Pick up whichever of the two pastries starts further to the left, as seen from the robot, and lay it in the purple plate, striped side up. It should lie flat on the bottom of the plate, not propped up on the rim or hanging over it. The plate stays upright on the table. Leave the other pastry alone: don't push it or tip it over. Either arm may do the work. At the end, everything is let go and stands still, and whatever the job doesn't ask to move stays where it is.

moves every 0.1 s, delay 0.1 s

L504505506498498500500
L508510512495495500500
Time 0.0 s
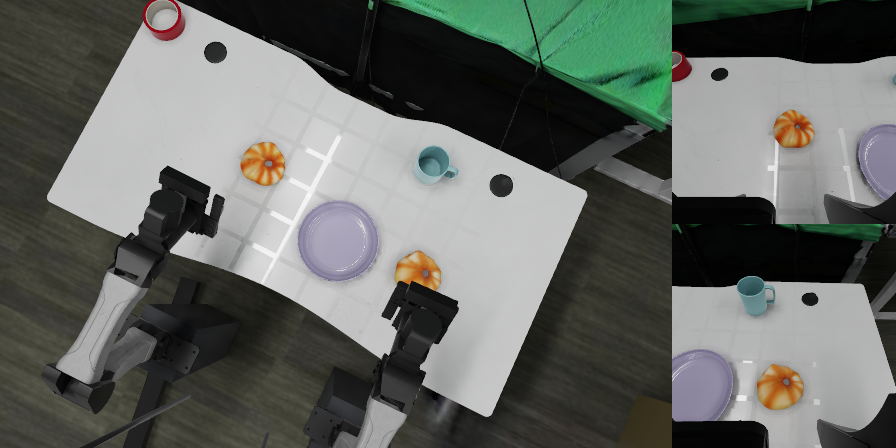C583 R537816248531568566591499458073 L428816301534567566589499455075

L513520521491491500500
L516529526487487501500
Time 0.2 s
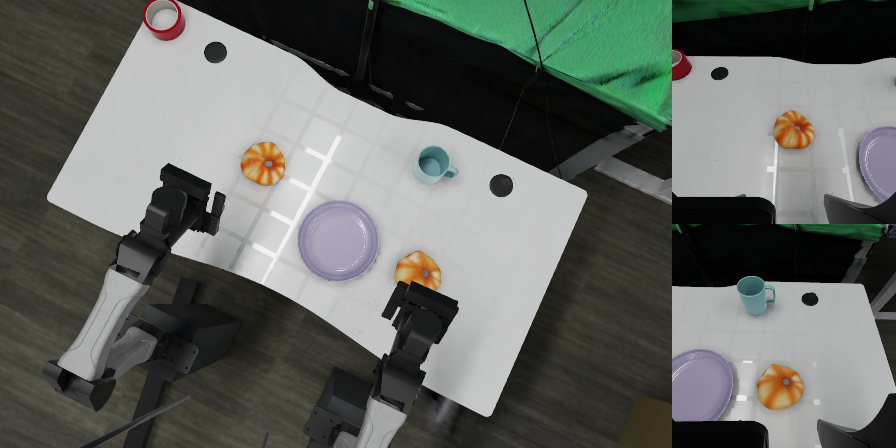C583 R537816248531568566591499458073 L429816303533568565590497457075

L513526519489489501500
L512528517489488501500
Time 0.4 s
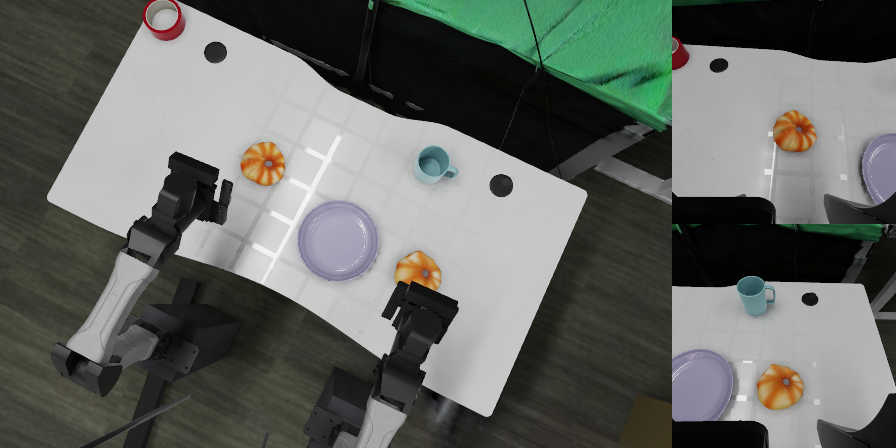C583 R537816248531568566591499458073 L432821307529572562592495462075

L511530516489487501500
L511529517489487501500
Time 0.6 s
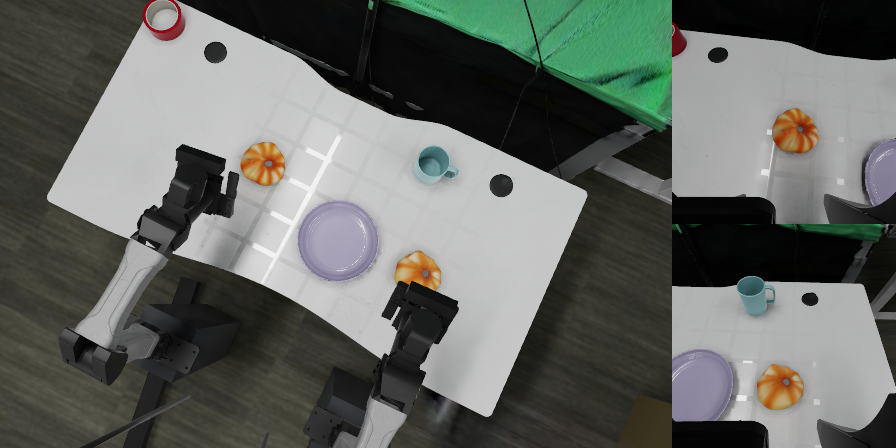C583 R537816248531568566591499458073 L433824310526575560594494467075

L512536516486486501500
L511539516485486501500
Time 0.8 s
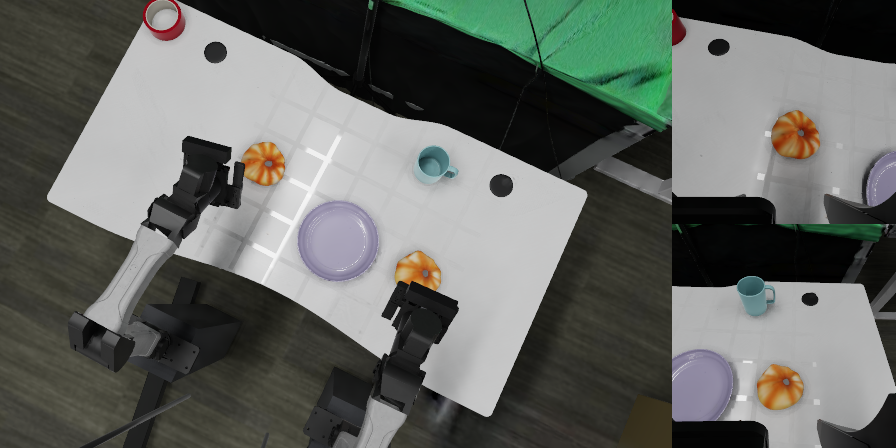C583 R537816248531568566591499458073 L436828314523578558596492473075

L510534513487487501500
L508535510487488502500
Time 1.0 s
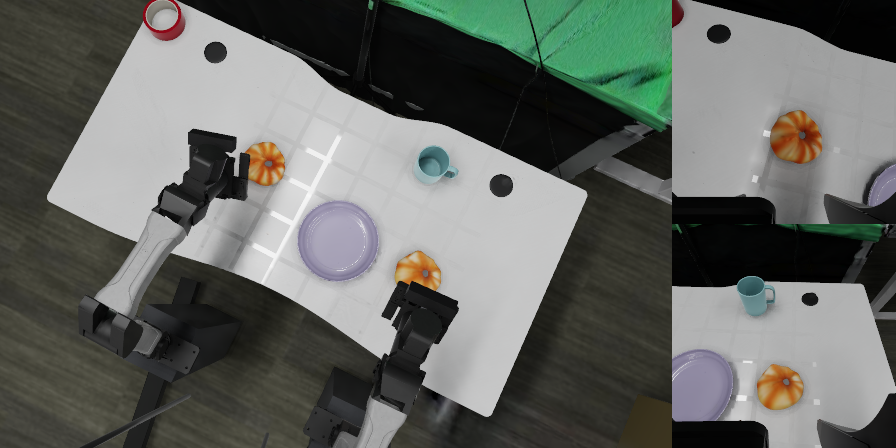C583 R537816248531568566591499458073 L438833318519582555597490480075

L506533506487488502500
L506530507488489502500
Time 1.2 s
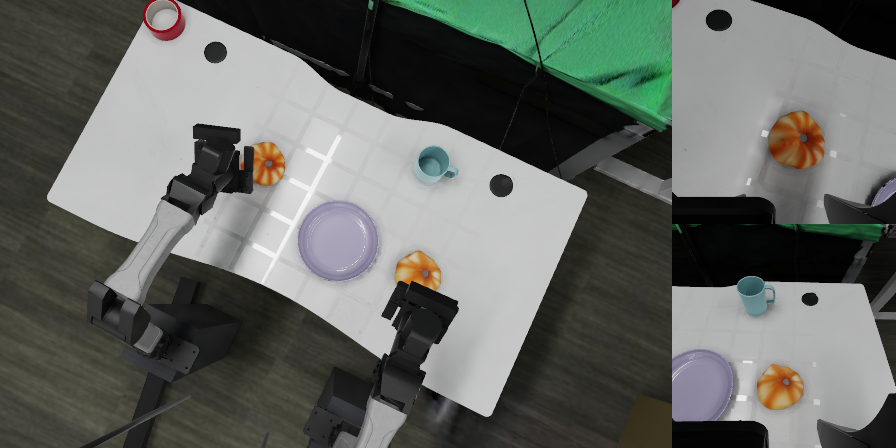C583 R537816248531568566591499458073 L440838320517584551598490485075

L505528505489491502500
L502525502490492503500
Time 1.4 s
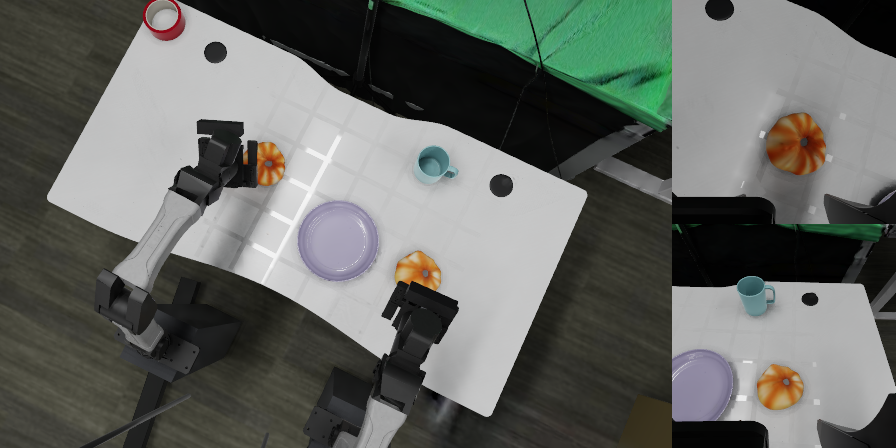C583 R537816248531568566591499458073 L441840322515586549599489490075

L501522500491493503500
L500519499492494503500
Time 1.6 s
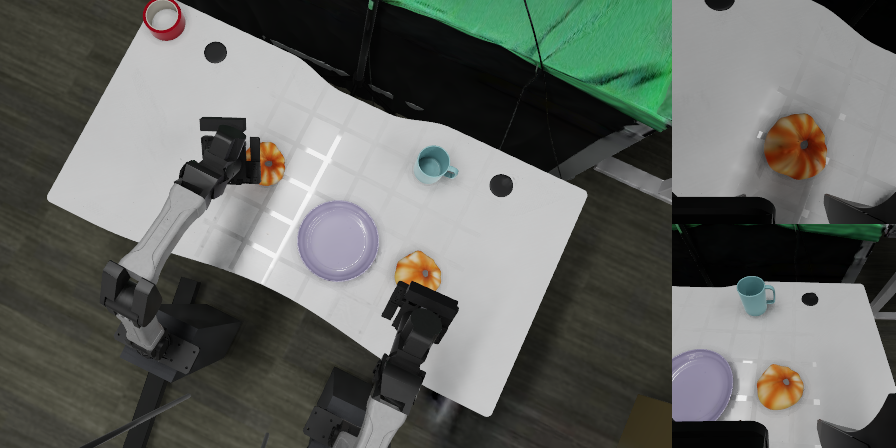C583 R537816248531568566591499458073 L442844324513588546599489494075

L499518498493495503500
L498517497493496503500
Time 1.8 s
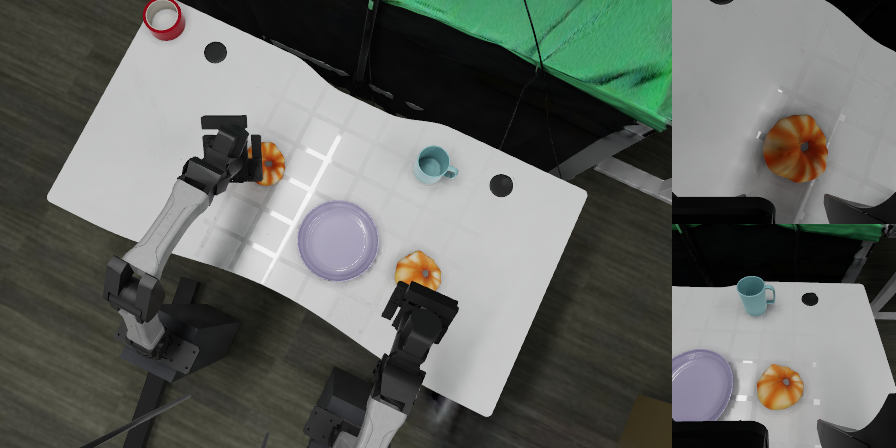C583 R537816248531568566591499458073 L443845324512589544599488497075

L498518498493496503500
L498518499493496503500
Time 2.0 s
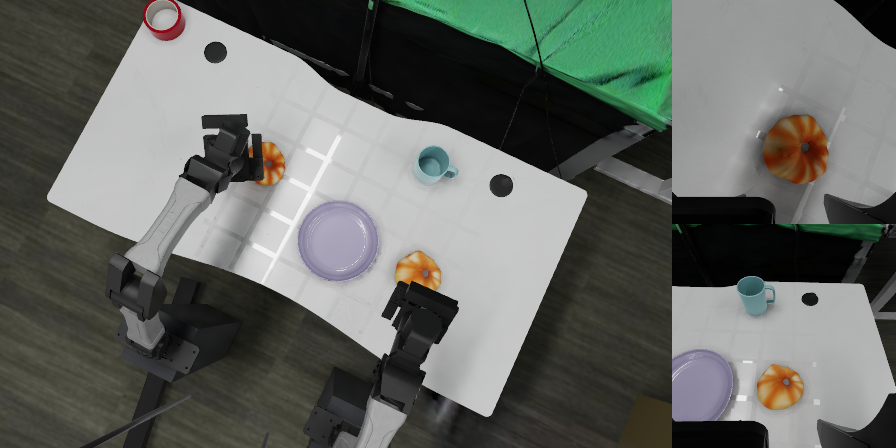C583 R537816248531568566591499458073 L443846325511589543599488498075

L498518498494496503500
L497516496494497503500
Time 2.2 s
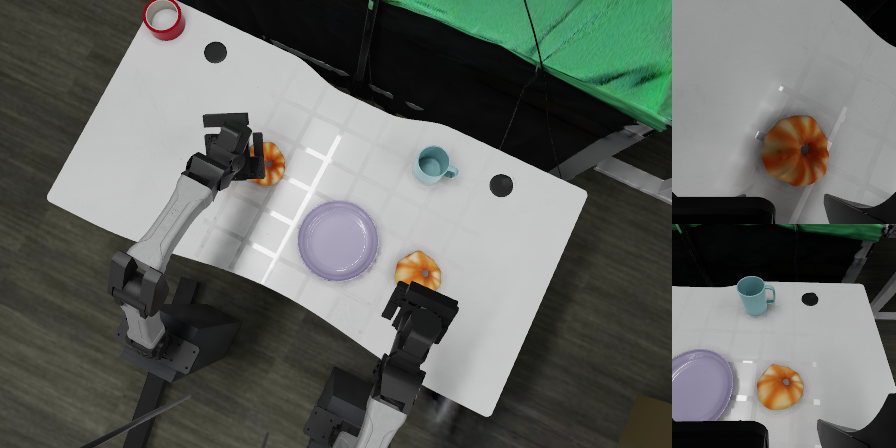C583 R537816248531568566591499458073 L443847325511590542599488500075

L496513495495498503500
L496511496496498503500
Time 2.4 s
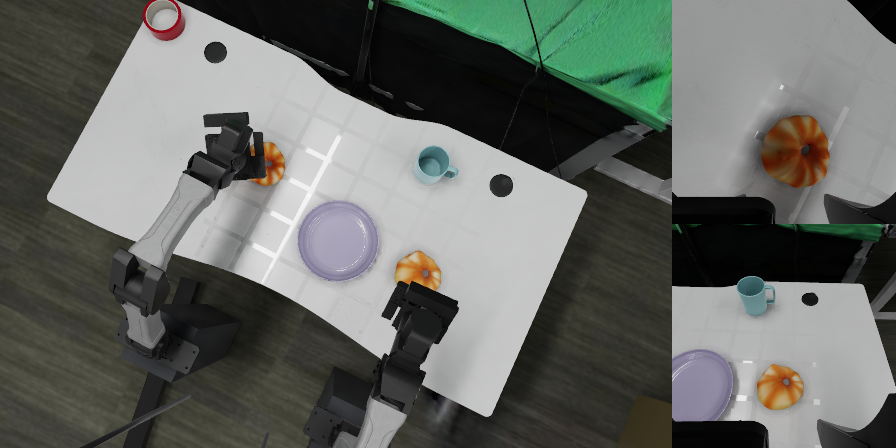C583 R537816248531568566591499458073 L444848325510590541599489501075

L497511496496499503500
L497511496496499503500
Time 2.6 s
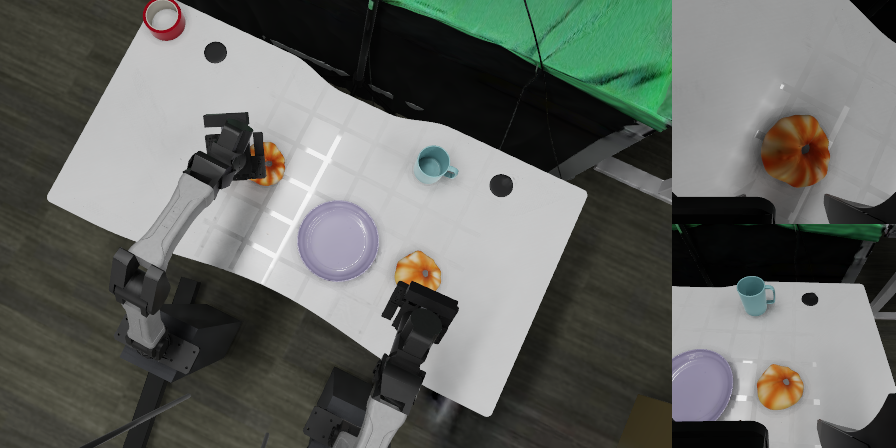C583 R537816248531568566591499458073 L443848325510591541599489501075

L496511497496499503500
L496509497496499503500
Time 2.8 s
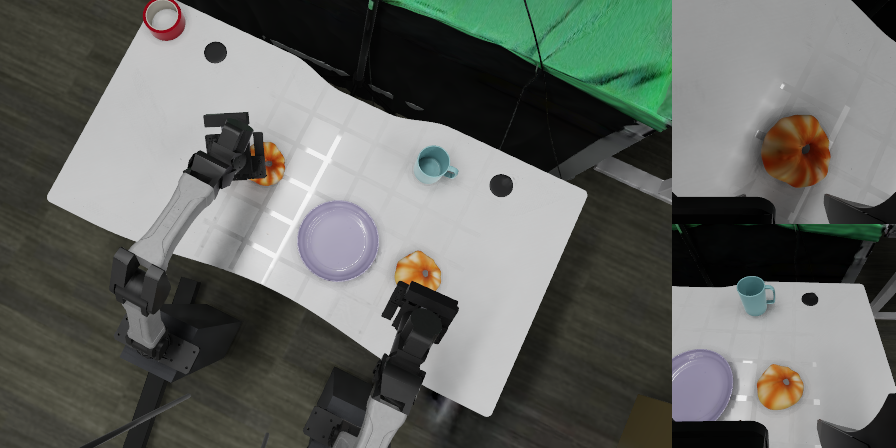C583 R537816248531568566591499458073 L443849325509591541599489501075

L497506497497499502500
L499502498
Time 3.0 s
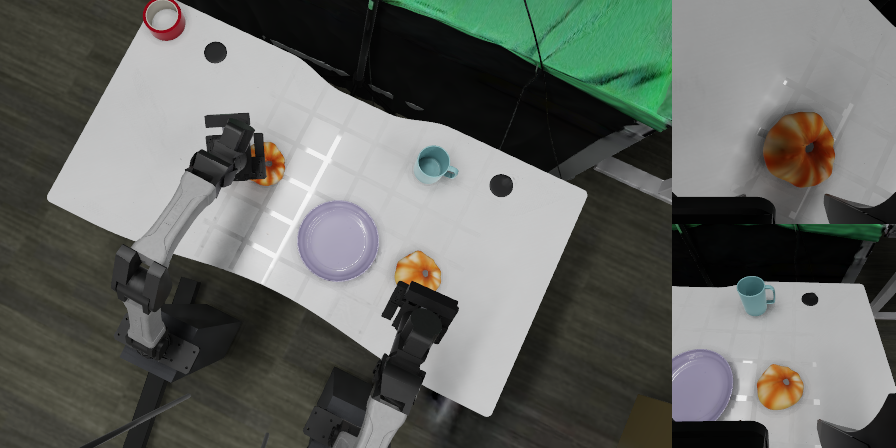C583 R537816248531568566591499458073 L443851325508592539600490502075

hold
hold
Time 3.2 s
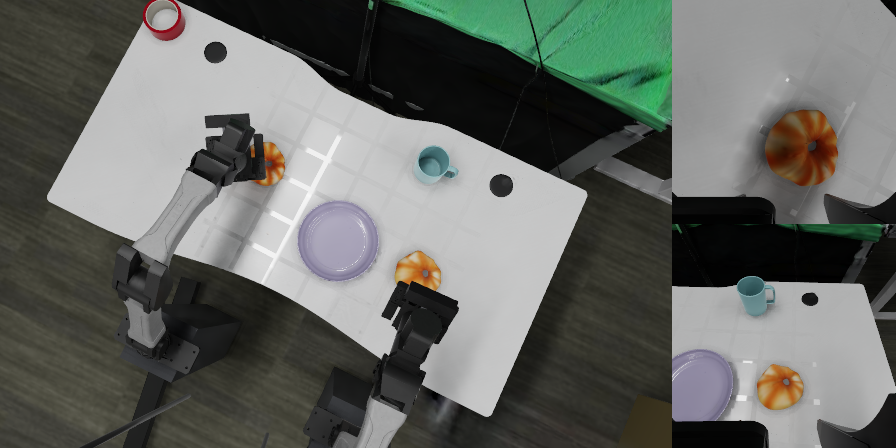C583 R537816248531568566591499458073 L442851324507592537600492503075

hold
L501503508
L502507515
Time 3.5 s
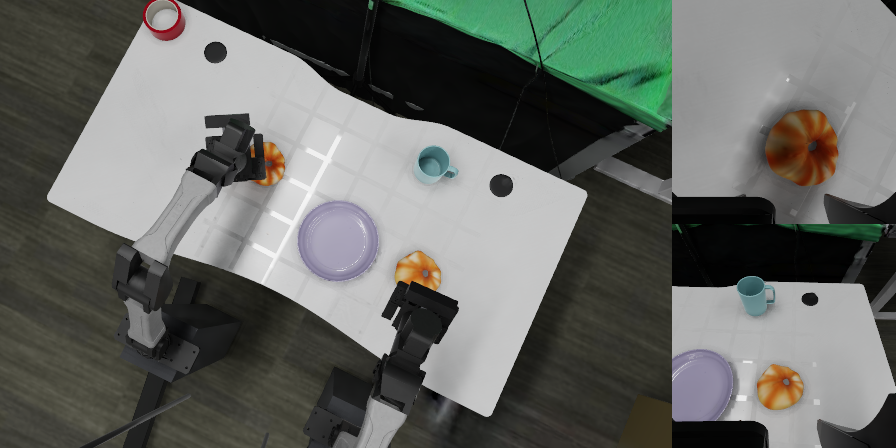C583 R537816248531568566591499458073 L442851324507592537600492503075

L503517521
L503525521
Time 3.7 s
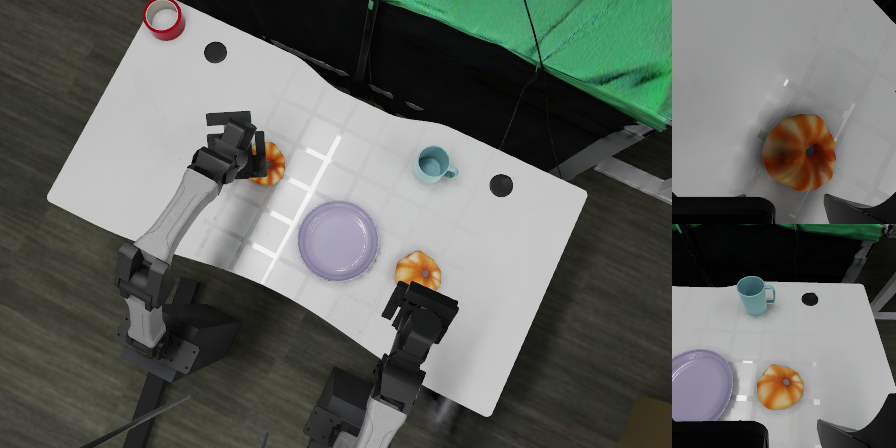C583 R537816248531568566591499458073 L443851326507592538600491503075

L501522516
L501521513
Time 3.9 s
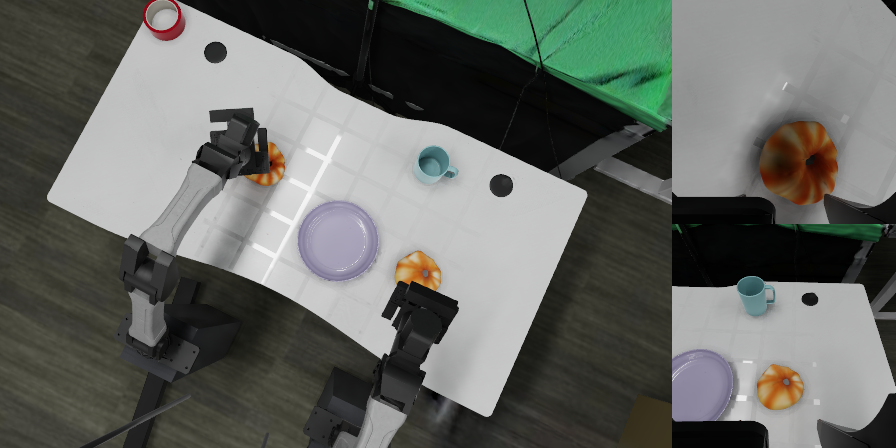C583 R537816248531568566591499458073 L444855328507593537600492503075

L503516510503502498500
L504514510503502498500
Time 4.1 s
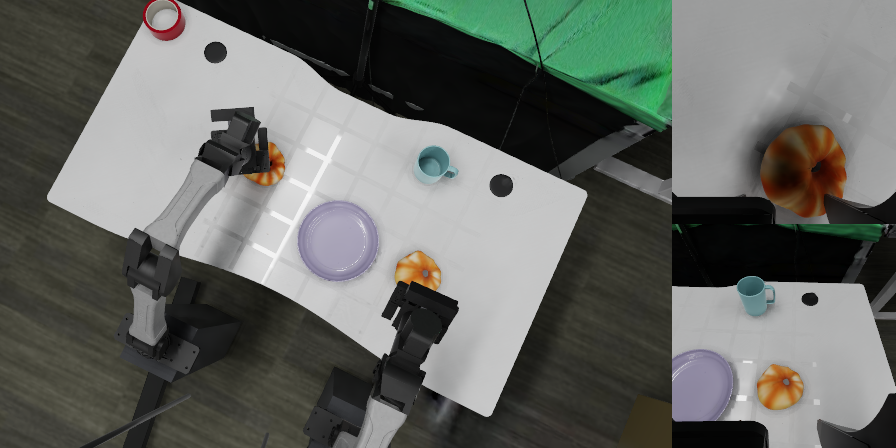C583 R537816248531568566591499458073 L444859330505593536600493504075

L503515506502502499500
L501518502
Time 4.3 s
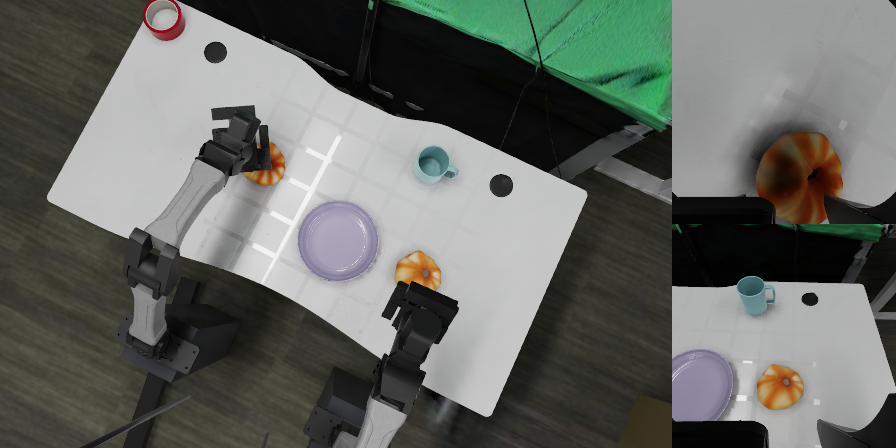C583 R537816248531568566591499458073 L445860332507592538600491504075

L500519499
L500520498
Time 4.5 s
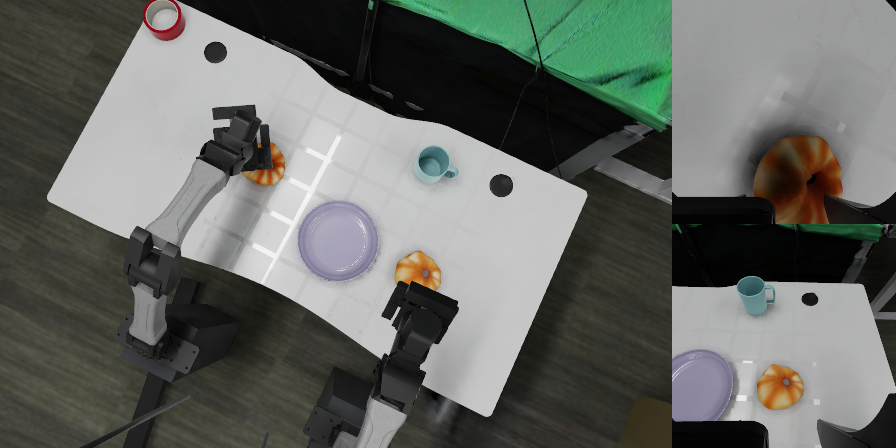C583 R537816248531568566591499458073 L445861332507592539599491504075

L500520498
L500517498
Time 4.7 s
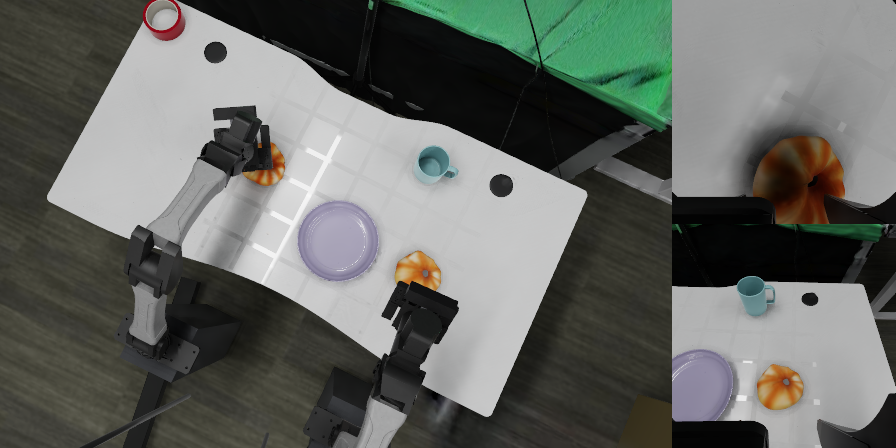C583 R537816248531568566591499458073 L445862333507592539600491504075

L500517498
L500517498
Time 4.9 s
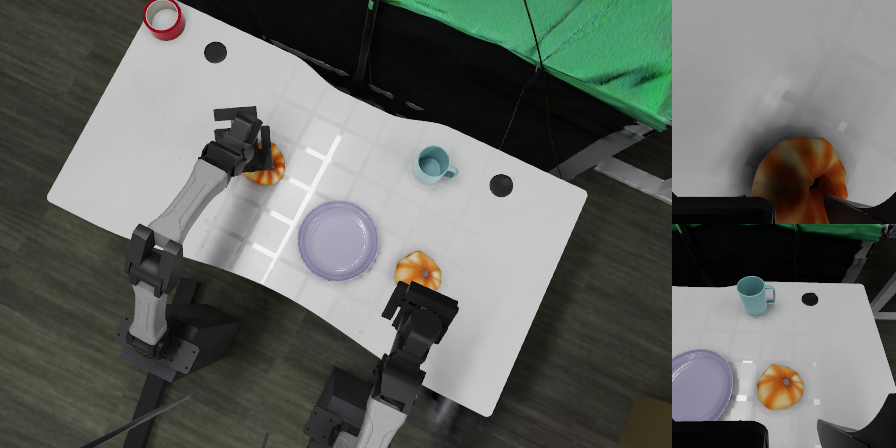C583 R537816248531568566591499458073 L445864333507592539600491504075

L500515497
L499514497
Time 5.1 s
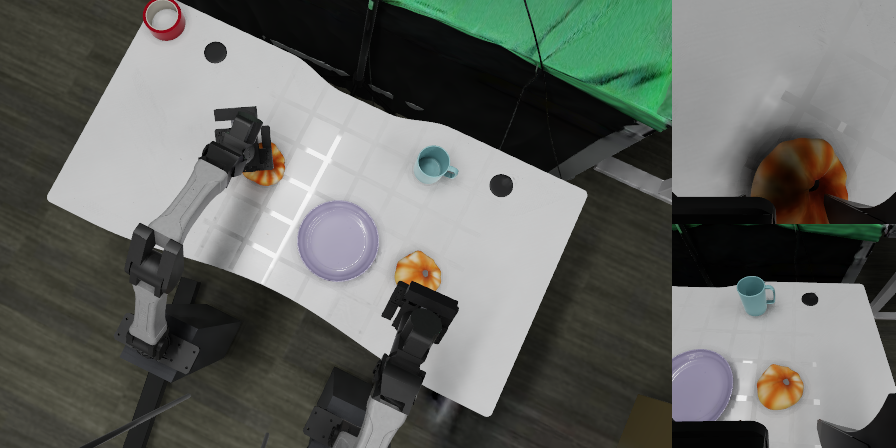C583 R537816248531568566591499458073 L445864333507592539599491504075

L499512497
L499511497
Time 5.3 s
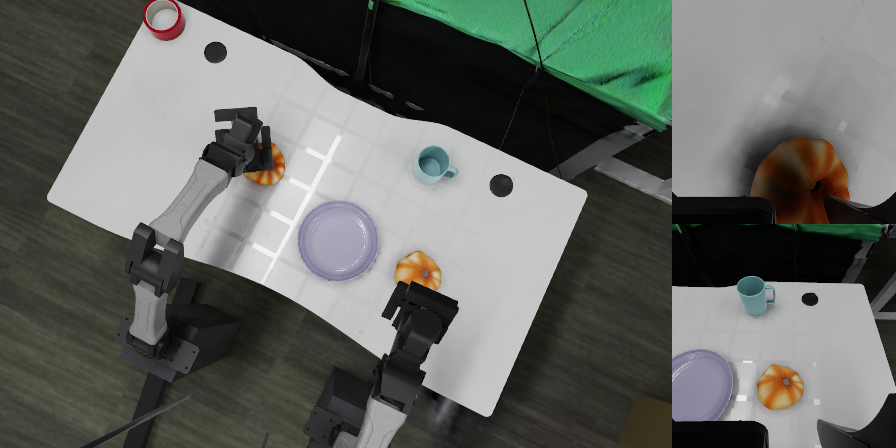C583 R537816248531568566591499458073 L445865333507592539599491504075

L499511497
L499511496
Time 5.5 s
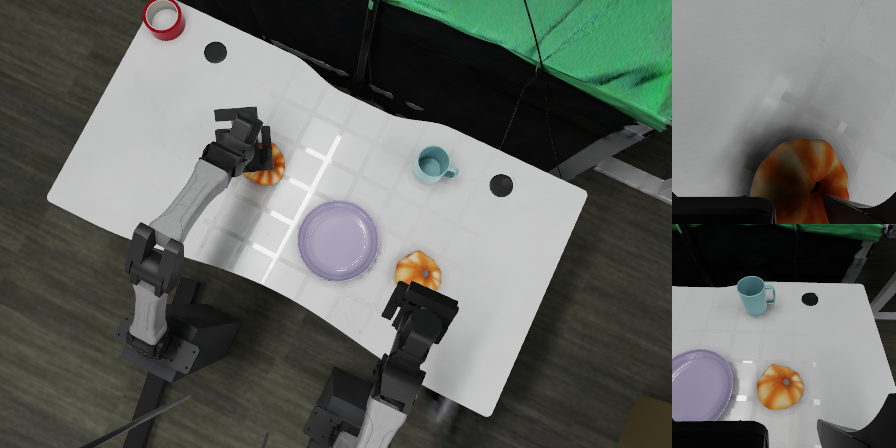C583 R537816248531568566591499458073 L445865333507592539599491504075

L499509496499502500495
L499506498499502500495
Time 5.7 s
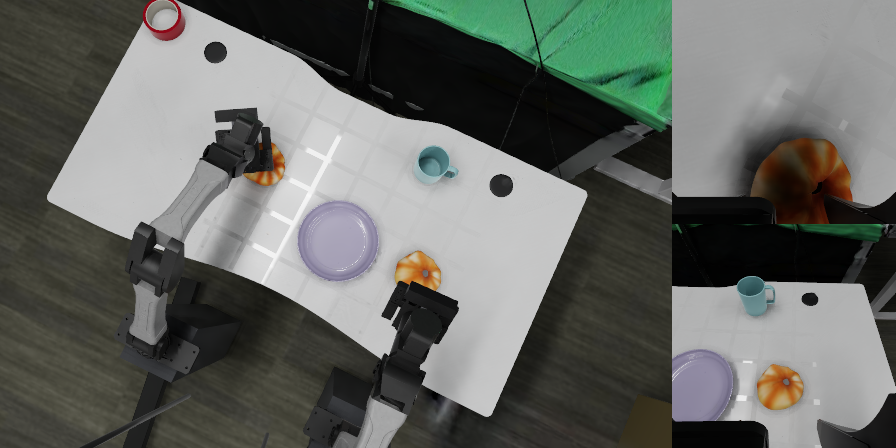C583 R537816248531568566591499458073 L445867332507592539600491504073

L501502500500501500492
L502499501500501499492
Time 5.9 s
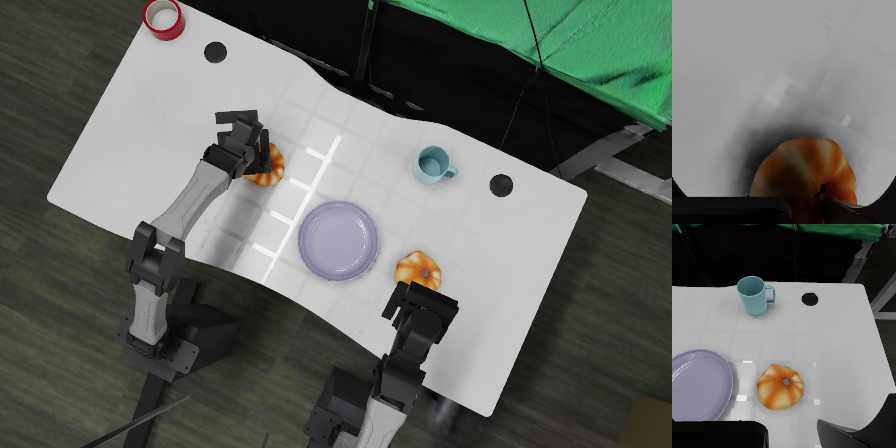C583 R537816248531568566591499458073 L445868332507592538600492503067

L502498501500500499495
L501498501500500499492
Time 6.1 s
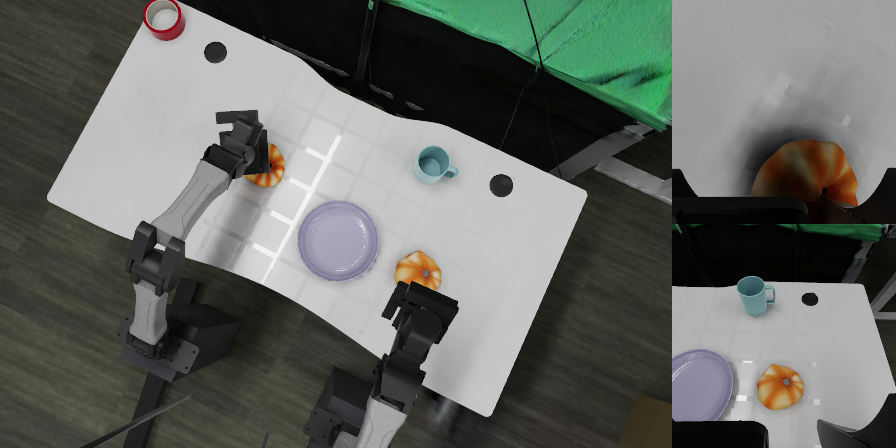C583 R537816248531568566591499458073 L445868332507592538600492503058

L501498500500500499492
L501498500500500499492
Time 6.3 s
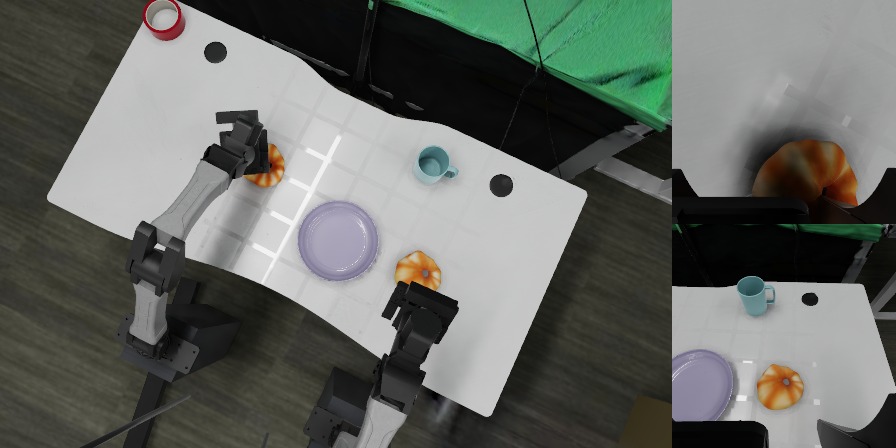C583 R537816248531568566591499458073 L445868332507592538600492502058

L501498500500500500492
L501498501500500500495
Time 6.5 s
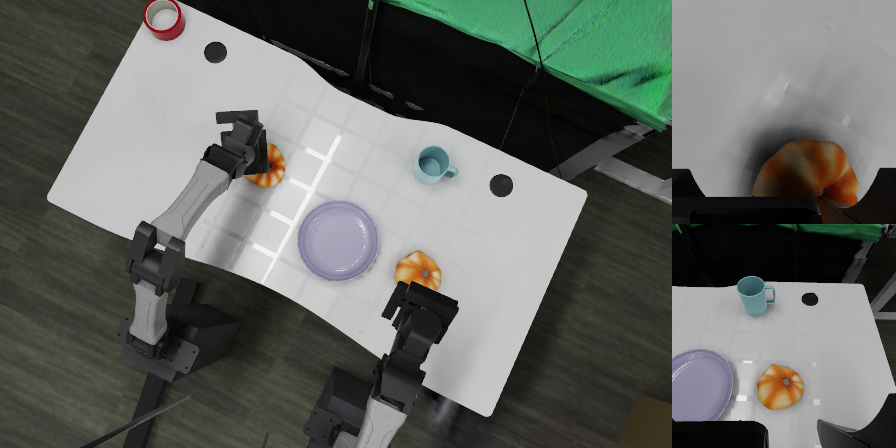C583 R537816248531568566591499458073 L445868332507592538600492502052

L501498501500500500492
L500498501500500500495
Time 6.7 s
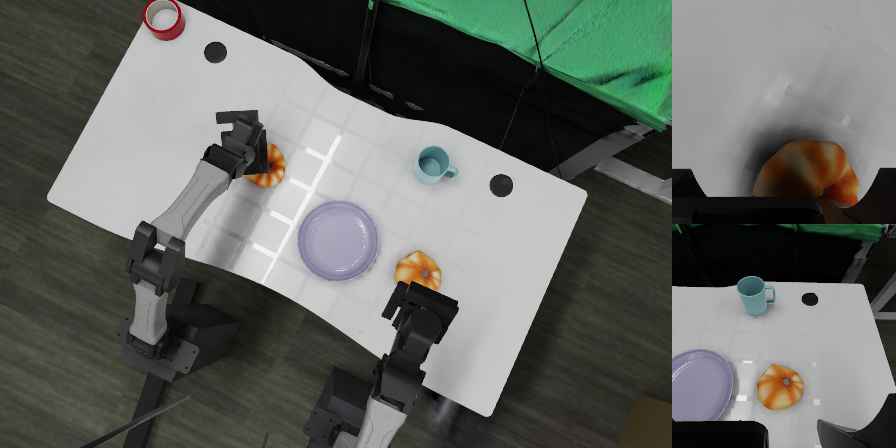C583 R537816248531568566591499458073 L445868332507592538600492502051

L501498501501500500495
L500498500500500500506
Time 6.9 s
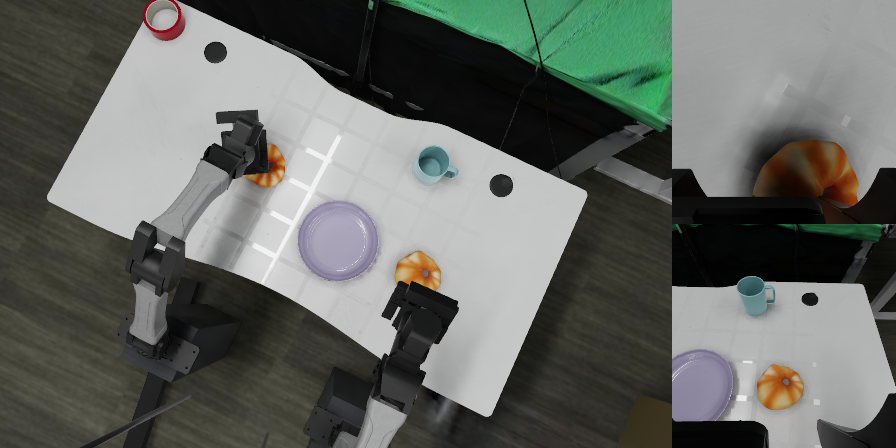C583 R537816248531568566591499458073 L445868332507592538600492502051

hold
hold
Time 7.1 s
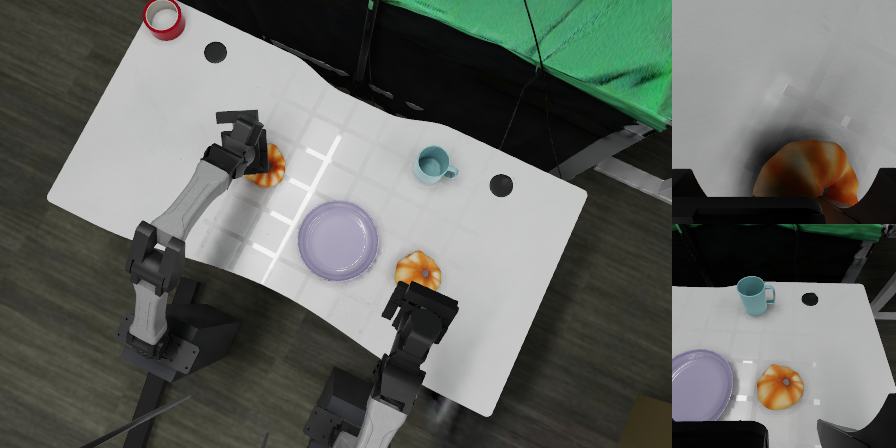C583 R537816248531568566591499458073 L445868332507592538600492502051

hold
hold
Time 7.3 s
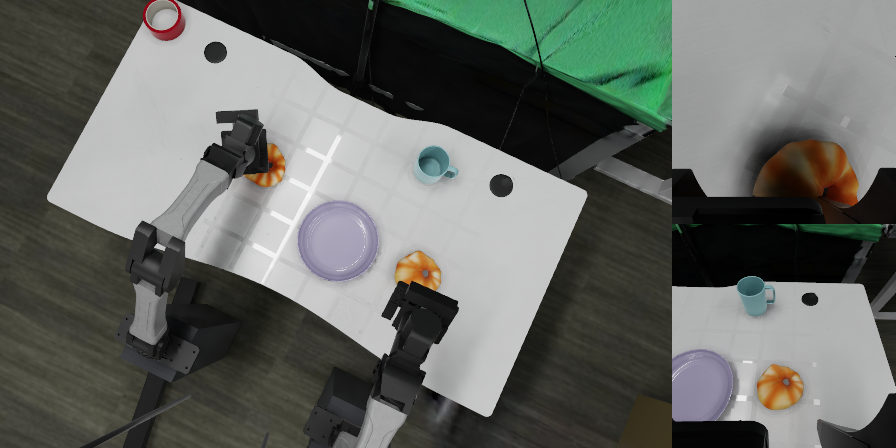C583 R537816248531568566591499458073 L445868332507592538600492502051

hold
L501489499
L502479499
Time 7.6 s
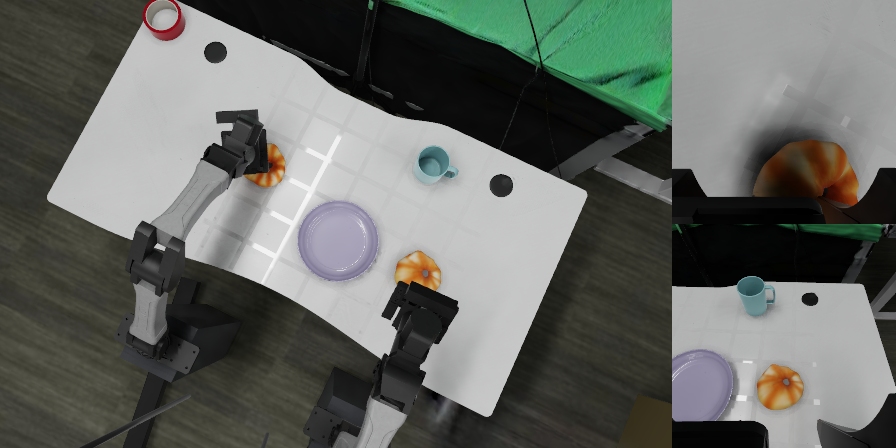C583 R537816248531568566591499458073 L445868332507592538600492502051

L509464492
L515455484
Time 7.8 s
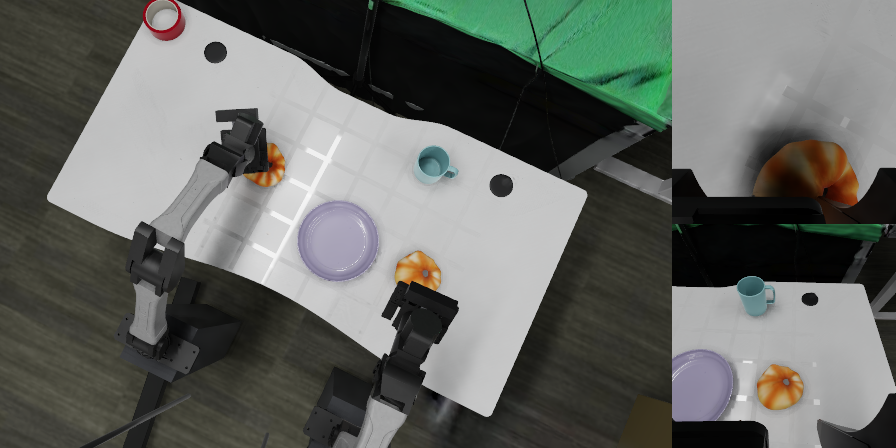C583 R537816248531568566591499458073 L445865332507592538600492502051

L522458473
L529461465
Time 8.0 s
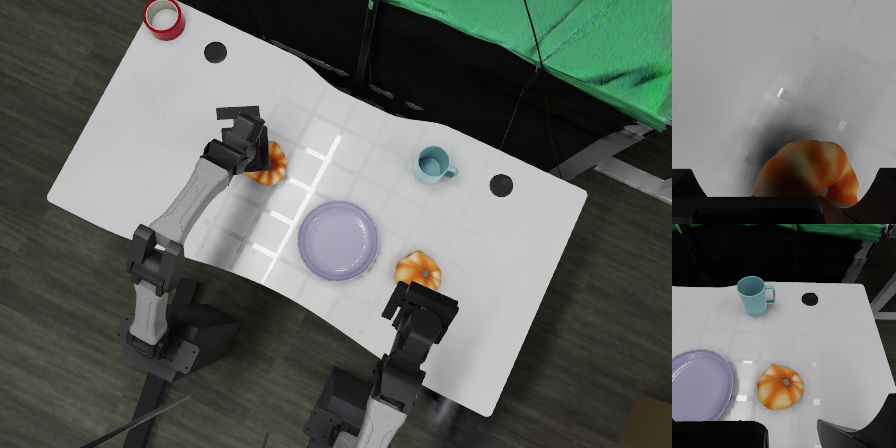C583 R537816248531568566591499458073 L447861331507593537600492502051

L530465463
L528472465503497499500
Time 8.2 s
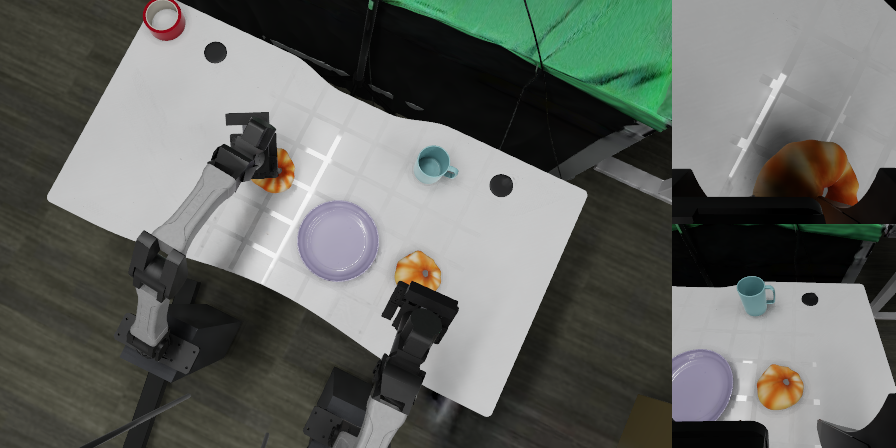C583 R537816248531568566591499458073 L453857325508593535600492500051

L526477468503495499500
L525480469504495500500
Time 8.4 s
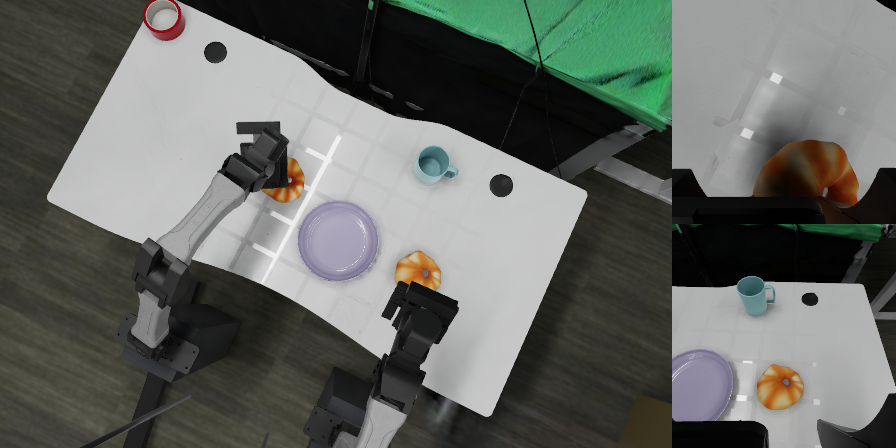C583 R537816248531568566591499458073 L459854319509593535600491498051

L525486468503495500500
L525490467503495500500
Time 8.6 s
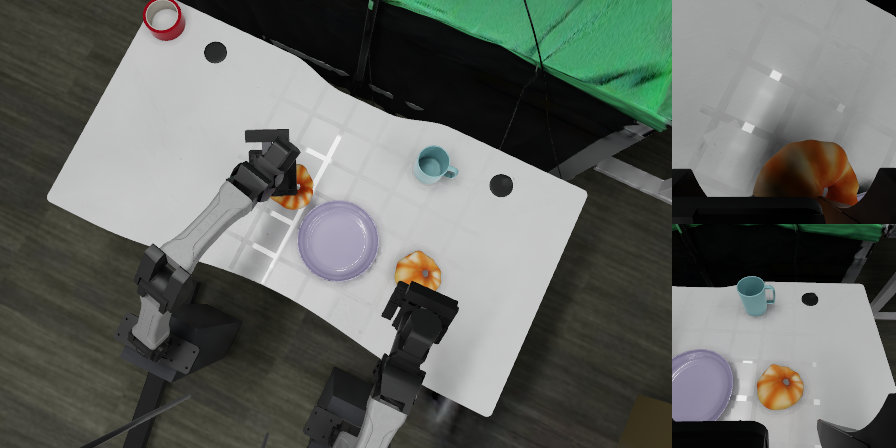C583 R537816248531568566591499458073 L464853315509593536600491498051

L525491467502495500500
L524493467503495500500
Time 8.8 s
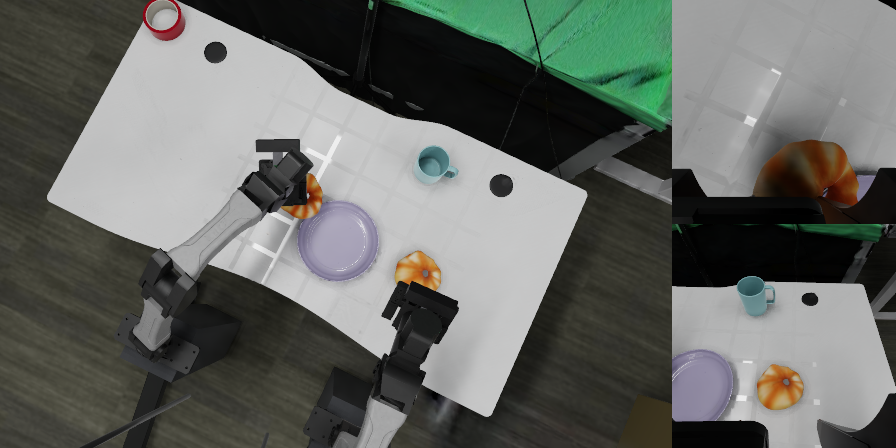C583 R537816248531568566591499458073 L469853309509593536600491498051

L524495468503495500500
L524496469503494500500
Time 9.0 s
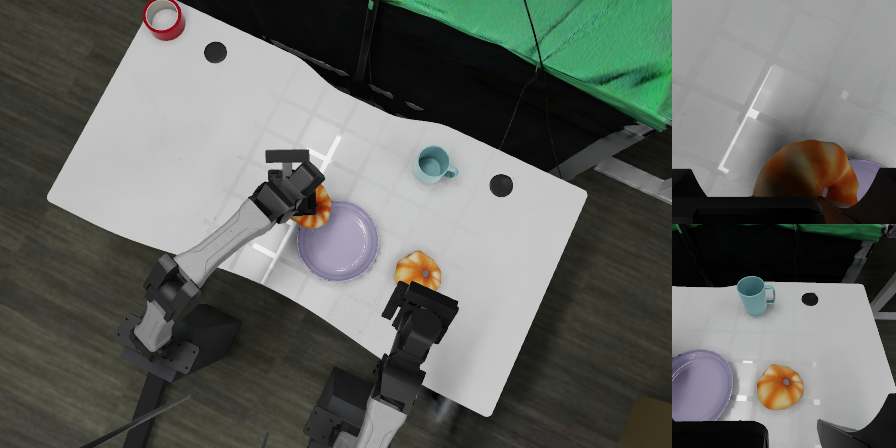C583 R537816248531568566591499458073 L474853303508593536600492498051

L524499470503494500500
L522501474502494500500
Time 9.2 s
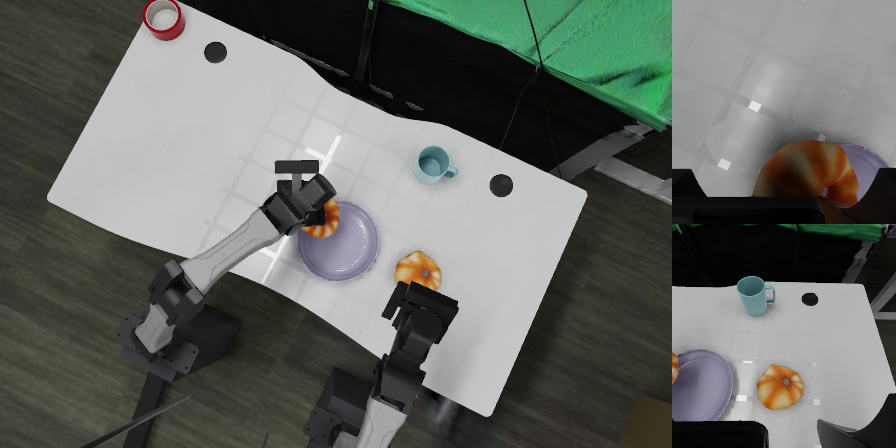C583 R537816248531568566591499458073 L479853298508593536600492498051

L520503479502495500500
L517506485502495500500
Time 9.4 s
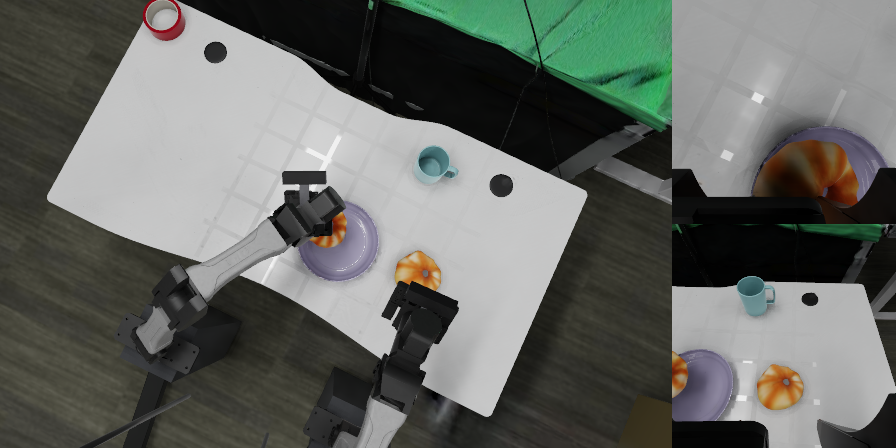C583 R537816248531568566591499458073 L483853292509593536600491499051

L513508489502495501500
L509508492502495501500
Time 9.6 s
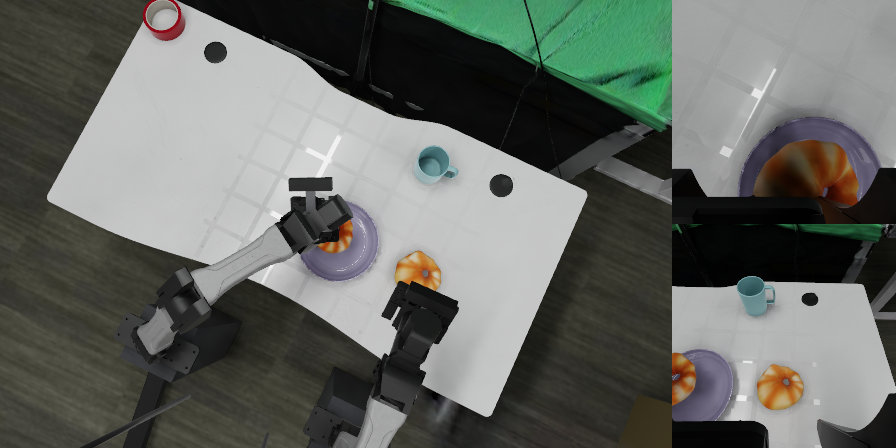C583 R537816248531568566591499458073 L486854289509593537600491499051

L508506494502496501500
L506504496503497501500
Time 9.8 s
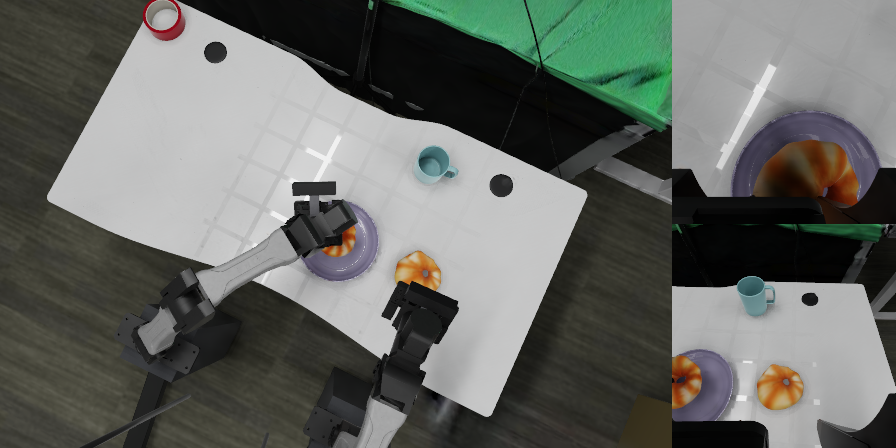C583 R537816248531568566591499458073 L488855288508593536600491500051

L506503497503497500500
L506504497503497500500
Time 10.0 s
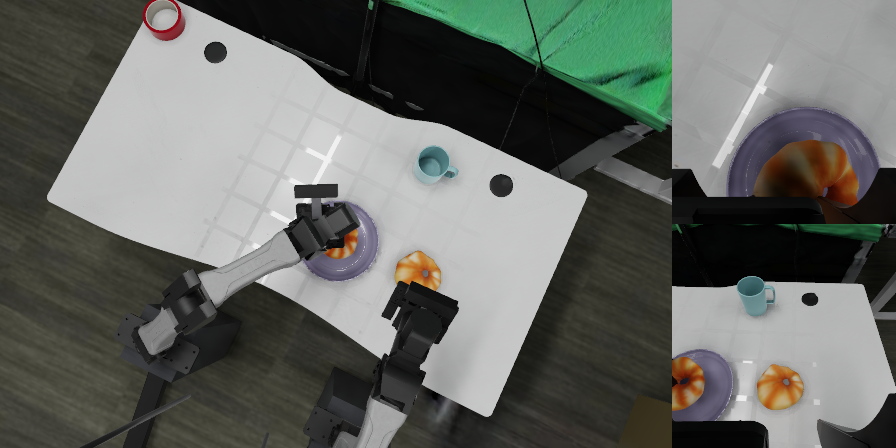C583 R537816248531568566591499458073 L489855287508593537600491501051

L506505497502497500500
L507506497502498501500
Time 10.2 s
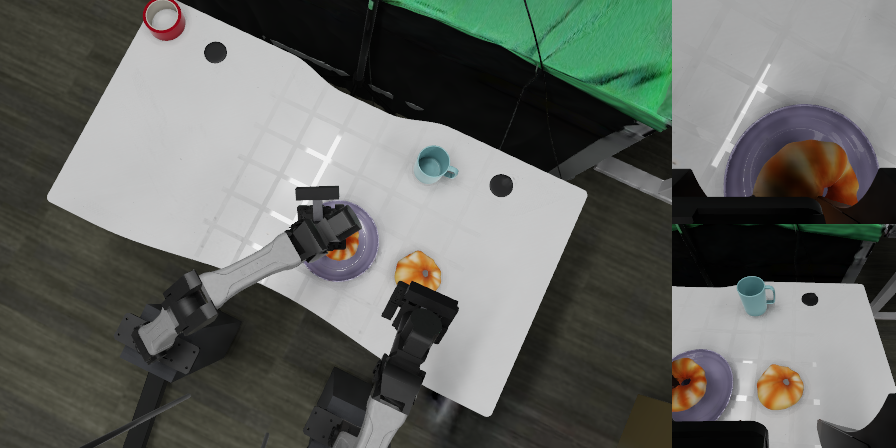C583 R537816248531568566591499458073 L490856286508593537600491501051

L506505498502498501500
L504503499502498500500
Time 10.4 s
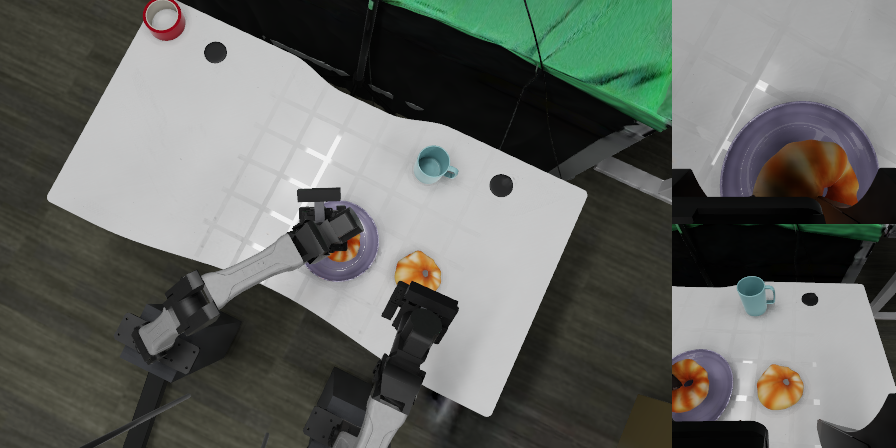C583 R537816248531568566591499458073 L491857285507593537600492501051

L501501500502498500500
L500500502503498500500
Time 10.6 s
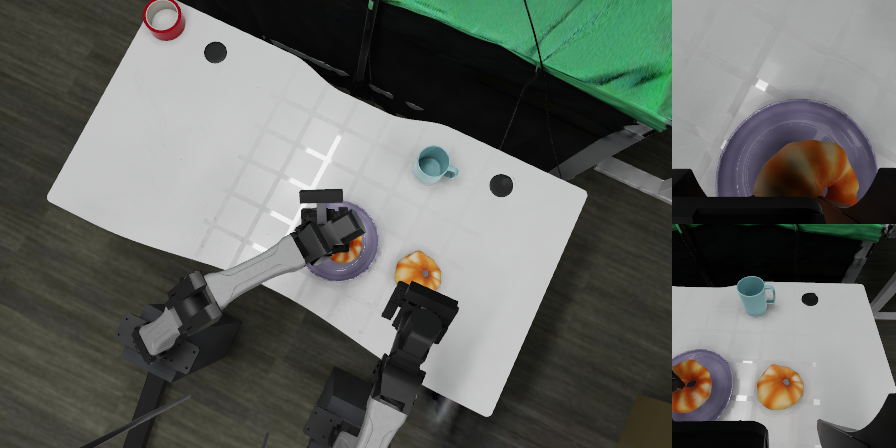C583 R537816248531568566591499458073 L491857284507593537600492501051

L500500502503498500500
L500500502503498500500
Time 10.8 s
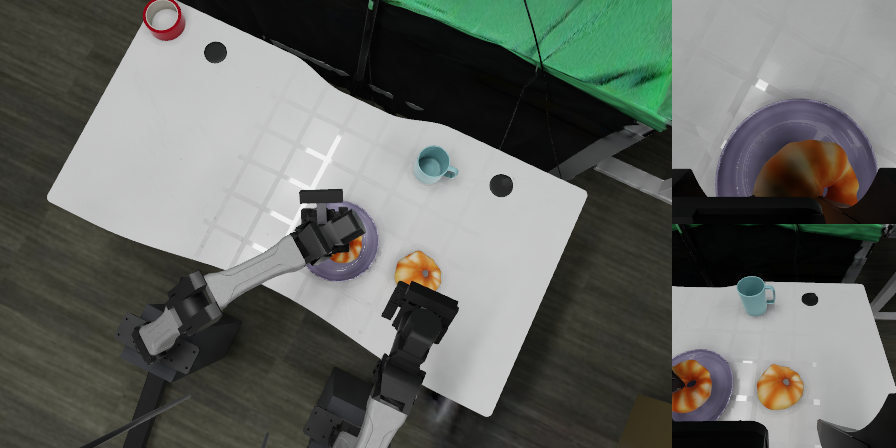C583 R537816248531568566591499458073 L491857284507593537600492501051

hold
L500508500
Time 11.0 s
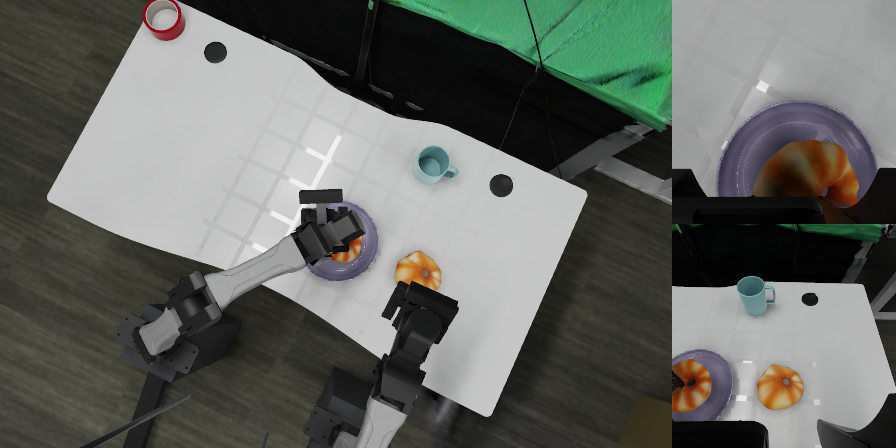C583 R537816248531568566591499458073 L491857285507592538600492502051

L500514500
L499516500
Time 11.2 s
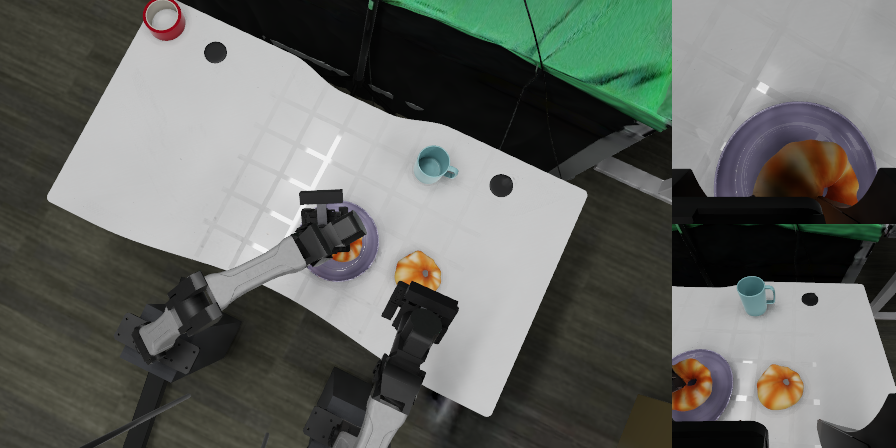C583 R537816248531568566591499458073 L491858285507592539600492502051

L500513501
L502511501
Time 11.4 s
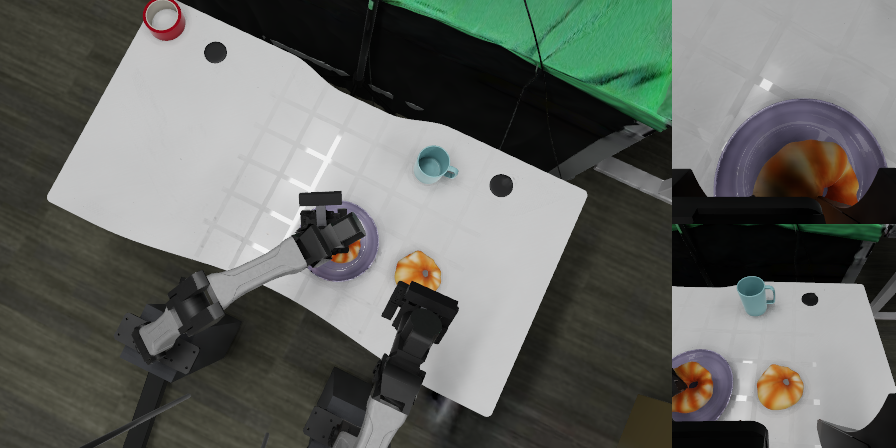C583 R537816248531568566591499458073 L491860284506592539600493502051

L501512501
L501512500
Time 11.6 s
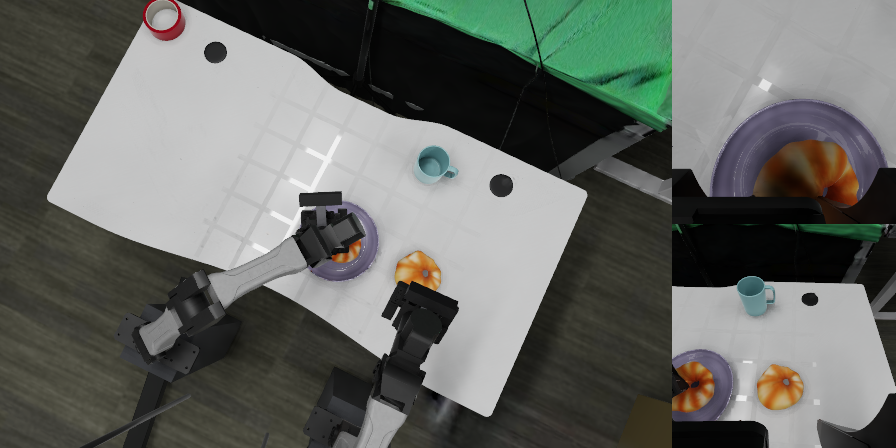C583 R537816248531568566591499458073 L491862285507592539600492503051

L501510500
L501511500
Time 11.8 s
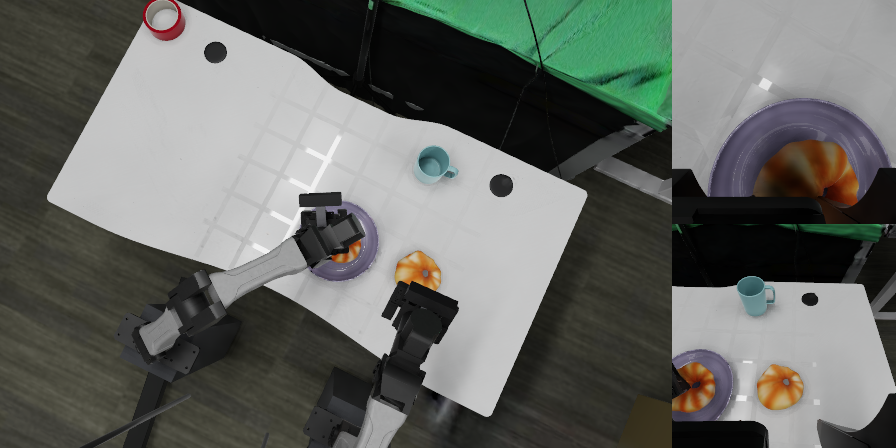C583 R537816248531568566591499458073 L491863285507592539600492503051

L500513500
L499513499
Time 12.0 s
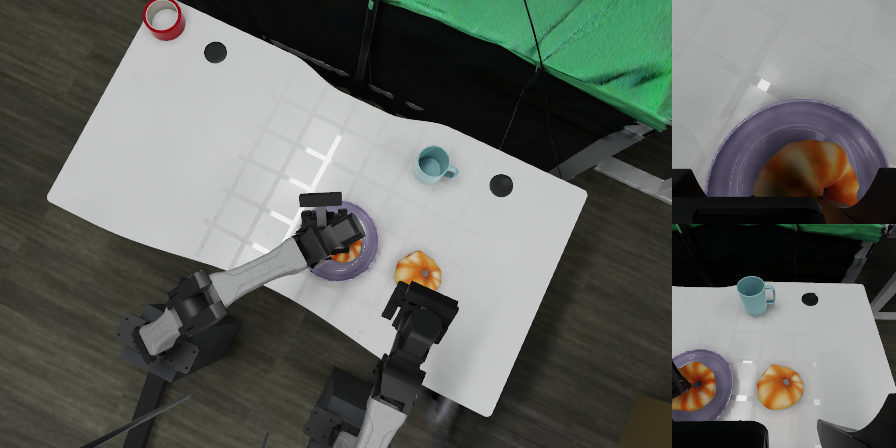C583 R537816248531568566591499458073 L492863285508591540600491503051

L498511499
L498509499
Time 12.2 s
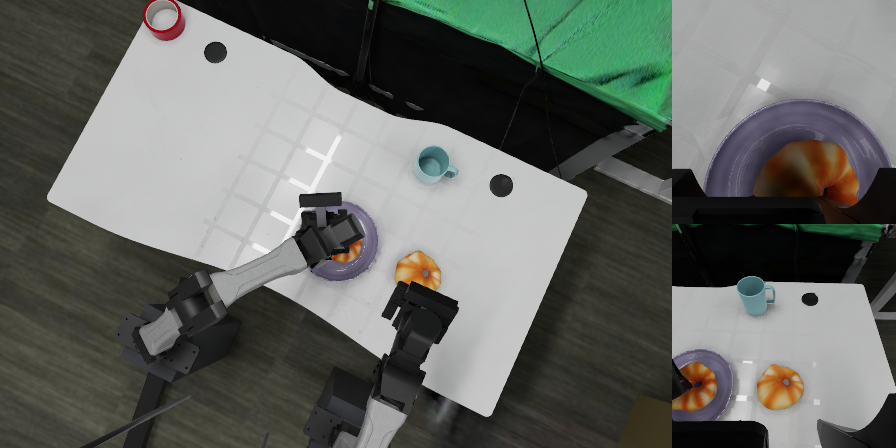C583 R537816248531568566591499458073 L492864285508591540600490503051

L498508499
L498508499
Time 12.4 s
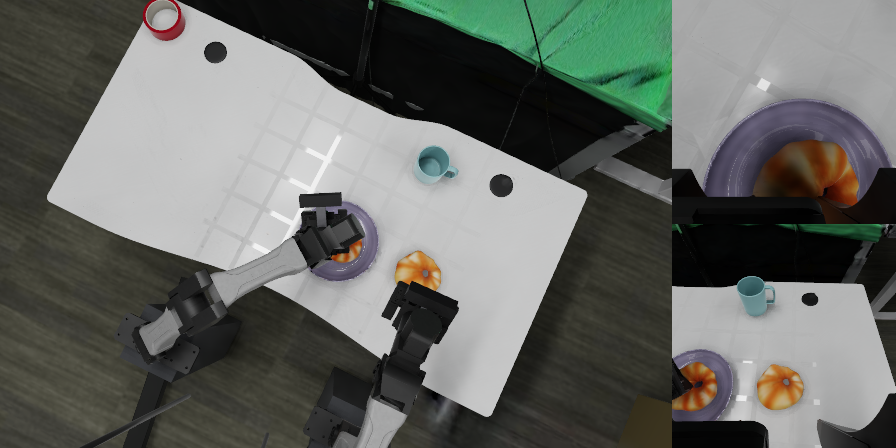C583 R537816248531568566591499458073 L492864285508591540599490503051

L498508499
L498507499
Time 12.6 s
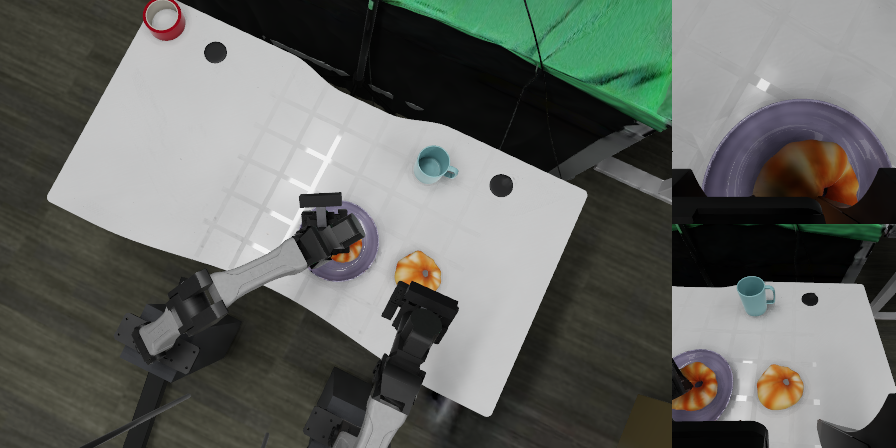C583 R537816248531568566591499458073 L492865285508591540599490503051

L498505499
L499502499
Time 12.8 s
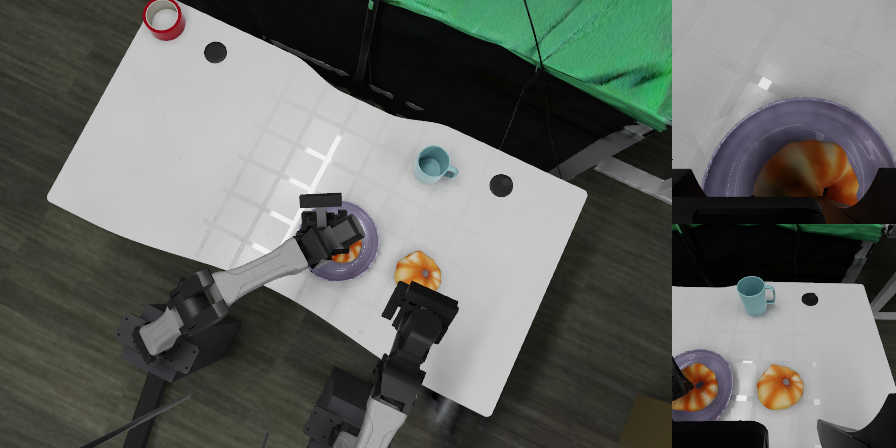C583 R537816248531568566591499458073 L491866285507592540600491503051

hold
hold
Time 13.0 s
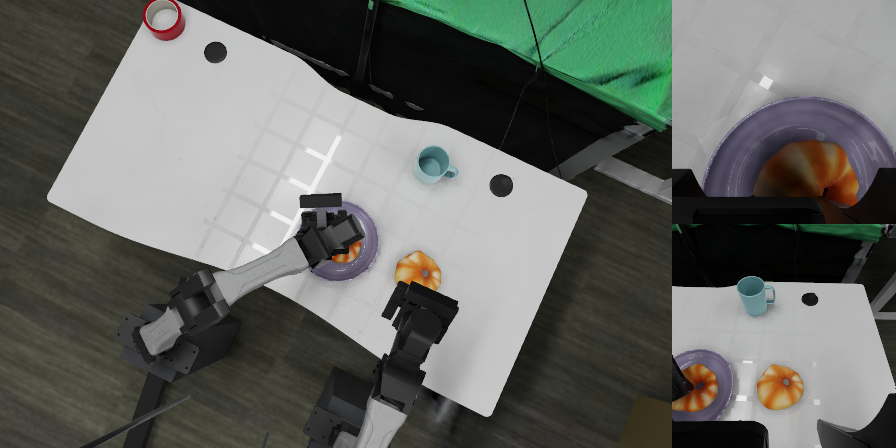C583 R537816248531568566591499458073 L491867285507592539600492503051

L498500500499500500514
L497500500499500500508
L497500500499500500519
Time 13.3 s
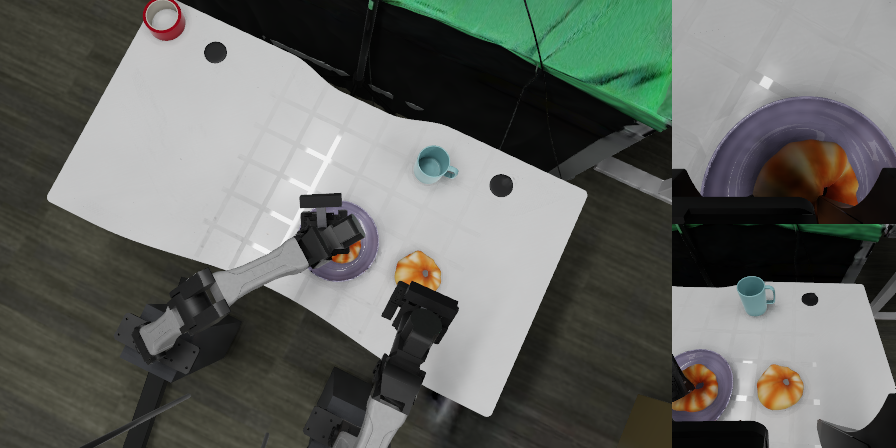C583 R537816248531568566591499458073 L491867285507592539600492503055

L498499500500500500509
L498498500500500500510
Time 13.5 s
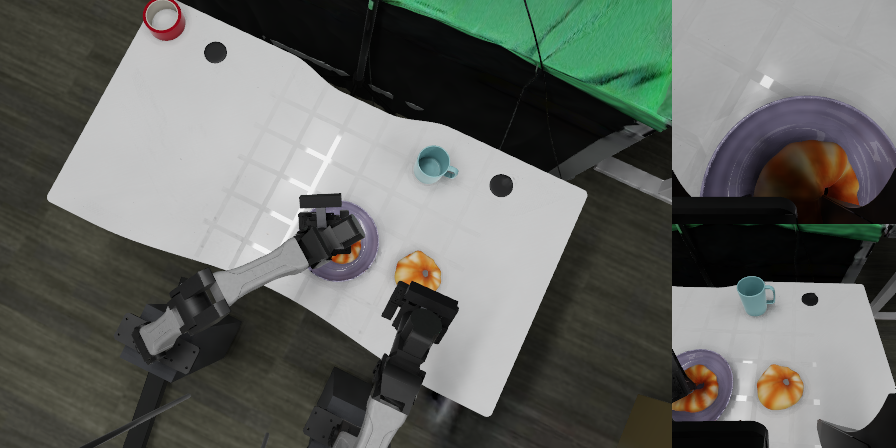C583 R537816248531568566591499458073 L491867285507592539600492503064

L498497501
L499496501
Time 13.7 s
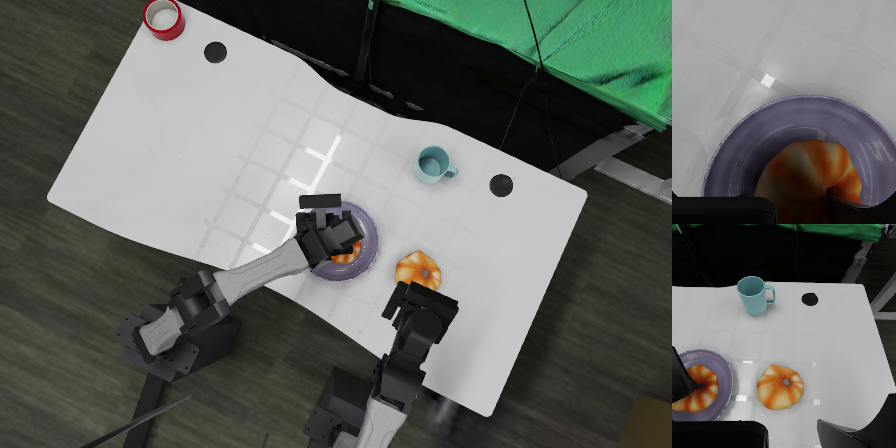C583 R537816248531568566591499458073 L491867284506592539600492503074

L500496501
L500496500
L500490500
L499485500
L498472500
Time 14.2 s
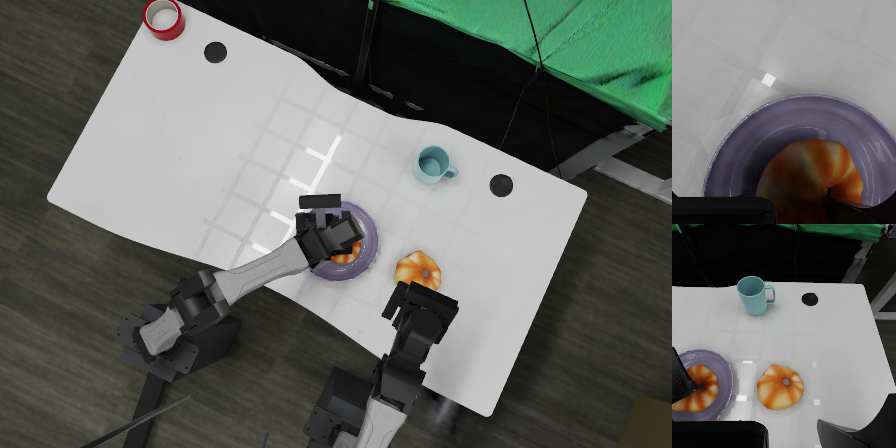C583 R537816248531568566591499458073 L490868284506592539600493503074

L498460500
L498444500
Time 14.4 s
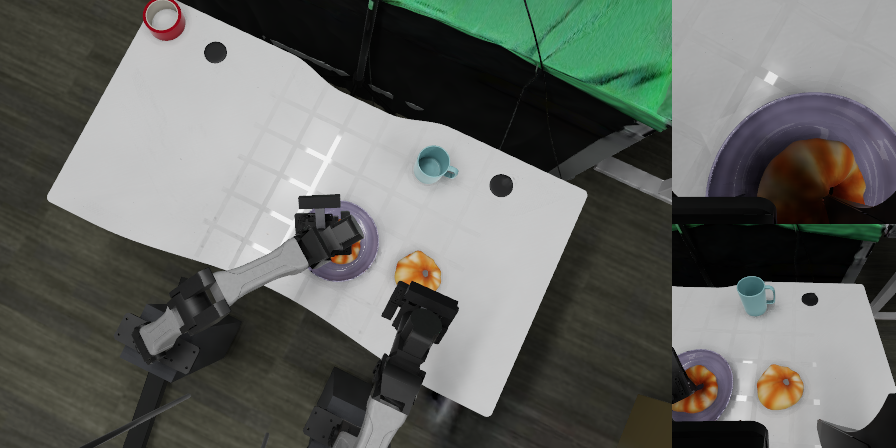C583 R537816248531568566591499458073 L490868284505592538600494503074

L497433500501500497500
L491435496
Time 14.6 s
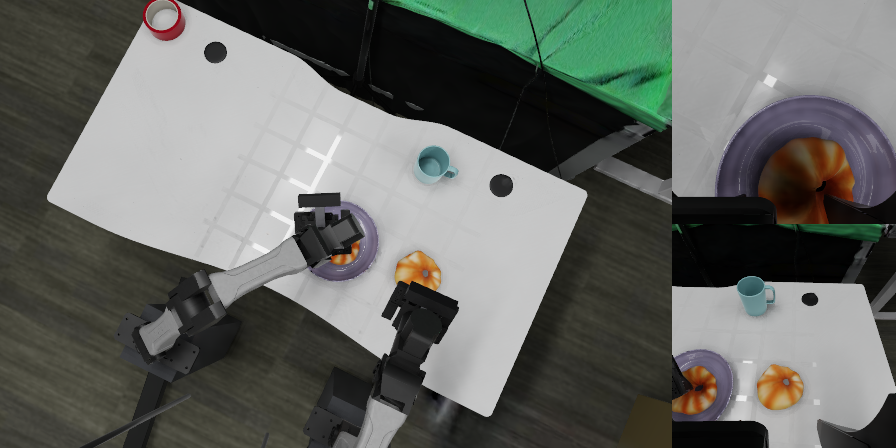C583 R537816248531568566591499458073 L490860284505592538600494503074

L484443491
L478457486
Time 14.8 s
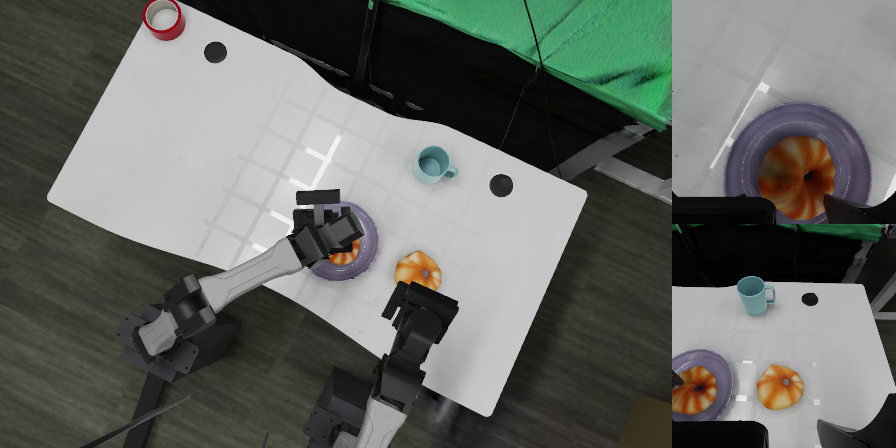C583 R537816248531568566591499458073 L490851284507591540600491503074

L477467485
L482475487
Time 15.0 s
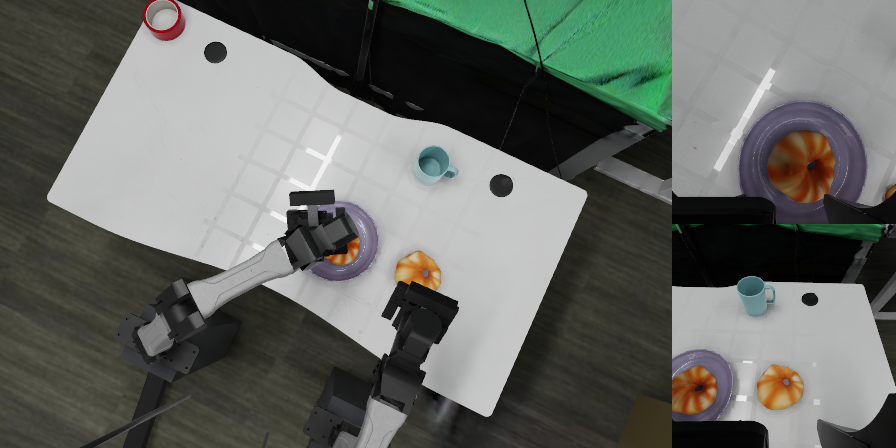C583 R537816248531568566591499458073 L487845282507592539600491503074

L485481489
L489489492
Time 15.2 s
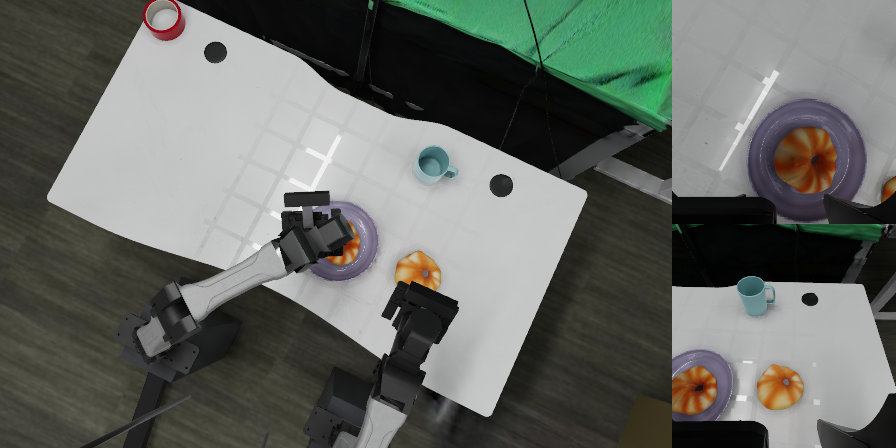C583 R537816248531568566591499458073 L485841281507592540600491503074

L492494495
L495496497
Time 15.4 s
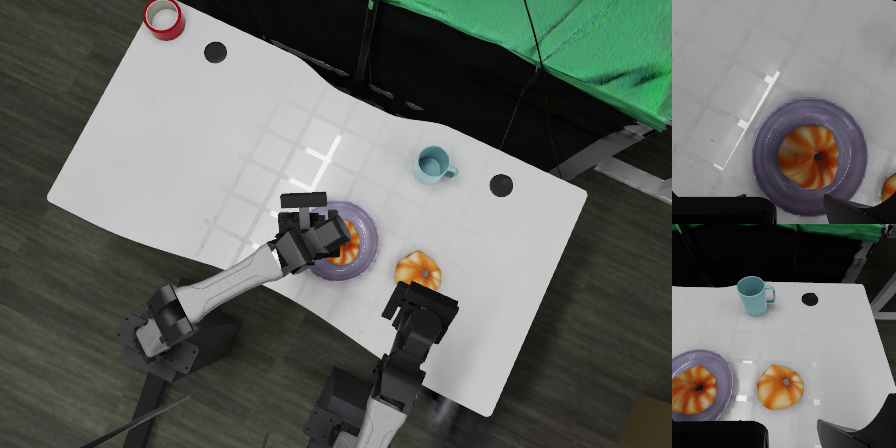C583 R537816248531568566591499458073 L483840281507592539600492503074

L496495497
L497495497
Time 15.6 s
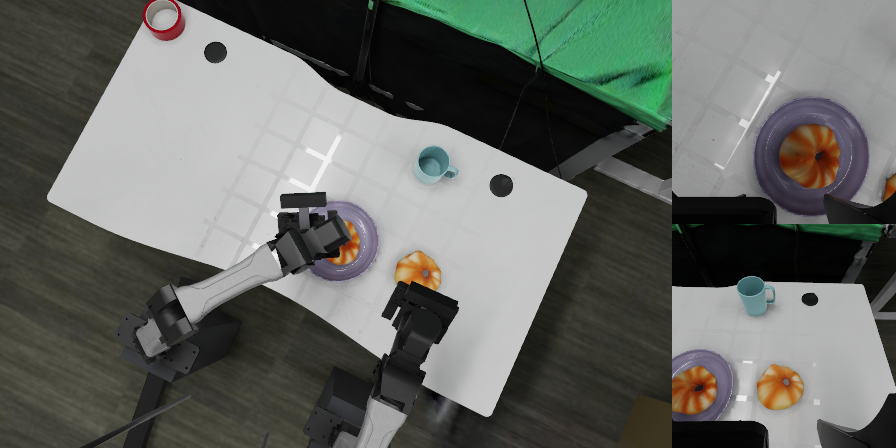C583 R537816248531568566591499458073 L483840280506592539600492503074

L497495497
L497495498
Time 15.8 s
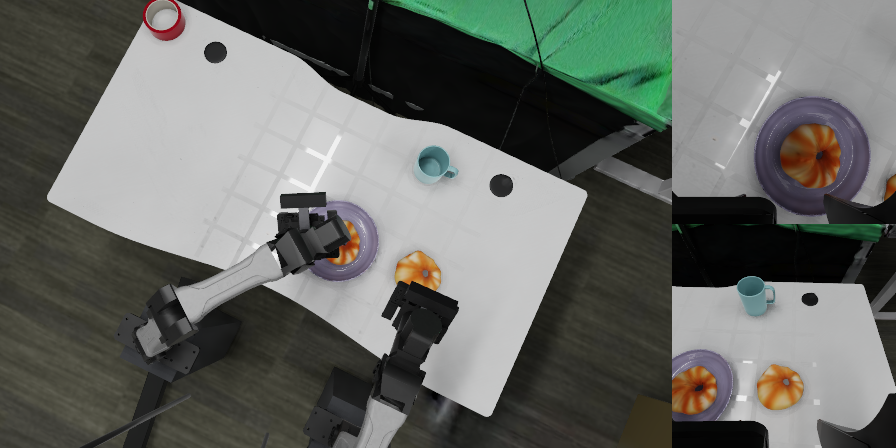C583 R537816248531568566591499458073 L483840280506592539600493503074

L498495499
L499496499
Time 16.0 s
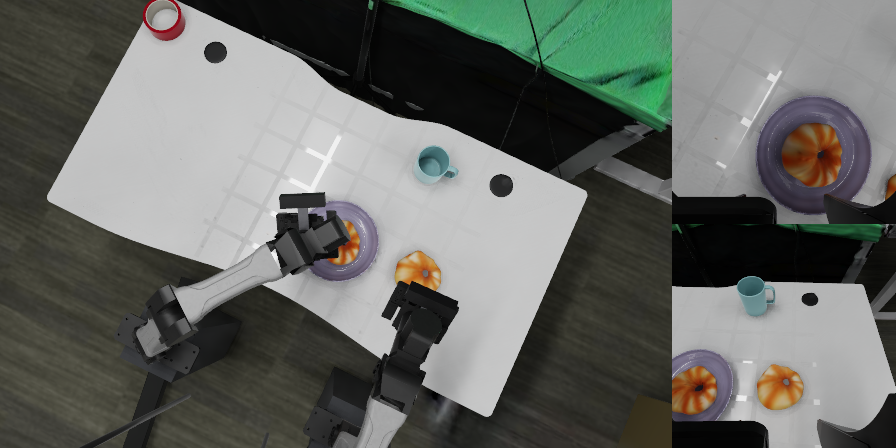C583 R537816248531568566591499458073 L482840280506592539600493503074

hold
hold
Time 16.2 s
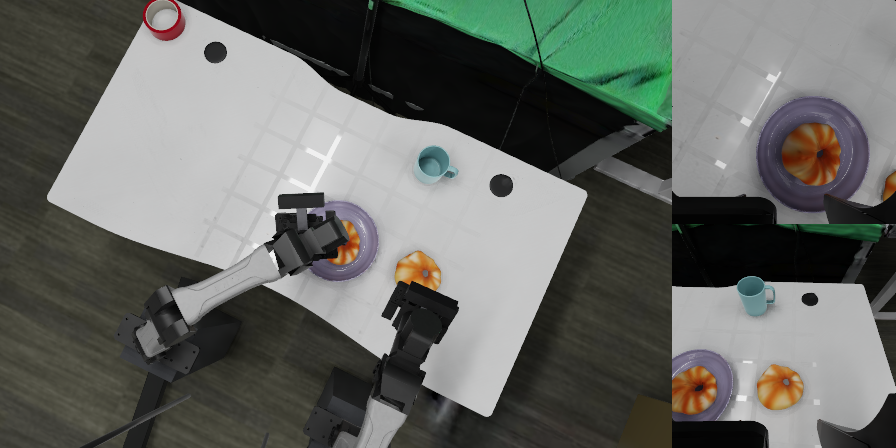C583 R537816248531568566591499458073 L482839280506592539600492503074

hold
hold
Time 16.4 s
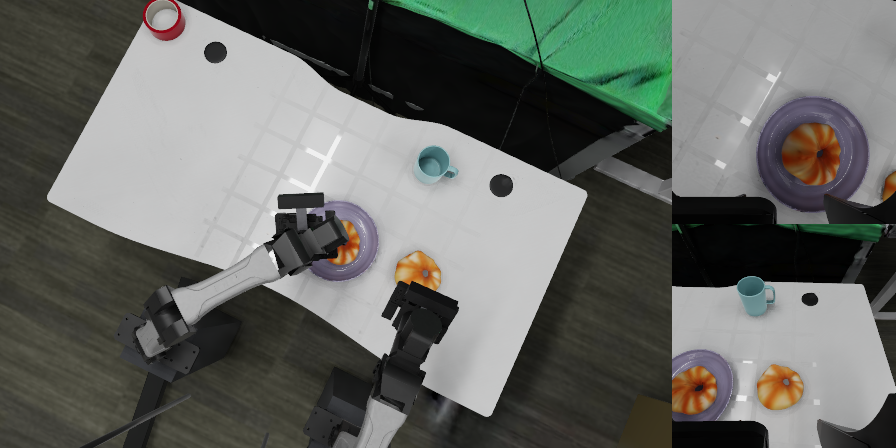C583 R537816248531568566591499458073 L482839280506592539600492503074

hold
hold
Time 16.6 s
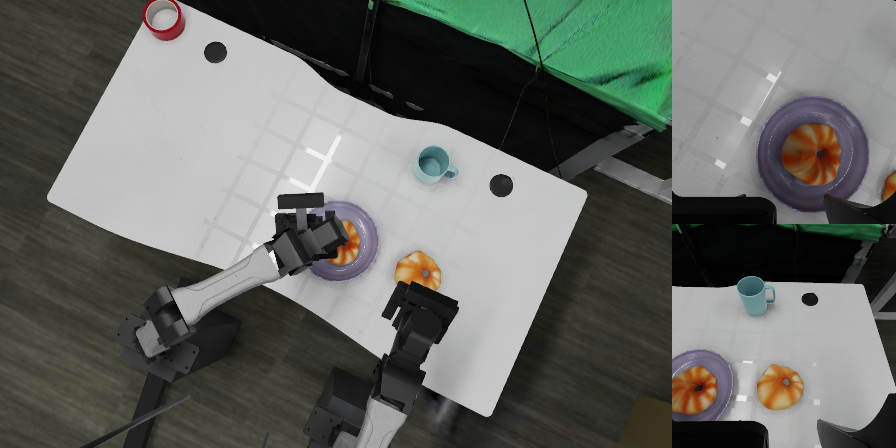C583 R537816248531568566591499458073 L482839280506592539600492503074

hold
hold
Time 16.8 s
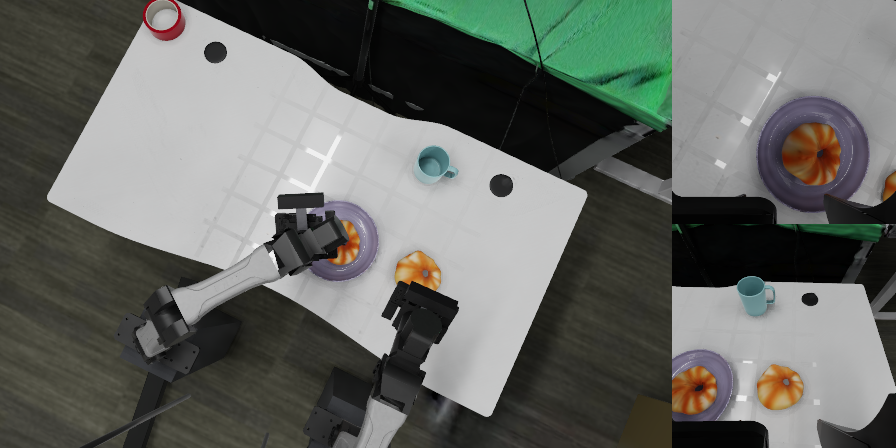C583 R537816248531568566591499458073 L482839280506592539600492503074

hold
hold
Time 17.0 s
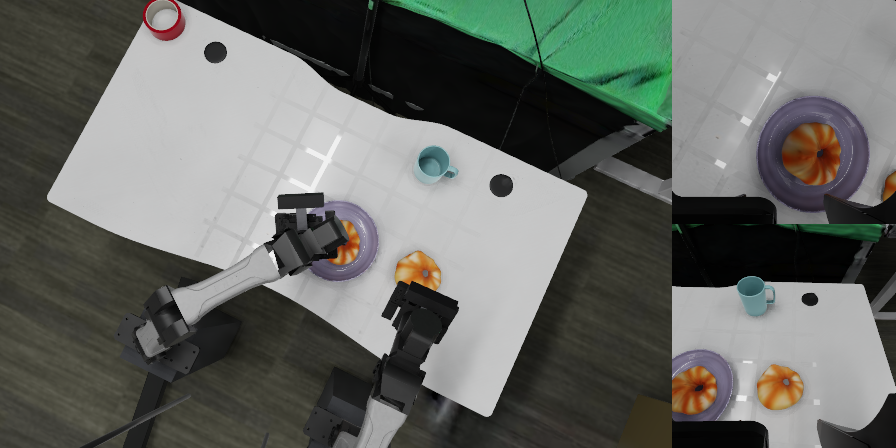C583 R537816248531568566591499458073 L482839280506592539600492503074

hold
hold
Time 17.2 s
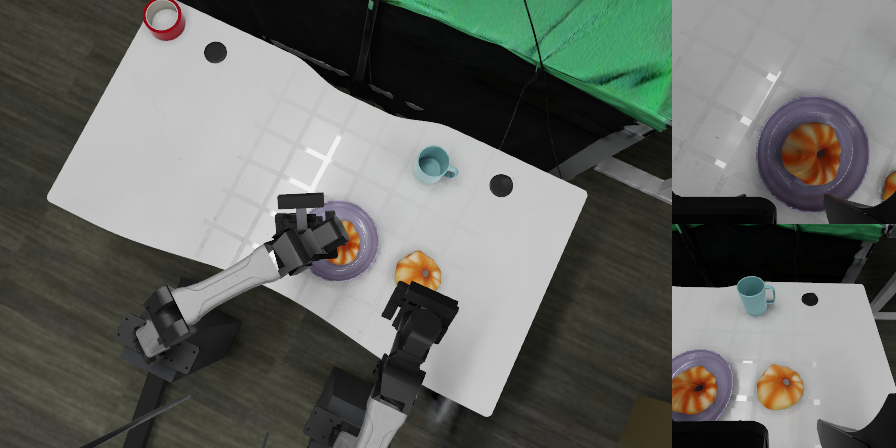C583 R537816248531568566591499458073 L482839280506592539600492503074

hold
hold
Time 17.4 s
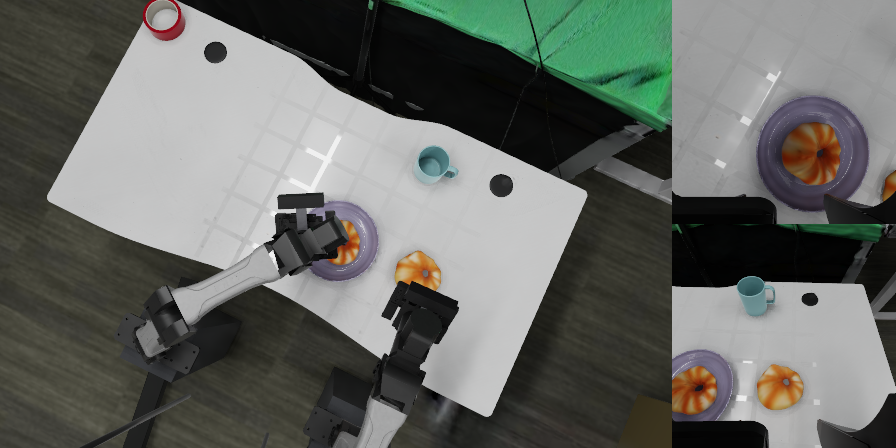C583 R537816248531568566591499458073 L482839280506592539600492503074

done
